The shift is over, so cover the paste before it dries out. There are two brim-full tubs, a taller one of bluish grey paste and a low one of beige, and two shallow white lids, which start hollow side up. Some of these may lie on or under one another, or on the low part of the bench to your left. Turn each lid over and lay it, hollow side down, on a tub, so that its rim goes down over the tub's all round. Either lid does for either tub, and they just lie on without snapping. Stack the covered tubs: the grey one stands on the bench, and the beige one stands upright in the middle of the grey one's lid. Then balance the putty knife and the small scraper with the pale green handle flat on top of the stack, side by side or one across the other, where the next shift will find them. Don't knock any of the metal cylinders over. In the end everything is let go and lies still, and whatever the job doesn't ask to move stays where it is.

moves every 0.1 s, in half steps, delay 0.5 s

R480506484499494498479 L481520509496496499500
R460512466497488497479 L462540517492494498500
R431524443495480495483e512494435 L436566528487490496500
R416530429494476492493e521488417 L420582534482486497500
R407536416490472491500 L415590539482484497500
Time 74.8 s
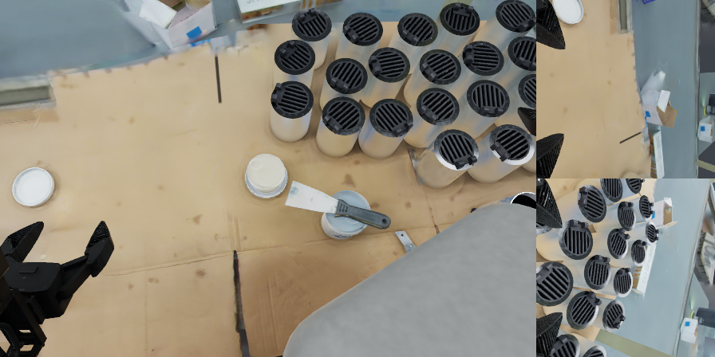C572 R606660340449557564578498563093e601656231 L423666288502559581600496500092e461654178

R403534417492472492500 L414592541483484495500
R399534416492472492500 L412594542481484495500e447494572
R401534417492472492500e536468429 L409592543481486495500e444488576
R401532417492470492500e555460436 L410590541481486495500
R401536408491468489500 L410594540481484495500
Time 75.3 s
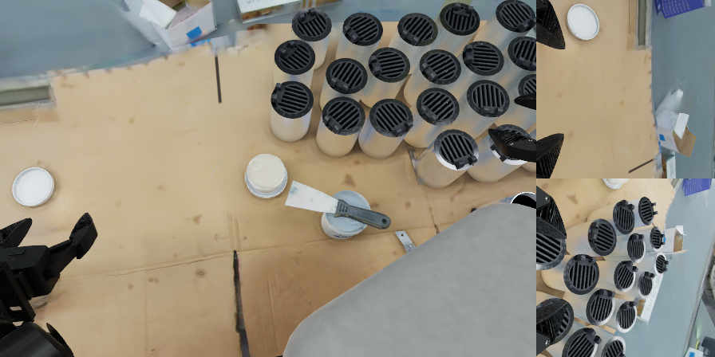C572 R590666326442563552565497576072e603654219 L407683294496568573599494511092e453655188

R405532416492472492500 L417588539483486495500
R408528421493474494500e542472483 L419584538483486495500
R429520441495480496500e547476496 L436564528487488496500
R449516453495482496500 L455544521490492497500
R475508477497490497500 L476522510494496498500
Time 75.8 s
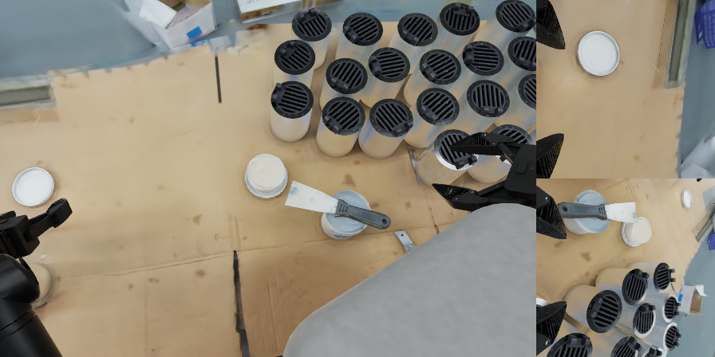C572 R565674306437571533544498590072e608648205 L384707305490580560596493526092e442652207

R490502491 L491506502
hold
hold
hold
hold
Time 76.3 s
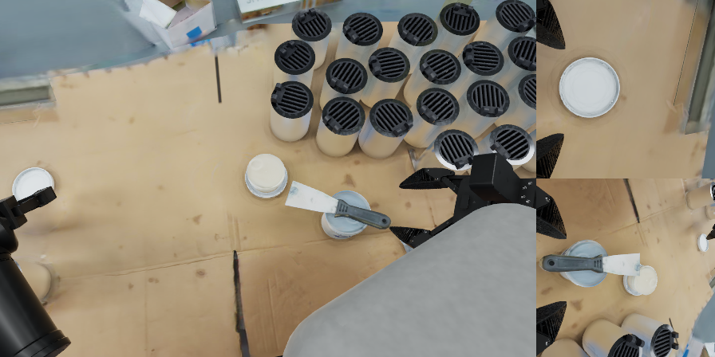C572 R550679293436574520530500596072e615644202 L370722311488586550593493535092e434645224

hold
hold
hold
R476520504502502501478 L494518513499500504500
R452540509502504501478 L489534526498500508500
R441552504498502501482 L497540532496500505500
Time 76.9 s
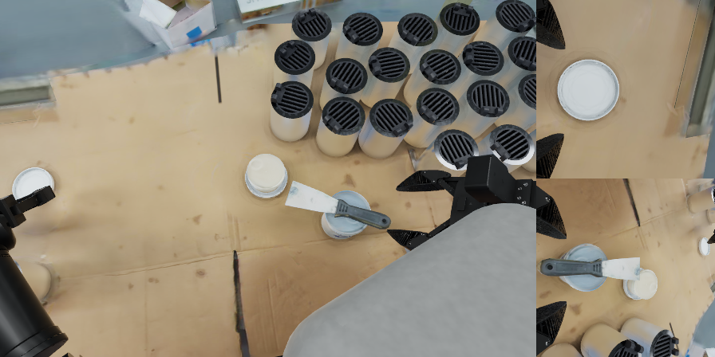C572 R549679293436574519529500596072e615644203 L370722311488586550593493535092e434644226

R446556506498500501493 L499540533497500503500
R466548503e499506512 L498528529
R483540502e511498507 L500518523
R498522501500500500460 L498512522
R501508498500500500460 L495510519
R501502498500500500469 L497506510500500500484
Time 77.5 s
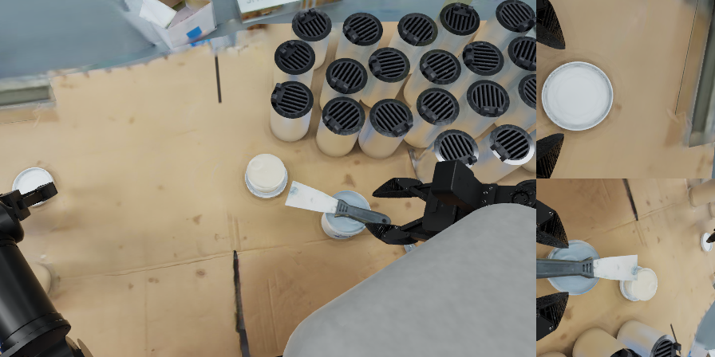C572 R540688295437574521531499595050e612646205 L366729316482586548594499535092e433641232

R501502498500502500480e510498503 L499502502500500500484
R502502499500502500480e509498505 L500502500500500500487
R501502498498500499480 L502502501500500500490
L502502499500500500490
L502502499500500500490
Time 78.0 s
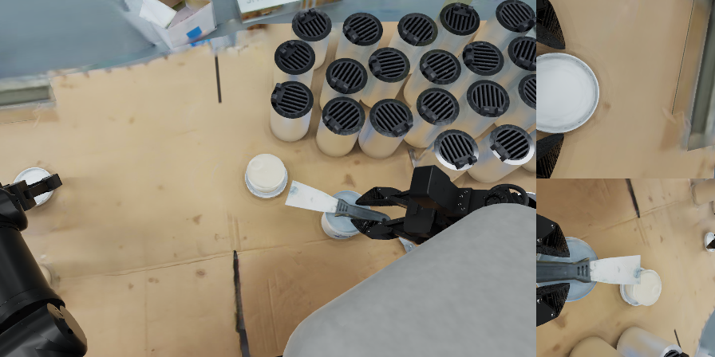C572 R538693295436574521531499595030e613647206 L366732321483586548594499535090e430634240

L504502499
L504502501
R502480499 L504482501
R502456499 L504460501
R479446480502488501490 L520438503507506496490
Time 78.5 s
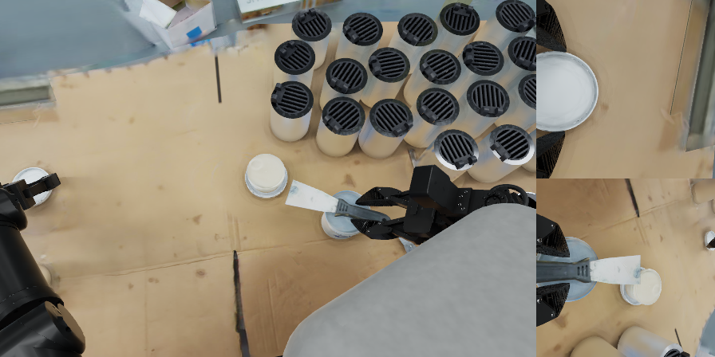C572 R538693295436574521532500595030e614646207 L365732321482586549594500535088e430634240

R458450455504478501490 L539432502513510491490
R434472417502464501490 L576432496525520484490
R418490392501454502490 L607432494537528479490
R415526385499452502490 L617438482539530478490
R422554393500454500490 L619438481540532476490
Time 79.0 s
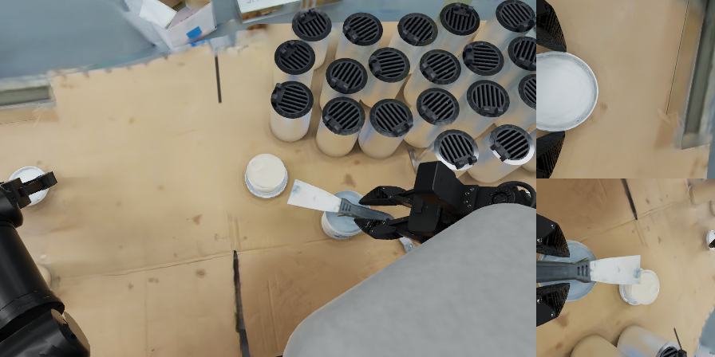C572 R537687293436575519529501596030e616646209 L367725321484585550594498534088e432639234

R440590417498466499490e490506499 L617434482540532476490
R455612438498476499490e483508493 L615434482538532475490
R479604463496488499490 L617434482538530475490
R491580481498494499490 L617434482538530475490
R498550499 L621436484538532475490e526510459
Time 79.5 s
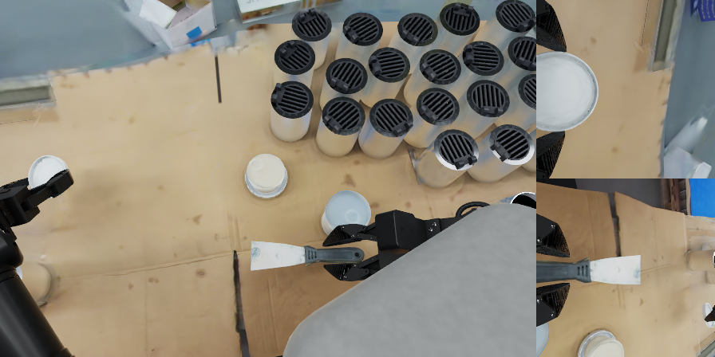C572 R518689269433574496492499600030e620645213 L393706320515566574596473505088e438650215

R499530498 L618434485540532476490e521506468
R498510501499500502514 L621438484538532475490
R501508502498502499509 L621440484537532473490
R504506501499502498506 L622436486539532473490
L620434487539532473490e520506510
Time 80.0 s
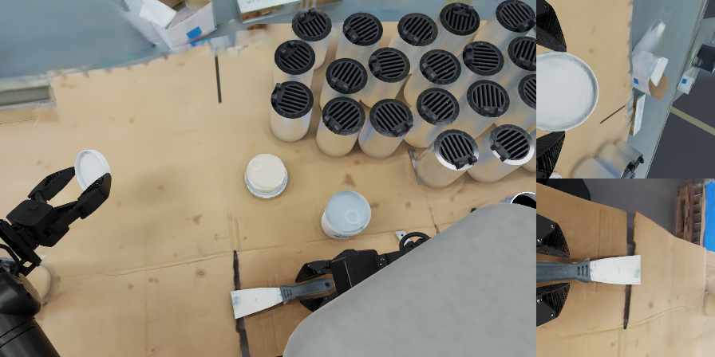C572 R513711260435575487480500598030e618646214 L423687317549529582584458465088e446655202

R498480501 L621432490539532473490e514504516
R498464501 L622436486538534475490
R496454501 L618436487536532475490
R496456499 L612436492536530475490
R495444503496502505540 L586448495528524481490e509498536
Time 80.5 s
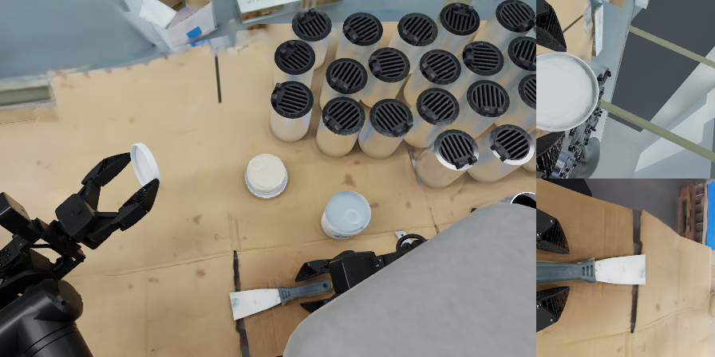C572 R513713260435575487481500598038e618647214 L454669313573487567558462428088e453657202

R494432507493504509540 L563462497521518485490e491496525
R488398520487512515540 L533488494507510496490
R483370524480516519527 L513498499
R477360539474524528515
R472362550470528535507e423530493 Le469494493
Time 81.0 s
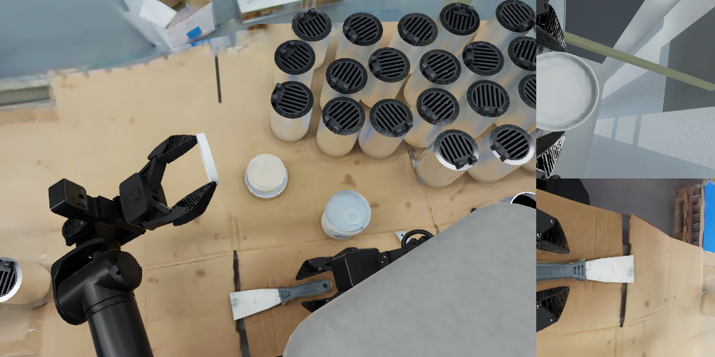C572 R512702260434574486481502598046e617647214 L481653310581454536530480407088e459658209

R474396555465532538500 Le461492491
R473422559462534539500 L504504495
R476456556456534538500 L505500497
R475472553456534538500e437502474
R477488552456534538500e486496484 Le469492498
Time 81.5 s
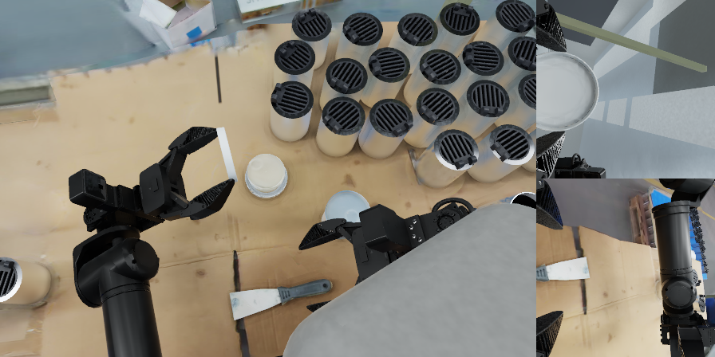C572 R508672266419556483494522597092e608651213 L485651310581450532526483405088e457657211

R483500553457534536500 Le466490497
R483506553455534535500 L503506497
R482506551454532537500
R482508549454532537500
R481510547455532535500e511492484 Le481494501
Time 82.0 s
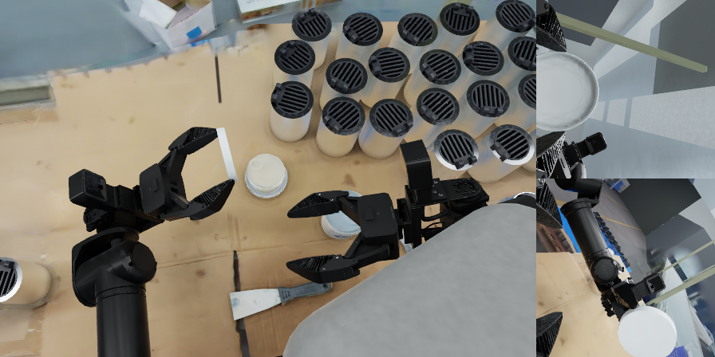C572 R499659279402517495506557582092e590654207 L485651310581450532526483405088e452656210

R471508544457530536500e505496491 Le479492500
R464508542457526534500 L502502499
R452500530471514521500
R445492526489506511500e490514530
R468488518498504506500e499510525
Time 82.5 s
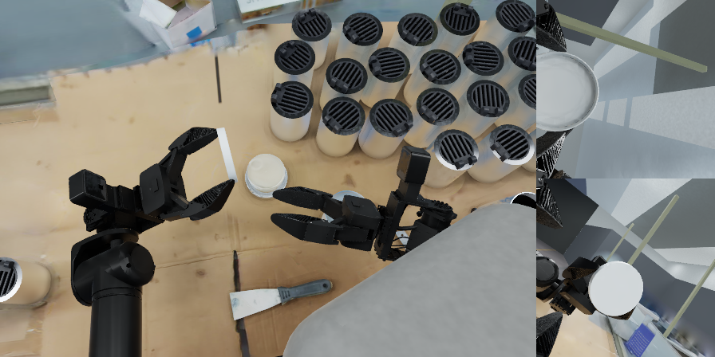C572 R494657293404486526501586551092e590653204 L485651310581450531526483405088e448655210

R485498500
hold
hold
hold
hold
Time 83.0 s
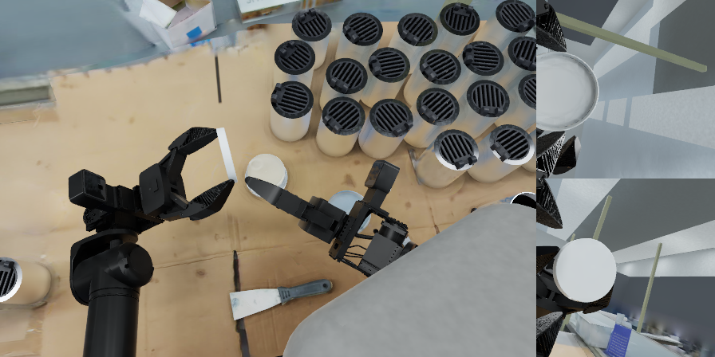C572 R484657302412477542491594534092e589653206 L485652310582451531526482405088e446654210

R490492520
R481484540
R476478541e503514551
R479484530e514512547
R475492514
R477490514
R487492511500500500485e506504524
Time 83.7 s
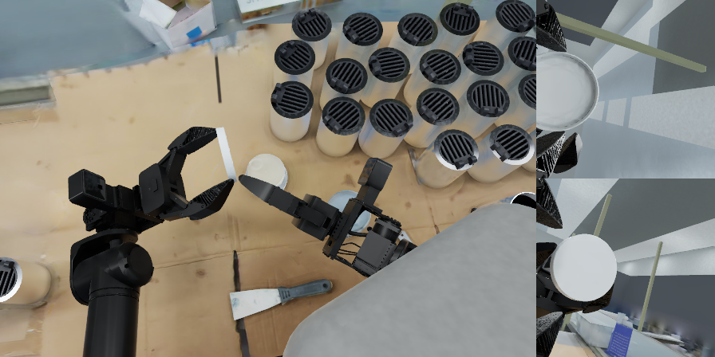C572 R482656305412477542491594533092e588654209 L485652310582451531526482405088e446654210

R495496503500498500485e514502516
R497502497500498500487
R499500498500498500489
R499500498500500500489
R499500498500500500489
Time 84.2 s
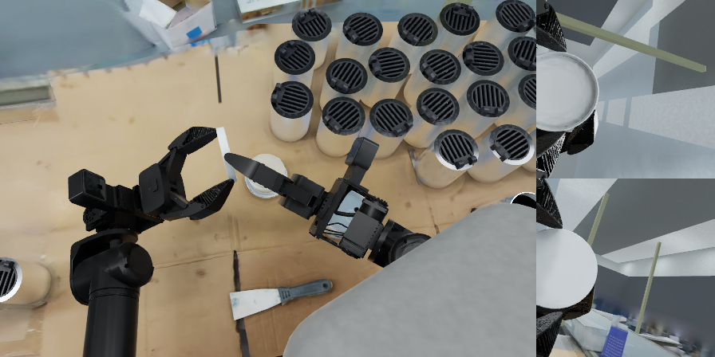C572 R478653311412477543491594533090e588657217 L485652310582451531526482405088e446654210

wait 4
L500500500500500500514
L500500500500500500505
hold
hold
hold
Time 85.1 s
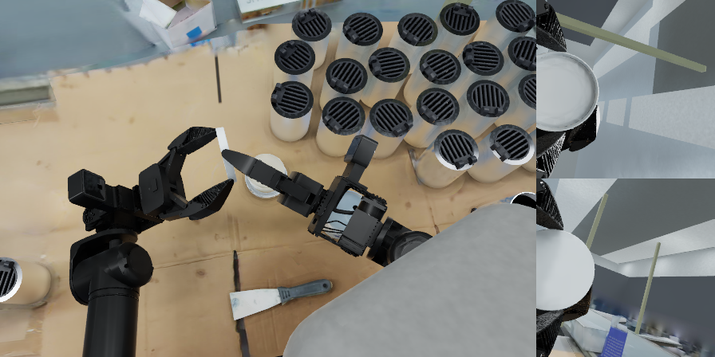C572 R478653311412477542491594533088e589657218 L485652310582451531526483405088e446654210

hold
hold
hold
hold
L481512493
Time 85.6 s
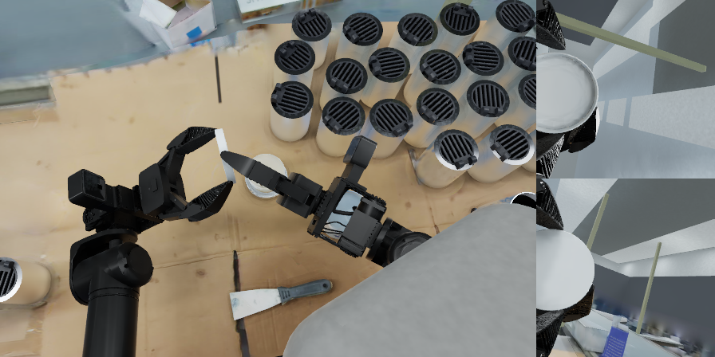C572 R477653310412477542491594533088e590657219 L485652310582451531526482405091e446654210

L461524485
Re528500520 L448540484498498506500
Re536500529 L446548485494496513500
R518518488511492489490 L476554496487494534500
R540526484520488481490 L507558506482492551500
R574540487531486469490 L524554504480494557500
R592546482539482463490e617462541 L531554502478496556500
R605556481543480458490e622450540 L531552500478496556500
R604558477545480456490 L531550502478496556500
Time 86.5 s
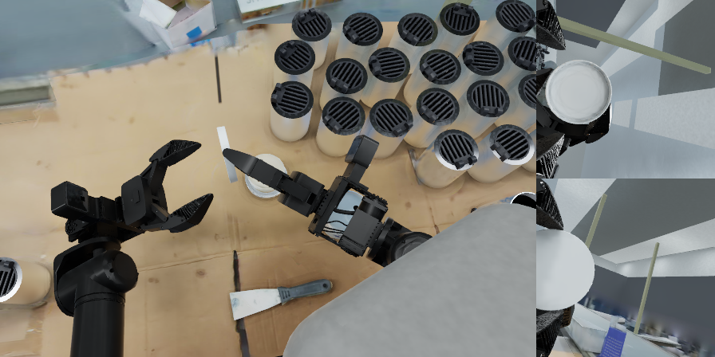C572 R479654310411478540492593535088e598655223 L476661308586463535530481407091e441652208

R606558477543480458490 L531550502478496558500
R606558475543480458490 L532548505480496559500
R606556477543480458490 L534544505480496557500
R604558475541478457490 L533544507480496557500
R606558477543478458490 L533540507481498553500
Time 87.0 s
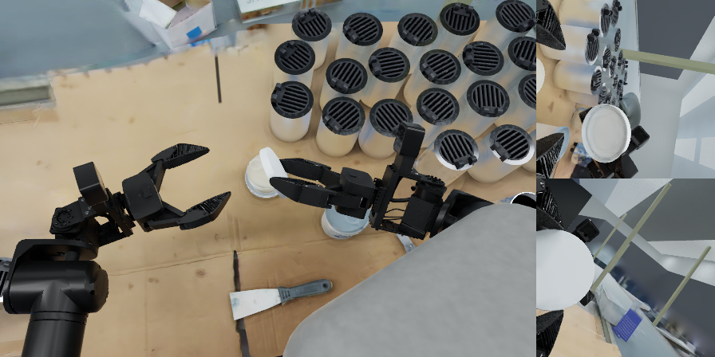C572 R501666305402498520512574566088e621646230 L483676311588517544547482413091e428645200

R606558475543480458490e551430487 L537534510482498549500
R603556474538482459490e543434481 L533526509487498538500
R598552475538482461490 L529516508493500527500
R578540482529486469490 L513510504496502513500
R557532482518490478490 L508500502
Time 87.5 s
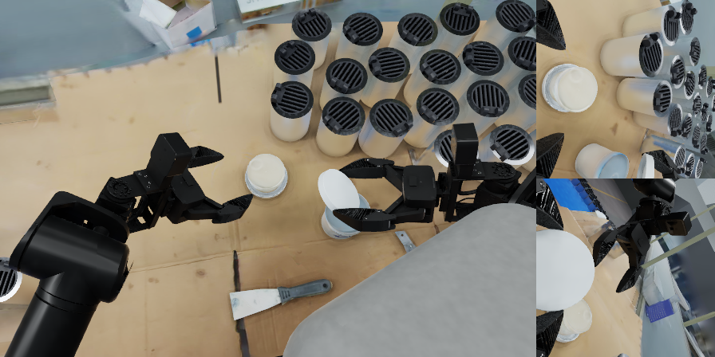C572 R529680300405530507518535592088e642629233 L488691313562568540560493420091e423640209

R529516491509494490490 L496504499
R509506496 L496504499
L496504499
L496504499
L496502499
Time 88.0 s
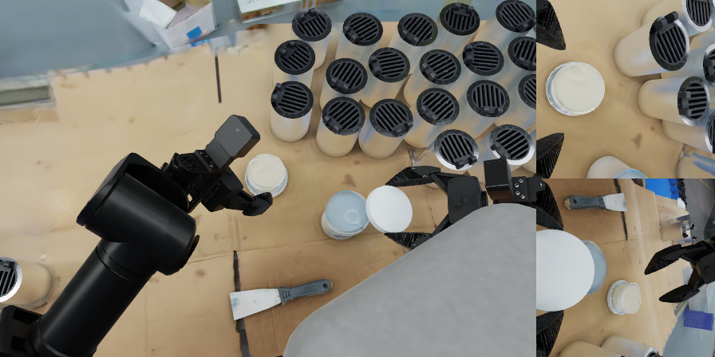C572 R550692295417555508510501599088e650615231 L493695315546581536561500421091e428641223

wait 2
R475506501 L502530507
R449510505 L508558515
R430506506 L521562514
R424504506 L529552514
R432502506 L532540519
R443498505 L530534521
R463500504502500499490 L517518513500498500469
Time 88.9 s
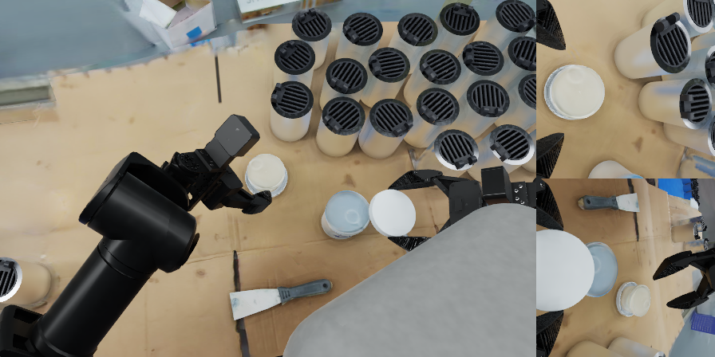C572 R547694294418557508510501600088e650616232 L493700317546581536561501421091e429642224

R476500504501500496490 L507506504500498500469
R487502503500498492490 L500502500500500500474
R493504502499498487490 L500502500498500499487
R495504503499500487490e493510511 L500502500498500499487
R493502502499500487490e490512512 L500502500499500502487
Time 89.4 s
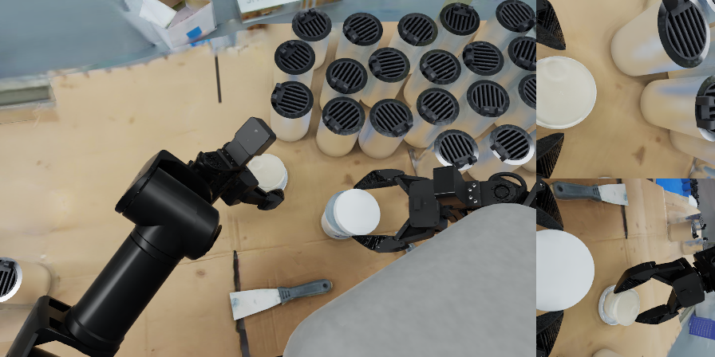C572 R533696296418557508510500600088e645625236 L500710321546582535561500421087e435645227

R492502500499500487490
R494504500500498485490
R494506500500498485490
R494506500500500485490
R493500502500500494514
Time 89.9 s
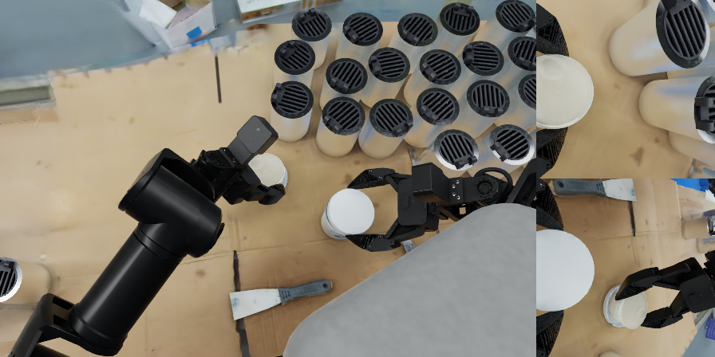C572 R532698296425566507510501600088e643627239 L500710321545582535561500421075e436645228

R493496502500498500505
hold
hold
hold
hold
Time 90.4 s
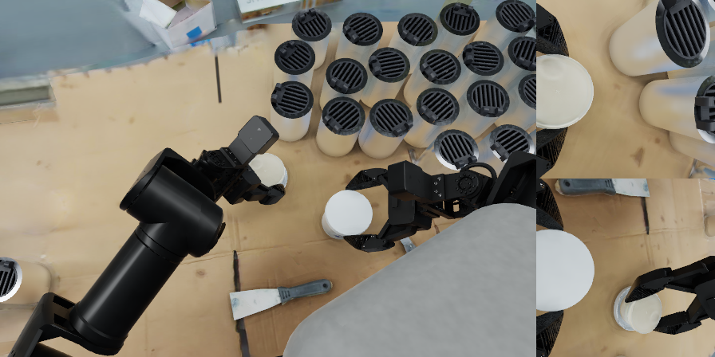C572 R531700296434575506509500600088e640629244 L500710321545582535561500421075e436645228

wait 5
R504490499 L501478498
R511480499 L501454498
R519472499 L507418496503504497490
R521470498 L511392497505508497490
R535456501502502501500 L533390462505522497490
R546442506 L556394432505534497490
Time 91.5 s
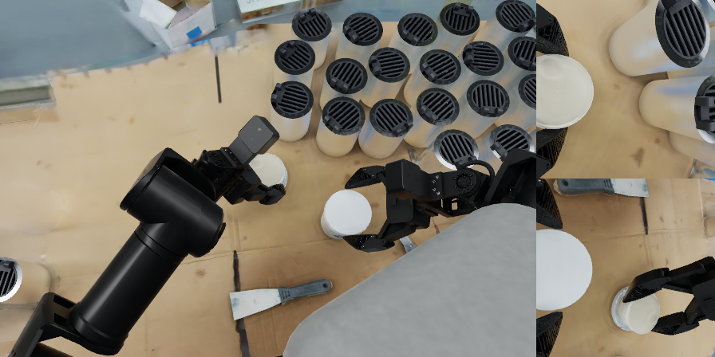C572 R531699296433574506509500600092e641629244 L499710320544583535562500421075e435644228

R558438545503504511500 L570436403502542499490
R563438580504508522500 L575470394504546499490
R577452596503514519500e503502459 L560492409502538501490
R570450592503512519500e492520469 L543494433500528500490
R552460575504510516500 L520492472502514499490
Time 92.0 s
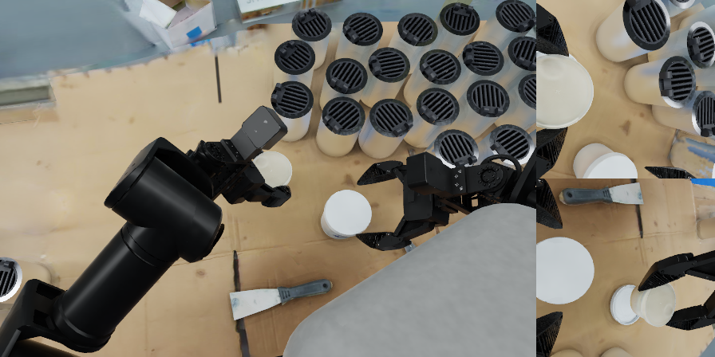C572 R538689296433574506510500600092e645623242 L506689310550582527550499413075e431640231

R538470556503508511500 L506492493502506499490
R518484526500504506500 L499492504
R508496510 L501492504
L501492504
L501492504
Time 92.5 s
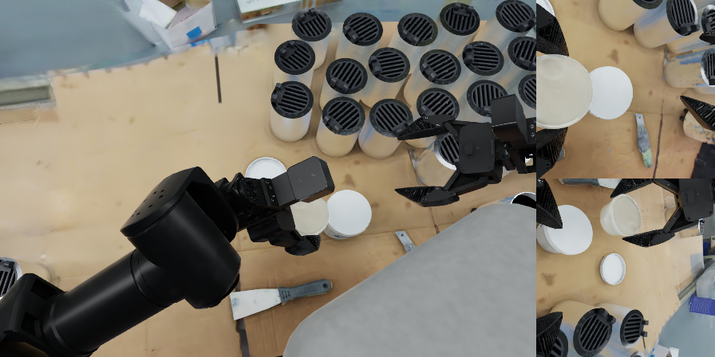C572 R552674316421560513516500599092e648619235 L519686291555582513524499403075e427637232

L501492504
L501492504
L501492504
L501492504
L501494502
L501496502
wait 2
L525502507
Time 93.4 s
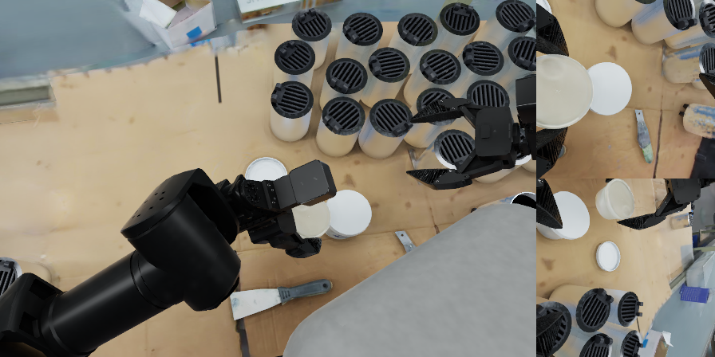C572 R554672319419557514517500598092e648620235 L519686291555582513524499403075e427637232

L552504516
L572506518
L576506519
L570512517
L562516515
L535522510
L514522502
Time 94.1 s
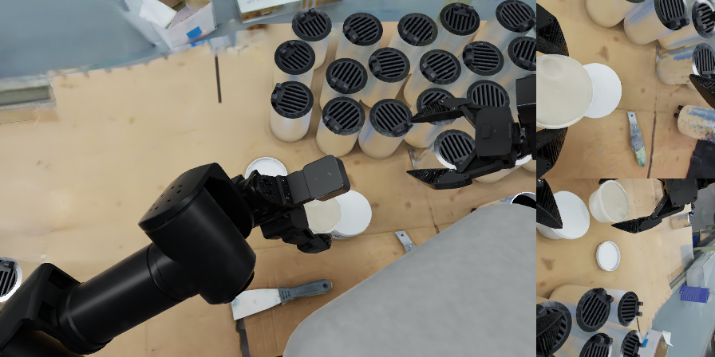C572 R554672319419557514517500598092e648620235 L527686294556582514524500403075e433638236

L500516500500500500519
L501506496500500500519
L499504498500498500516
L499504498500498500507
L499504498
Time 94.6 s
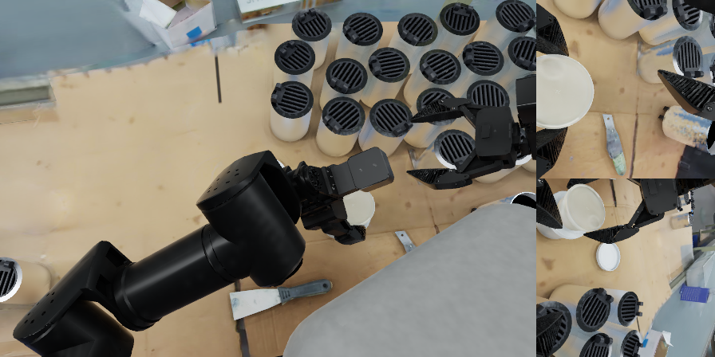C572 R554672319419557514517500598092e648620235 L538690297556582514524500403075e443641242

L498504499
L496504499
L496504499
L496504499
L499504498
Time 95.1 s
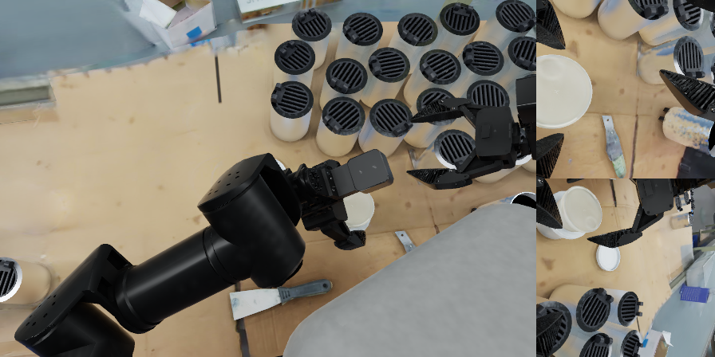C572 R554672319419557514517500598092e648620235 L539690297556581514524500403092e443641241

L489482495
L479460494
L474444495
L472442496
L442458513499490502500
L412476534498478506500
L384494551496468507500
L375500555496464507500
L376542551496464507500
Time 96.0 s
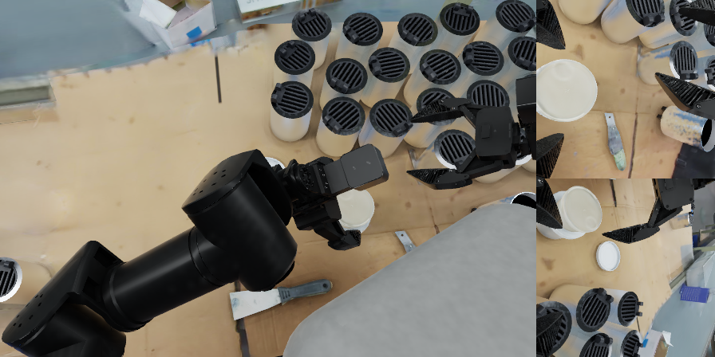C572 R554672319419557514517500598092e648620235 L534681296556582514524500403092e439639241

L387576550496466507500
L415612528493474504500
L436624522495480503500
L459608505495488503500
L471582498495492503500
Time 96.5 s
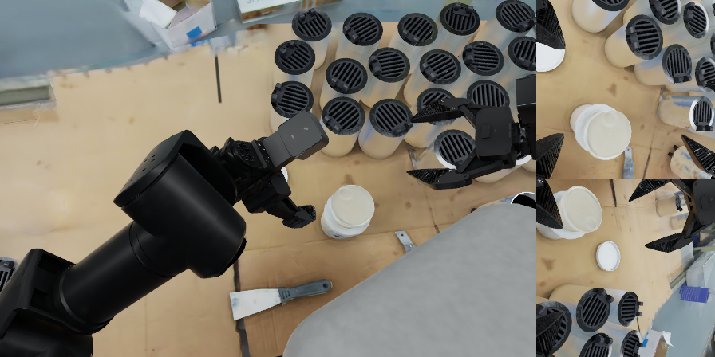C572 R554672319419557514517500598092e648620235 L507680308547584527548501412092e432637237

L488542497
L495520495
L501506498e495494503
L501504498e495494503
L497502497
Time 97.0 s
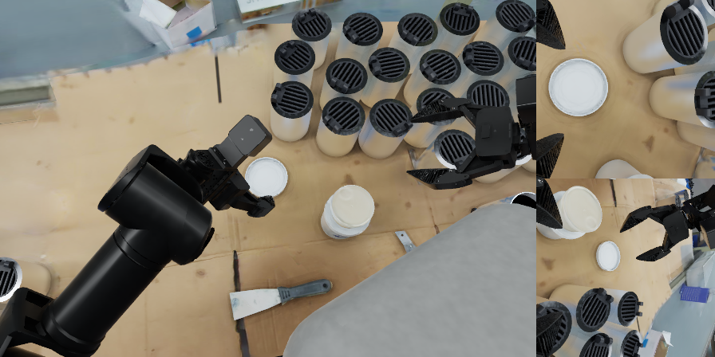C572 R554672319419557514517500598092e648620235 L493704315540586532561501421092e429641228

L499504498
L499504498
L499504498
L499504498
L499504498
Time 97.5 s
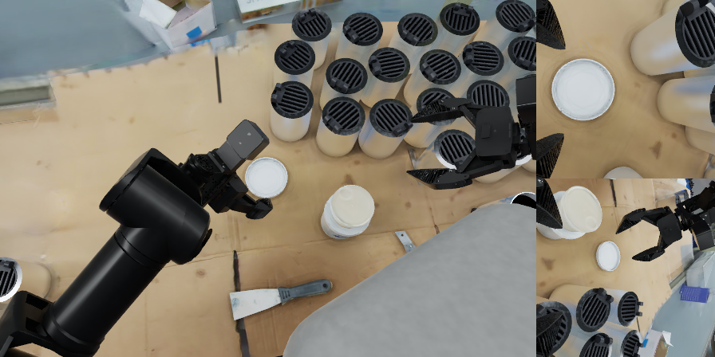C572 R554672319419557514517500598092e648620235 L492706314540586531561500421092e429641227

L499504498
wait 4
L509518507
L515536514
L522540517
L524536519
L522524517
L521516514
L519510514
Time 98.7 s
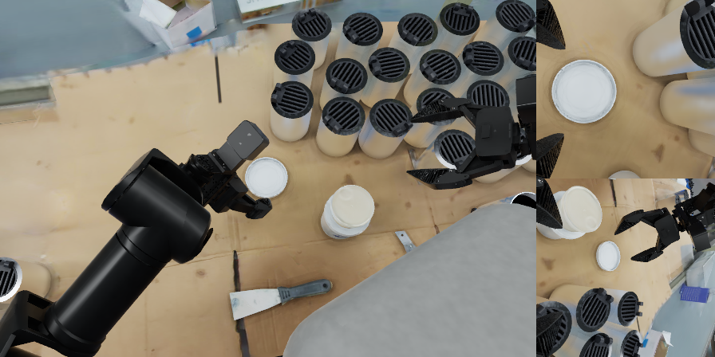C572 R554672319419557514517500598092e648620235 L493710315539587531561500421092e431641228

L519510514
L512506510500500500485
L507500504500500500485
L503498503500500500487
L502498501500500500490
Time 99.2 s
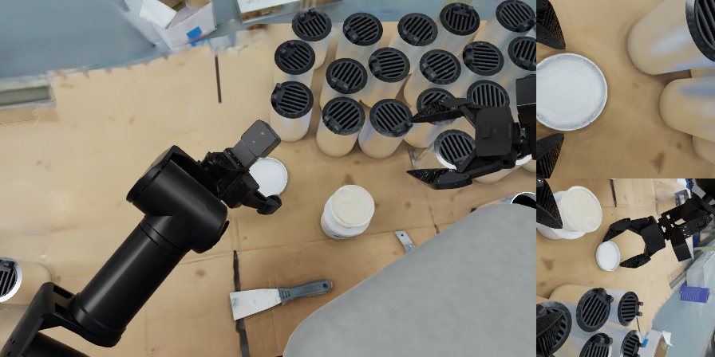C572 R554672319419557514517500598092e648620235 L498716319539587531562500421092e435643231

L502498501500500500490
L504498501501502498490
hold
hold
R481494495492504508500 L500478500
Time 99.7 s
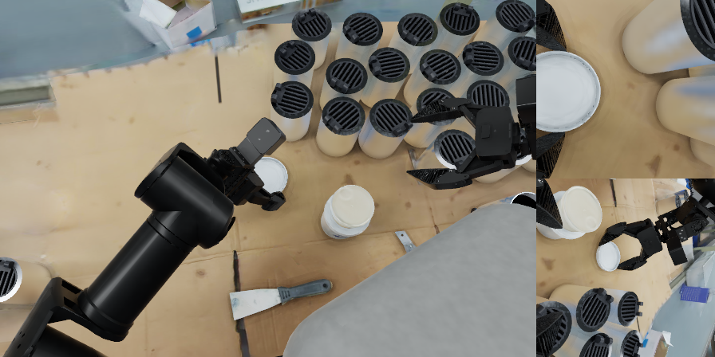C572 R554672319419557514517500598092e647620235 L499717320539587530562500421088e437643233

R460490487481510516500 L500456500
R435482480472514527500 L498430501505500489490
R418476473464518534500 L494418500508500477490
R410476471461520537500 L477420492513500460490
R407474470460520539500 L473420486517500445490
R409476471458520538500e426576467 L457428482516496442490
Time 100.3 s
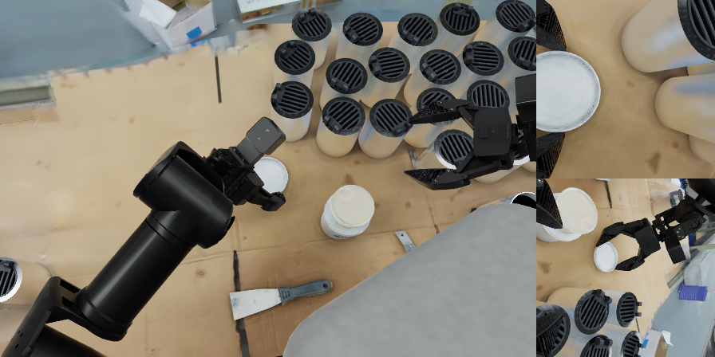C572 R551672317417554513521508597092e645623234 L499713320540587530561499421088e435643230

R409474471458520538500e414576460 L459426483516498442490
R408470473458520538500 L459430483516498442490e503512422
R408472473458520538500 L459432484516498442490e521522437
R408474473458522538500 L463430485515498440490
R409478469456520538500 L464428486514498442490
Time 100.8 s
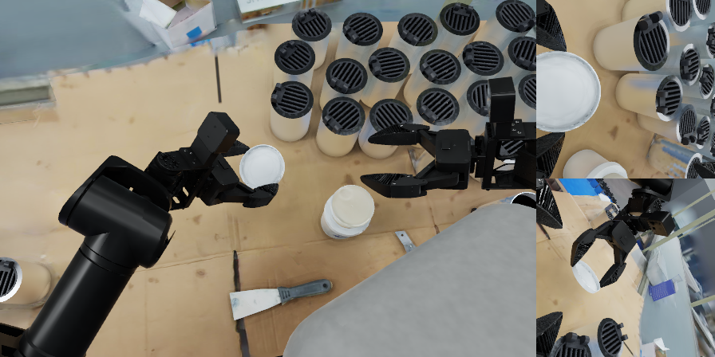C572 R529667310406530515529551581092e633637229 L497691318571560538556486419088e426642216

R412480465456520538500 L466428487514498442490
R412480467456520538500 L468428487517498440490
R407480470459520536500e426496438 L470430488516498442490
R403480477461518535500e434492453 L470434488514498444490
R417490485476508520500 L477448492512498458490
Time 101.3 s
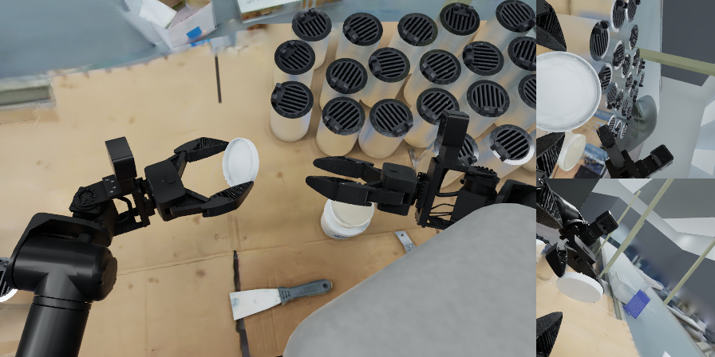C572 R506659303404504527518585550092e610650215 L488670313590508542543471414088e429646202

R435492503489502509500 L485464494509500469490e540518507
R468494512e497510524 L492480498504500485490e526512505
R487496501e506506514 L495494503
hold
hold
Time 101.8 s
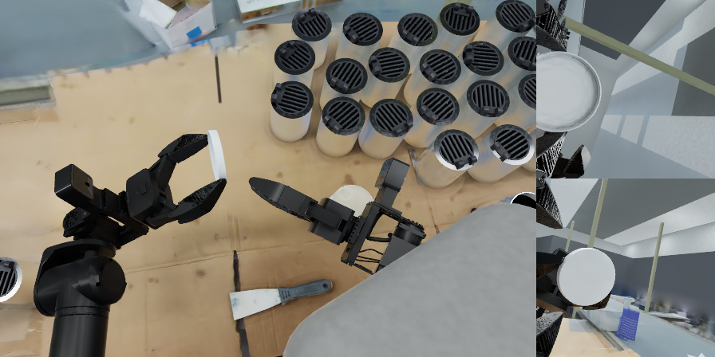C572 R483655298411489544497598518092e592652203 L481652309582459540527466410088e438651202

hold
hold
hold
hold
R486494521
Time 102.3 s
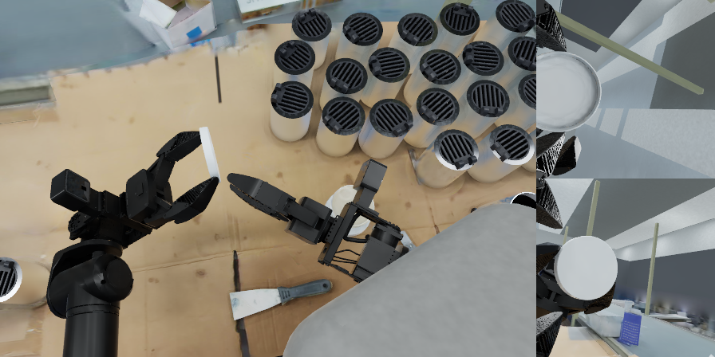C572 R480654300411488544495598517092e588653206 L480650309579453539525466409088e442653203

R472486542
R470482541e495518555
R473488530e507514550
R472496517
R475494516
R487494511500500500485e506504524
R496496505500500500485e514502516
R499500498501498498487
R497500497500500500490
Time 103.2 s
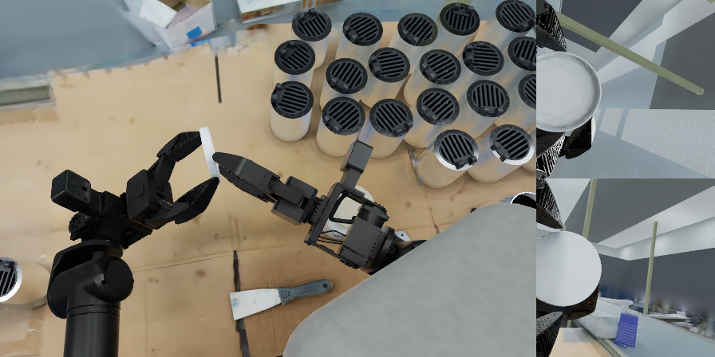C572 R473652308411488544496598517092e588656214 L480650309579453539525466409088e442653202

R499500498500500500490
R499500498500500500490
hold
hold
hold
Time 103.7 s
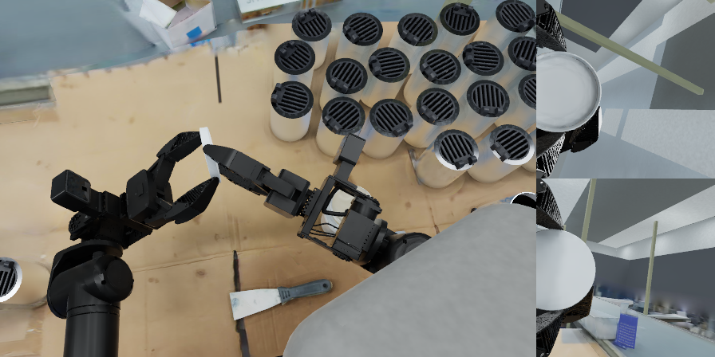C572 R472651310411489545496599517088e588657218 L480649309579453539525466409088e442653202

hold
L502500501500500500514
L502500501500500500505
hold
hold
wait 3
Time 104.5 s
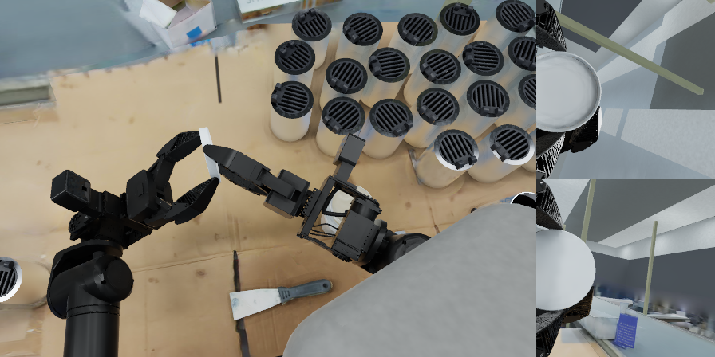C572 R472651309411489545496599517088e588657218 L480650309579453539525466409090e442653202

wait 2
L478512488
L456526478
Re529502524 L447544467498500508480
Re537502533 L449550459498502516480
R515510490511490489490 L482556445496506538484
R535516485520484481490 L511562437495510557493
R569524492531480471490 L527558426497514563500
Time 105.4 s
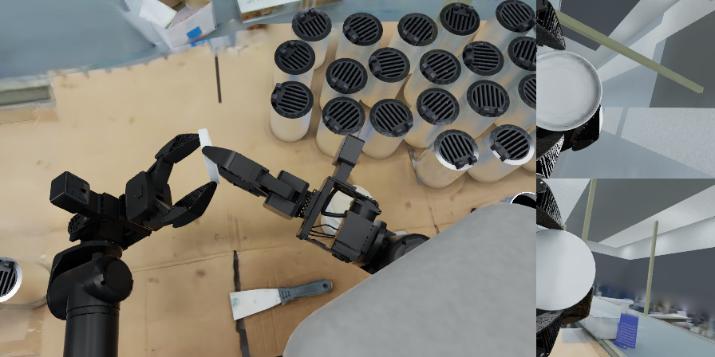C572 R471651309411489544496599517088e590657219 L477652307579453538524467409091e440652201

R584528488537476465490e619464564 L529558425497516563500
R598532492540474461490e623448565 L530556423497516563500
R597532485540472459490 L530556423496516565500
R599534488542474460490 L530556421495516565500
R597534485542472460490 L530554421495516563500e457434459
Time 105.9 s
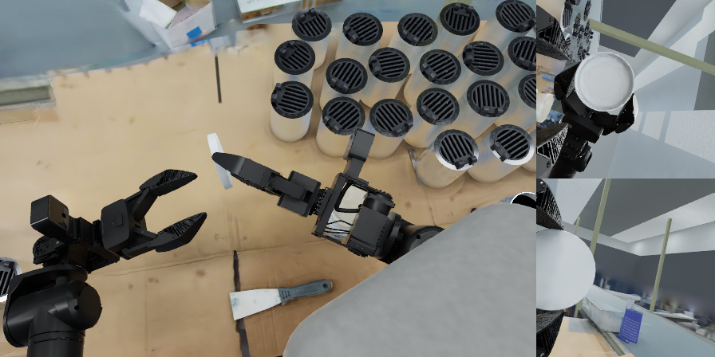C572 R479655306406495535505596528088e604654227 L475666293593487534530474408072e430645192

R596538483541472457490 L532554422495516563500e464440473
R598536483541472457490 L533552424497516563500
R598536482540472459490 L533548424496518559500
R598536482538472459490e559410512 L535546425495516557500
R597536479538472459490e550406506 L530532444497512543500
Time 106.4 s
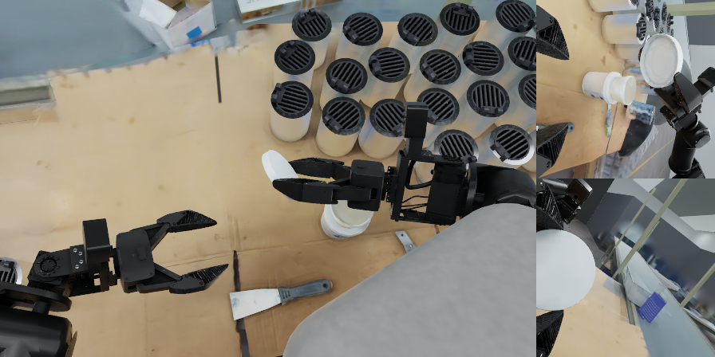C572 R504664303403521513524573564088e631639240 L482683275587544522529488405072e417630180

R597536481540472459490 L533518455498512529500
R593538478536472460490 L517512476498506514500
R590536475533474462490 L516500488
R570528480524480471490
R550520483516486480490
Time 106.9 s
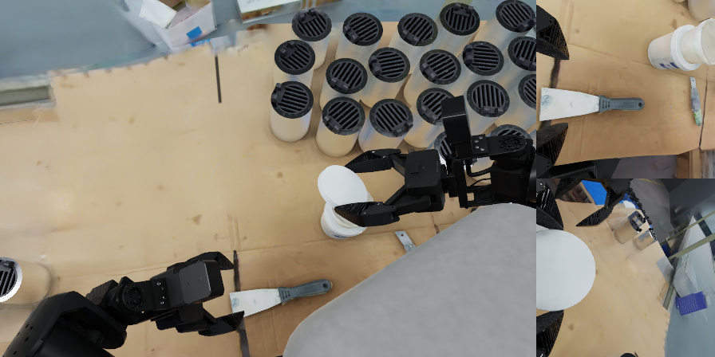C572 R529673299415553504525533591088e648617245 L488696259554583512522499403072e411623181

R525510492509494490490
R505502495
hold
hold
hold
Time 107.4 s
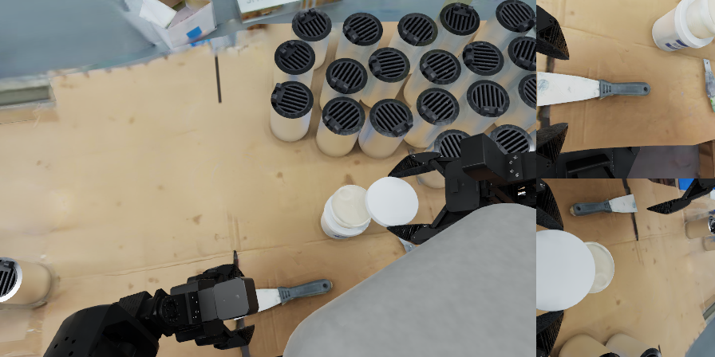C572 R549681295433574506510501599088e654601243 L490698256550586510520500402072e411625184

R479504502 L529512508499500502478
R455506504 L556524514499500502478
R449506503 L589530514501500496482
R468508502 L559520506499502498493
R465510507e480582497 L562522507
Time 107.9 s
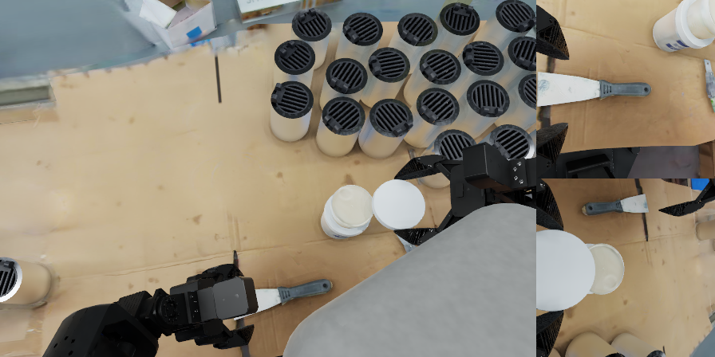C572 R550681295433574506510500600088e654600244 L490698256550586510520500402072e412627185

R446508508e469622483 L562536517502498501500
R428500507502498507490 L573544508
R457508507 L543544502
R482514503 L520538501
R499518502 L506522502500500500460
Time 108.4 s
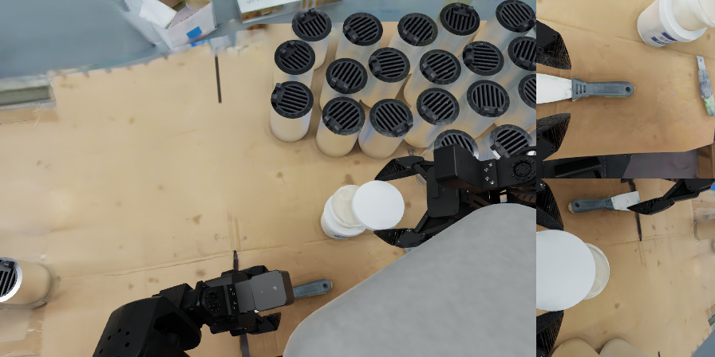C572 R541685295435576506510500600088e651600255 L503704260548587510521500402051e421638192

R501518498 L503508497498500499460
R500510500500500500514 L503500497498500499468
R501504498499500498505 L502500499500500500480
L502500499500500500480
L502500499500500500480
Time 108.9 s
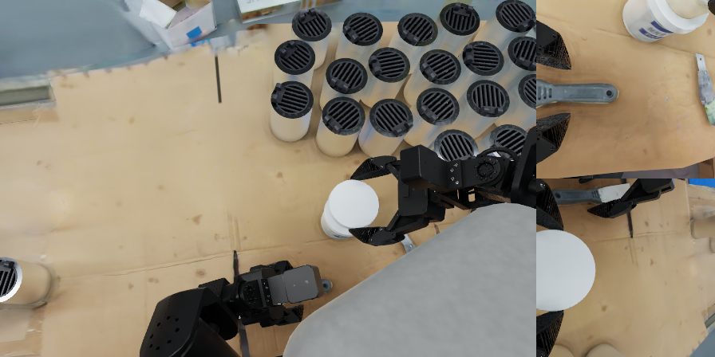C572 R532687296433574506509500600088e646616254 L512713262549587511521501402042e428645196

hold
hold
hold
hold
hold
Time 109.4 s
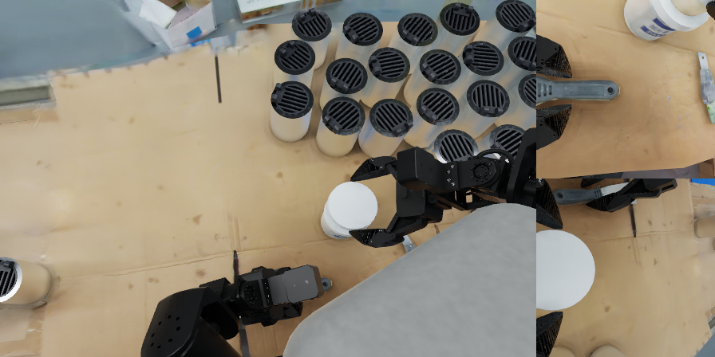C572 R532688296434575506509500600092e646616254 L513713261549587511521500402030e428645196

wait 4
R506490500 L500480500
R513480499 L500458500
R522468502 L504434507
R529460500 L503424511
R551466489502512501480 L510398525502504499490
R571478476502524499480 L517378538502506499490
R594518437497546497483e520514294 L523374560507508498490
R616540418498568499493e496520208 L528380572507510498490e537490630
R644562405495584496500e468468182 L535414597504512499490
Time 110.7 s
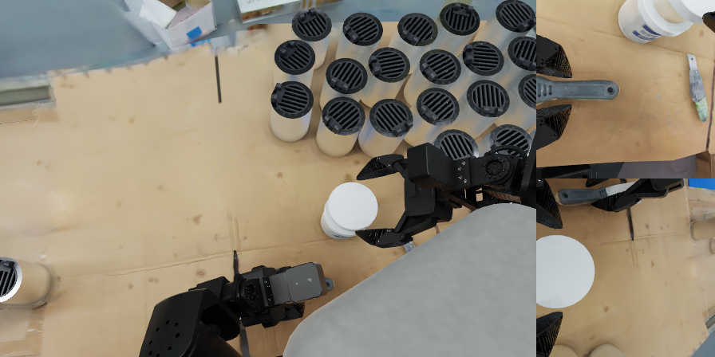C572 R535682295433574506509501600092e649611249 L513703261548587510521499402030e428644203

R655574396493588494500e437414211 L548448611500514500490e558482614
R640572391491580493500e417398282 L542470628504512501490
R612568396488568497500 L539488623504510501490
R577548426492550500500 L529496591500508500490
R557538443494536498500 L521496568500506500490
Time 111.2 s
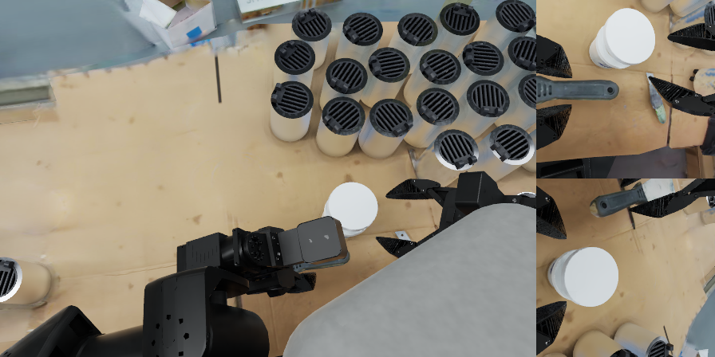C572 R552683287438571532544498590072e650603220 L519676274550586505514498401030e432642228

R528518473498516499500 L509496536
R510510486 L501496513e495490511
Re493500494 Le491492504
Re493500494 L497498503
R504500501
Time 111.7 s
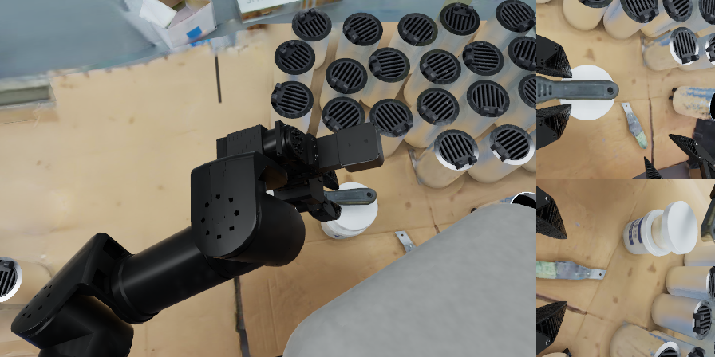C572 R578696268464574557585499553072e635588179 L528673299550587501504499400030e443639245

hold
L497498503
L497498503
R496526507501502498472 L524506503
R488550513501502498472 L550514506
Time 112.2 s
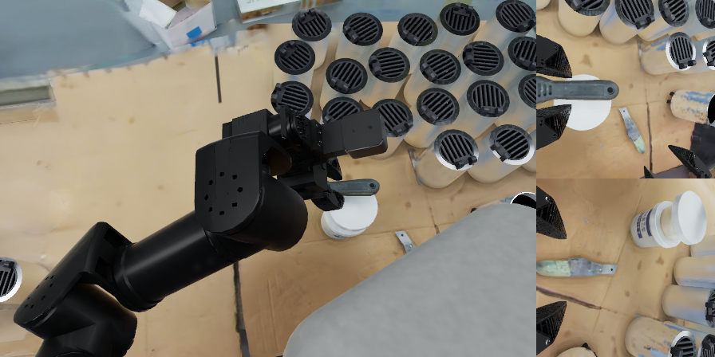C572 R579697266465574557585500552072e632588176 L528673300550587501504499400030e445638248

R484558514502502501478 L562520502
R486554515501502502492 L553524502
R489546509 L529526500
R493534509 L511526499
R497518503500500500465 L500524500
R498506501500498500465e491508495 L500522500
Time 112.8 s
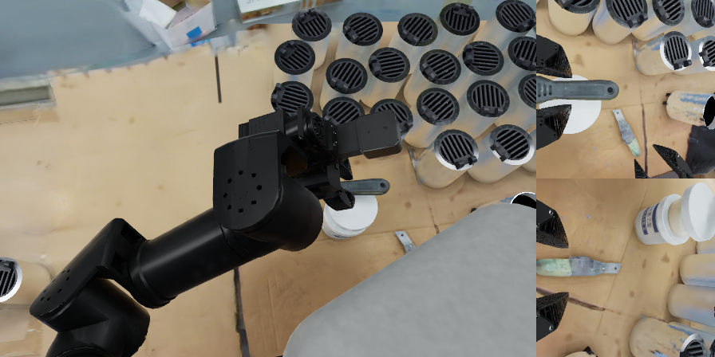C572 R577705268467574558586499551046e632595177 L536675301550587502504500400030e449639249

R500502500500498500473e493502494 L500514500501498498514
R502500501501502498487 L498504499501498498510
R502500501501502498487 L498500499500500500507e491494504
R501502498500500500487 Le492492506
L495498503
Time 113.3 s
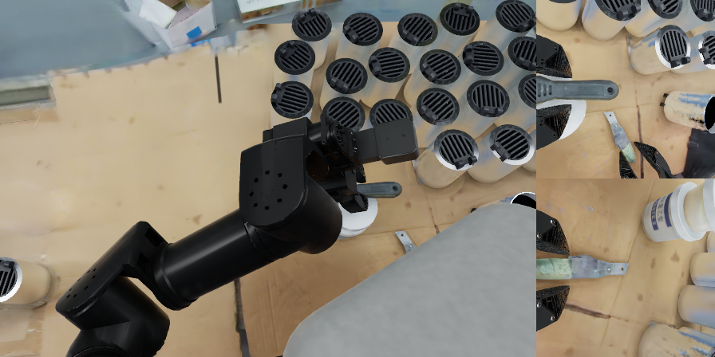C572 R575712269466574558586500551023e631603178 L540681301550587502503500400030e454641248

hold
hold
hold
hold
R500480500 L500484500
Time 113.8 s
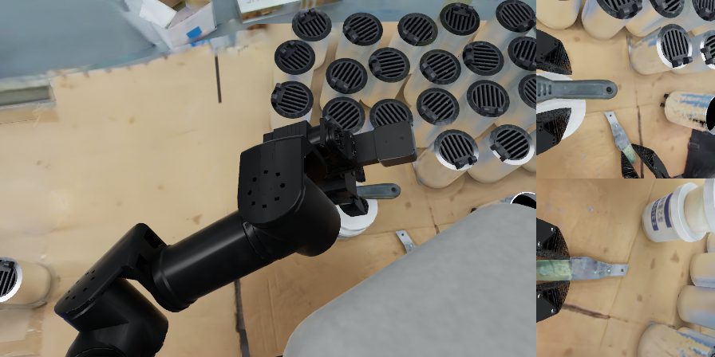C572 R576712270466574558586499550024e630603177 L540682301550587502504500400039e453641248

R500460500 L500470500
R497434503500498500490 L502460501
R497422503500494500490 L504460501
R488396513502482501490 L489464501502496499540
R485378517500472500490 L473470499503492497540
R476376529502458499490e527436522 L431484493504480495540
R471386536503448497490e532466534 L397496490504470495527
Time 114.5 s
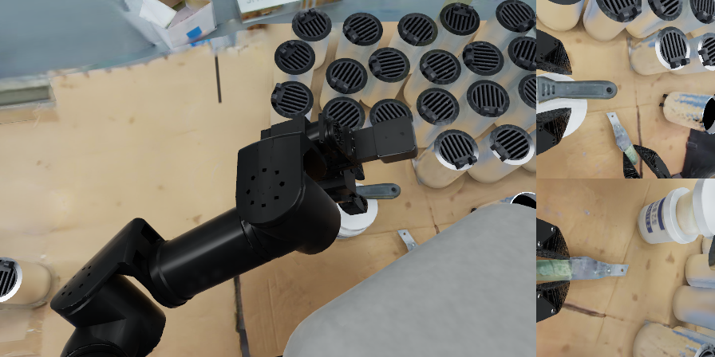C572 R576706269466575557586500551024e631597177 L539677301550587502505499400039e452639249

R469422545505444497490 L376506484502464492515
R468454547507440498490 L370504483505462491507
R468478549506440500490 L364506483505460491500
R468490549504440499490 L364504483505460491500
R468496547504442499490 L364504483504458493500
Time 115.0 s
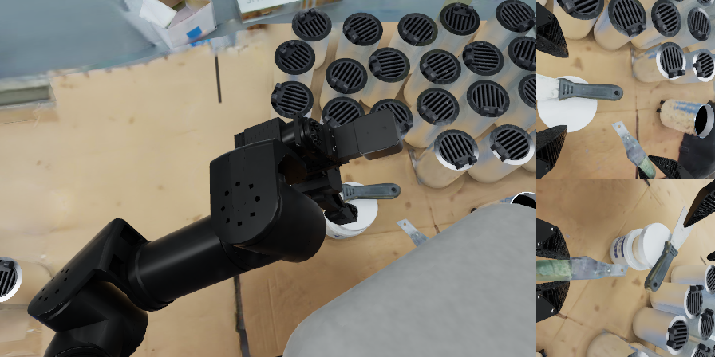C572 R570678273450575543567502574024e639585185 L527671300551585510517502402085e444639243

R469496545504444499490 L364504483502458492500
R476496533502458501490 L362506483503460490500
R484496527502472501490 L357506483504458493500e534518377
R492500512500486500490 L364506483504458493500e547516399
R497500503 L374506482503462490500
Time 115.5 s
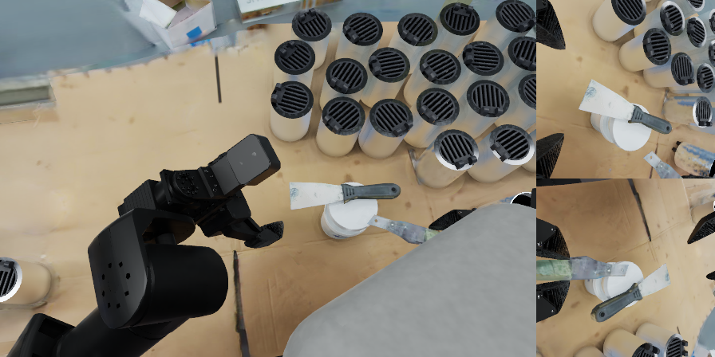C572 R561673283434574512519501598024e653591211 L493672296550580532550503414092e432646215

L398506484502470494500
L424506489501478496500
L464504494501488496500
L487504496
hold
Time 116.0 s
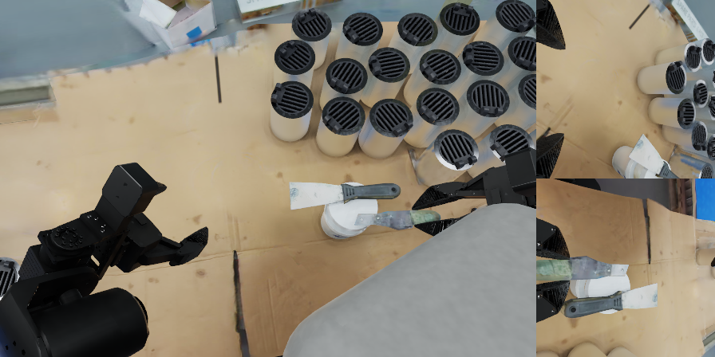C572 R558673288433575497496500600024e657592232 L461672293542575551576501435092e436649189

hold
hold
R474504503
R451508505
R435510503
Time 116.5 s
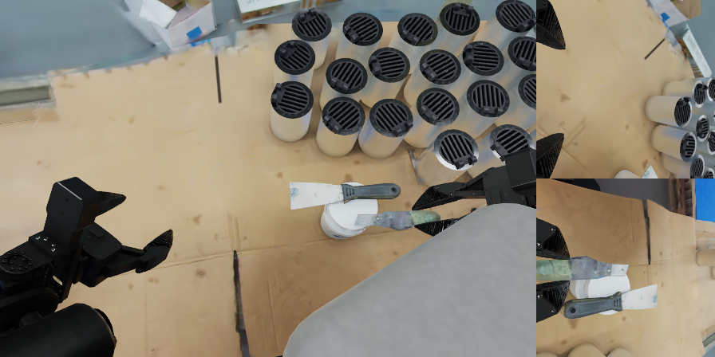C572 R558673288433574497496500600024e657592234 L451673291539574555582500443092e440650183

R432512504
R446516502
R464524503
R484526500
R498524499
R502524499
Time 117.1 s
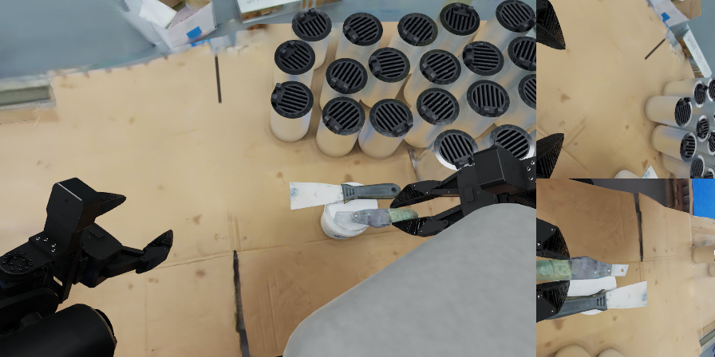C572 R545674289433574498497500600024e655591246 L451673291538574555582500443092e440650183

R502524499
R502516499501502498514
R504508499501502498510
R501502498500500500507
hold
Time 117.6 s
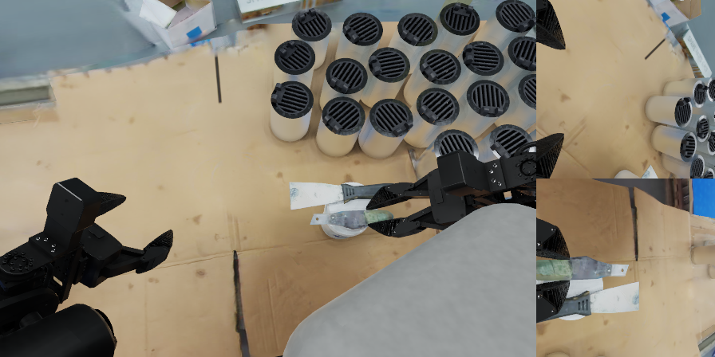C572 R540679290433574497496500600024e652588259 L451673291538574555582500443092e440650183

R502502499
R504504499
R502504499
hold
hold
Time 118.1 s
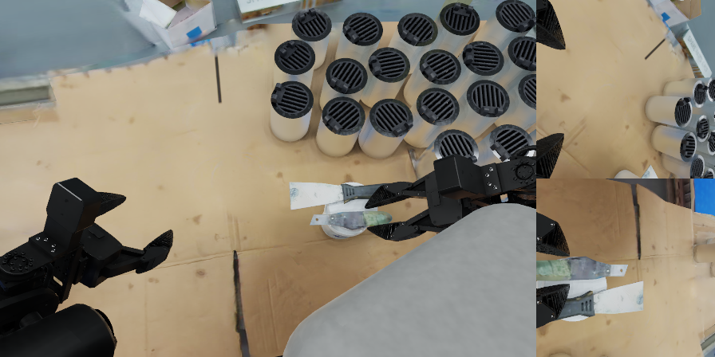C572 R540681289433574498497499600032e652588260 L451673291538574555582500443092e440650183

R502486501
R502470501
R496458505
R498456506
R514458508502500501540
R530460510502500501540
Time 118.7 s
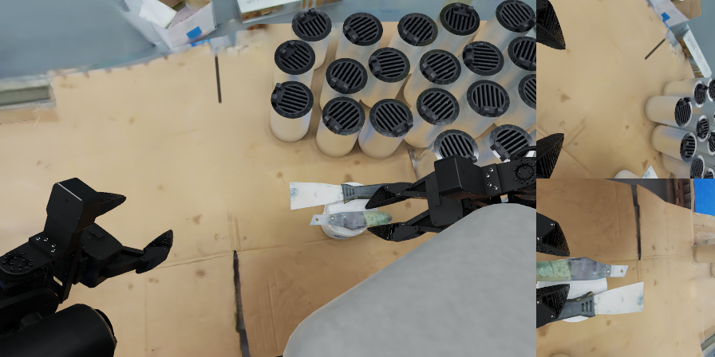C572 R541681289434575497497500600032e652589259 L451673291538574555582500443092e440650183

R569466521502502501540
R597468525502502501533
R591478525502504501521
R567484521502504501512e498518433
R536494512e496514468
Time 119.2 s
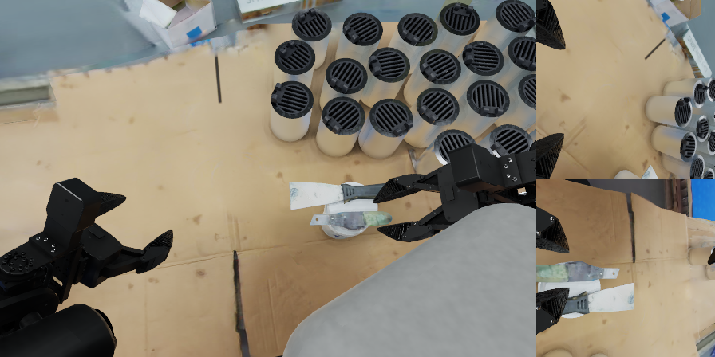C572 R544671289433575497496501600059e655591248 L451673291538574555582500443092e440650183

R510496509
hold
hold
hold
hold
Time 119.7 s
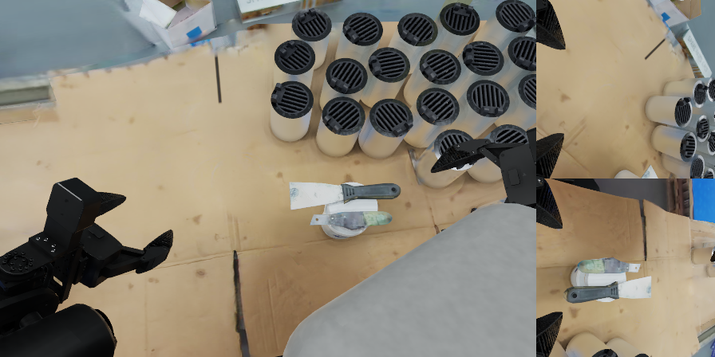C572 R562665293433574498497500600092e656595229 L451673291538574555582500443092e440650183

hold
hold
hold
hold
hold
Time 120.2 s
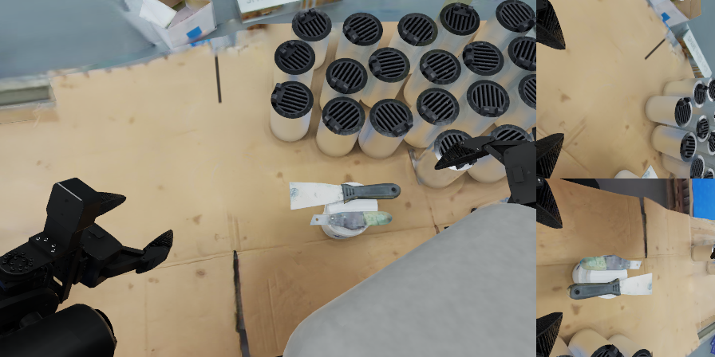C572 R562665293433574498497500600092e656596228 L451673291538574555582500443092e440650183

hold
hold
hold
hold
hold
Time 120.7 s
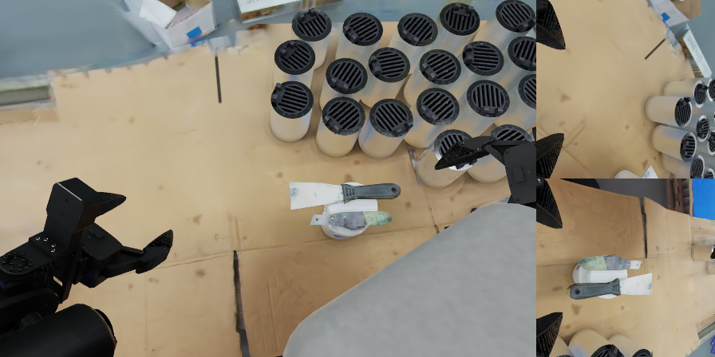C572 R562665293433574498497500600092e656596228 L451673291538574555582500443092e440650183

done
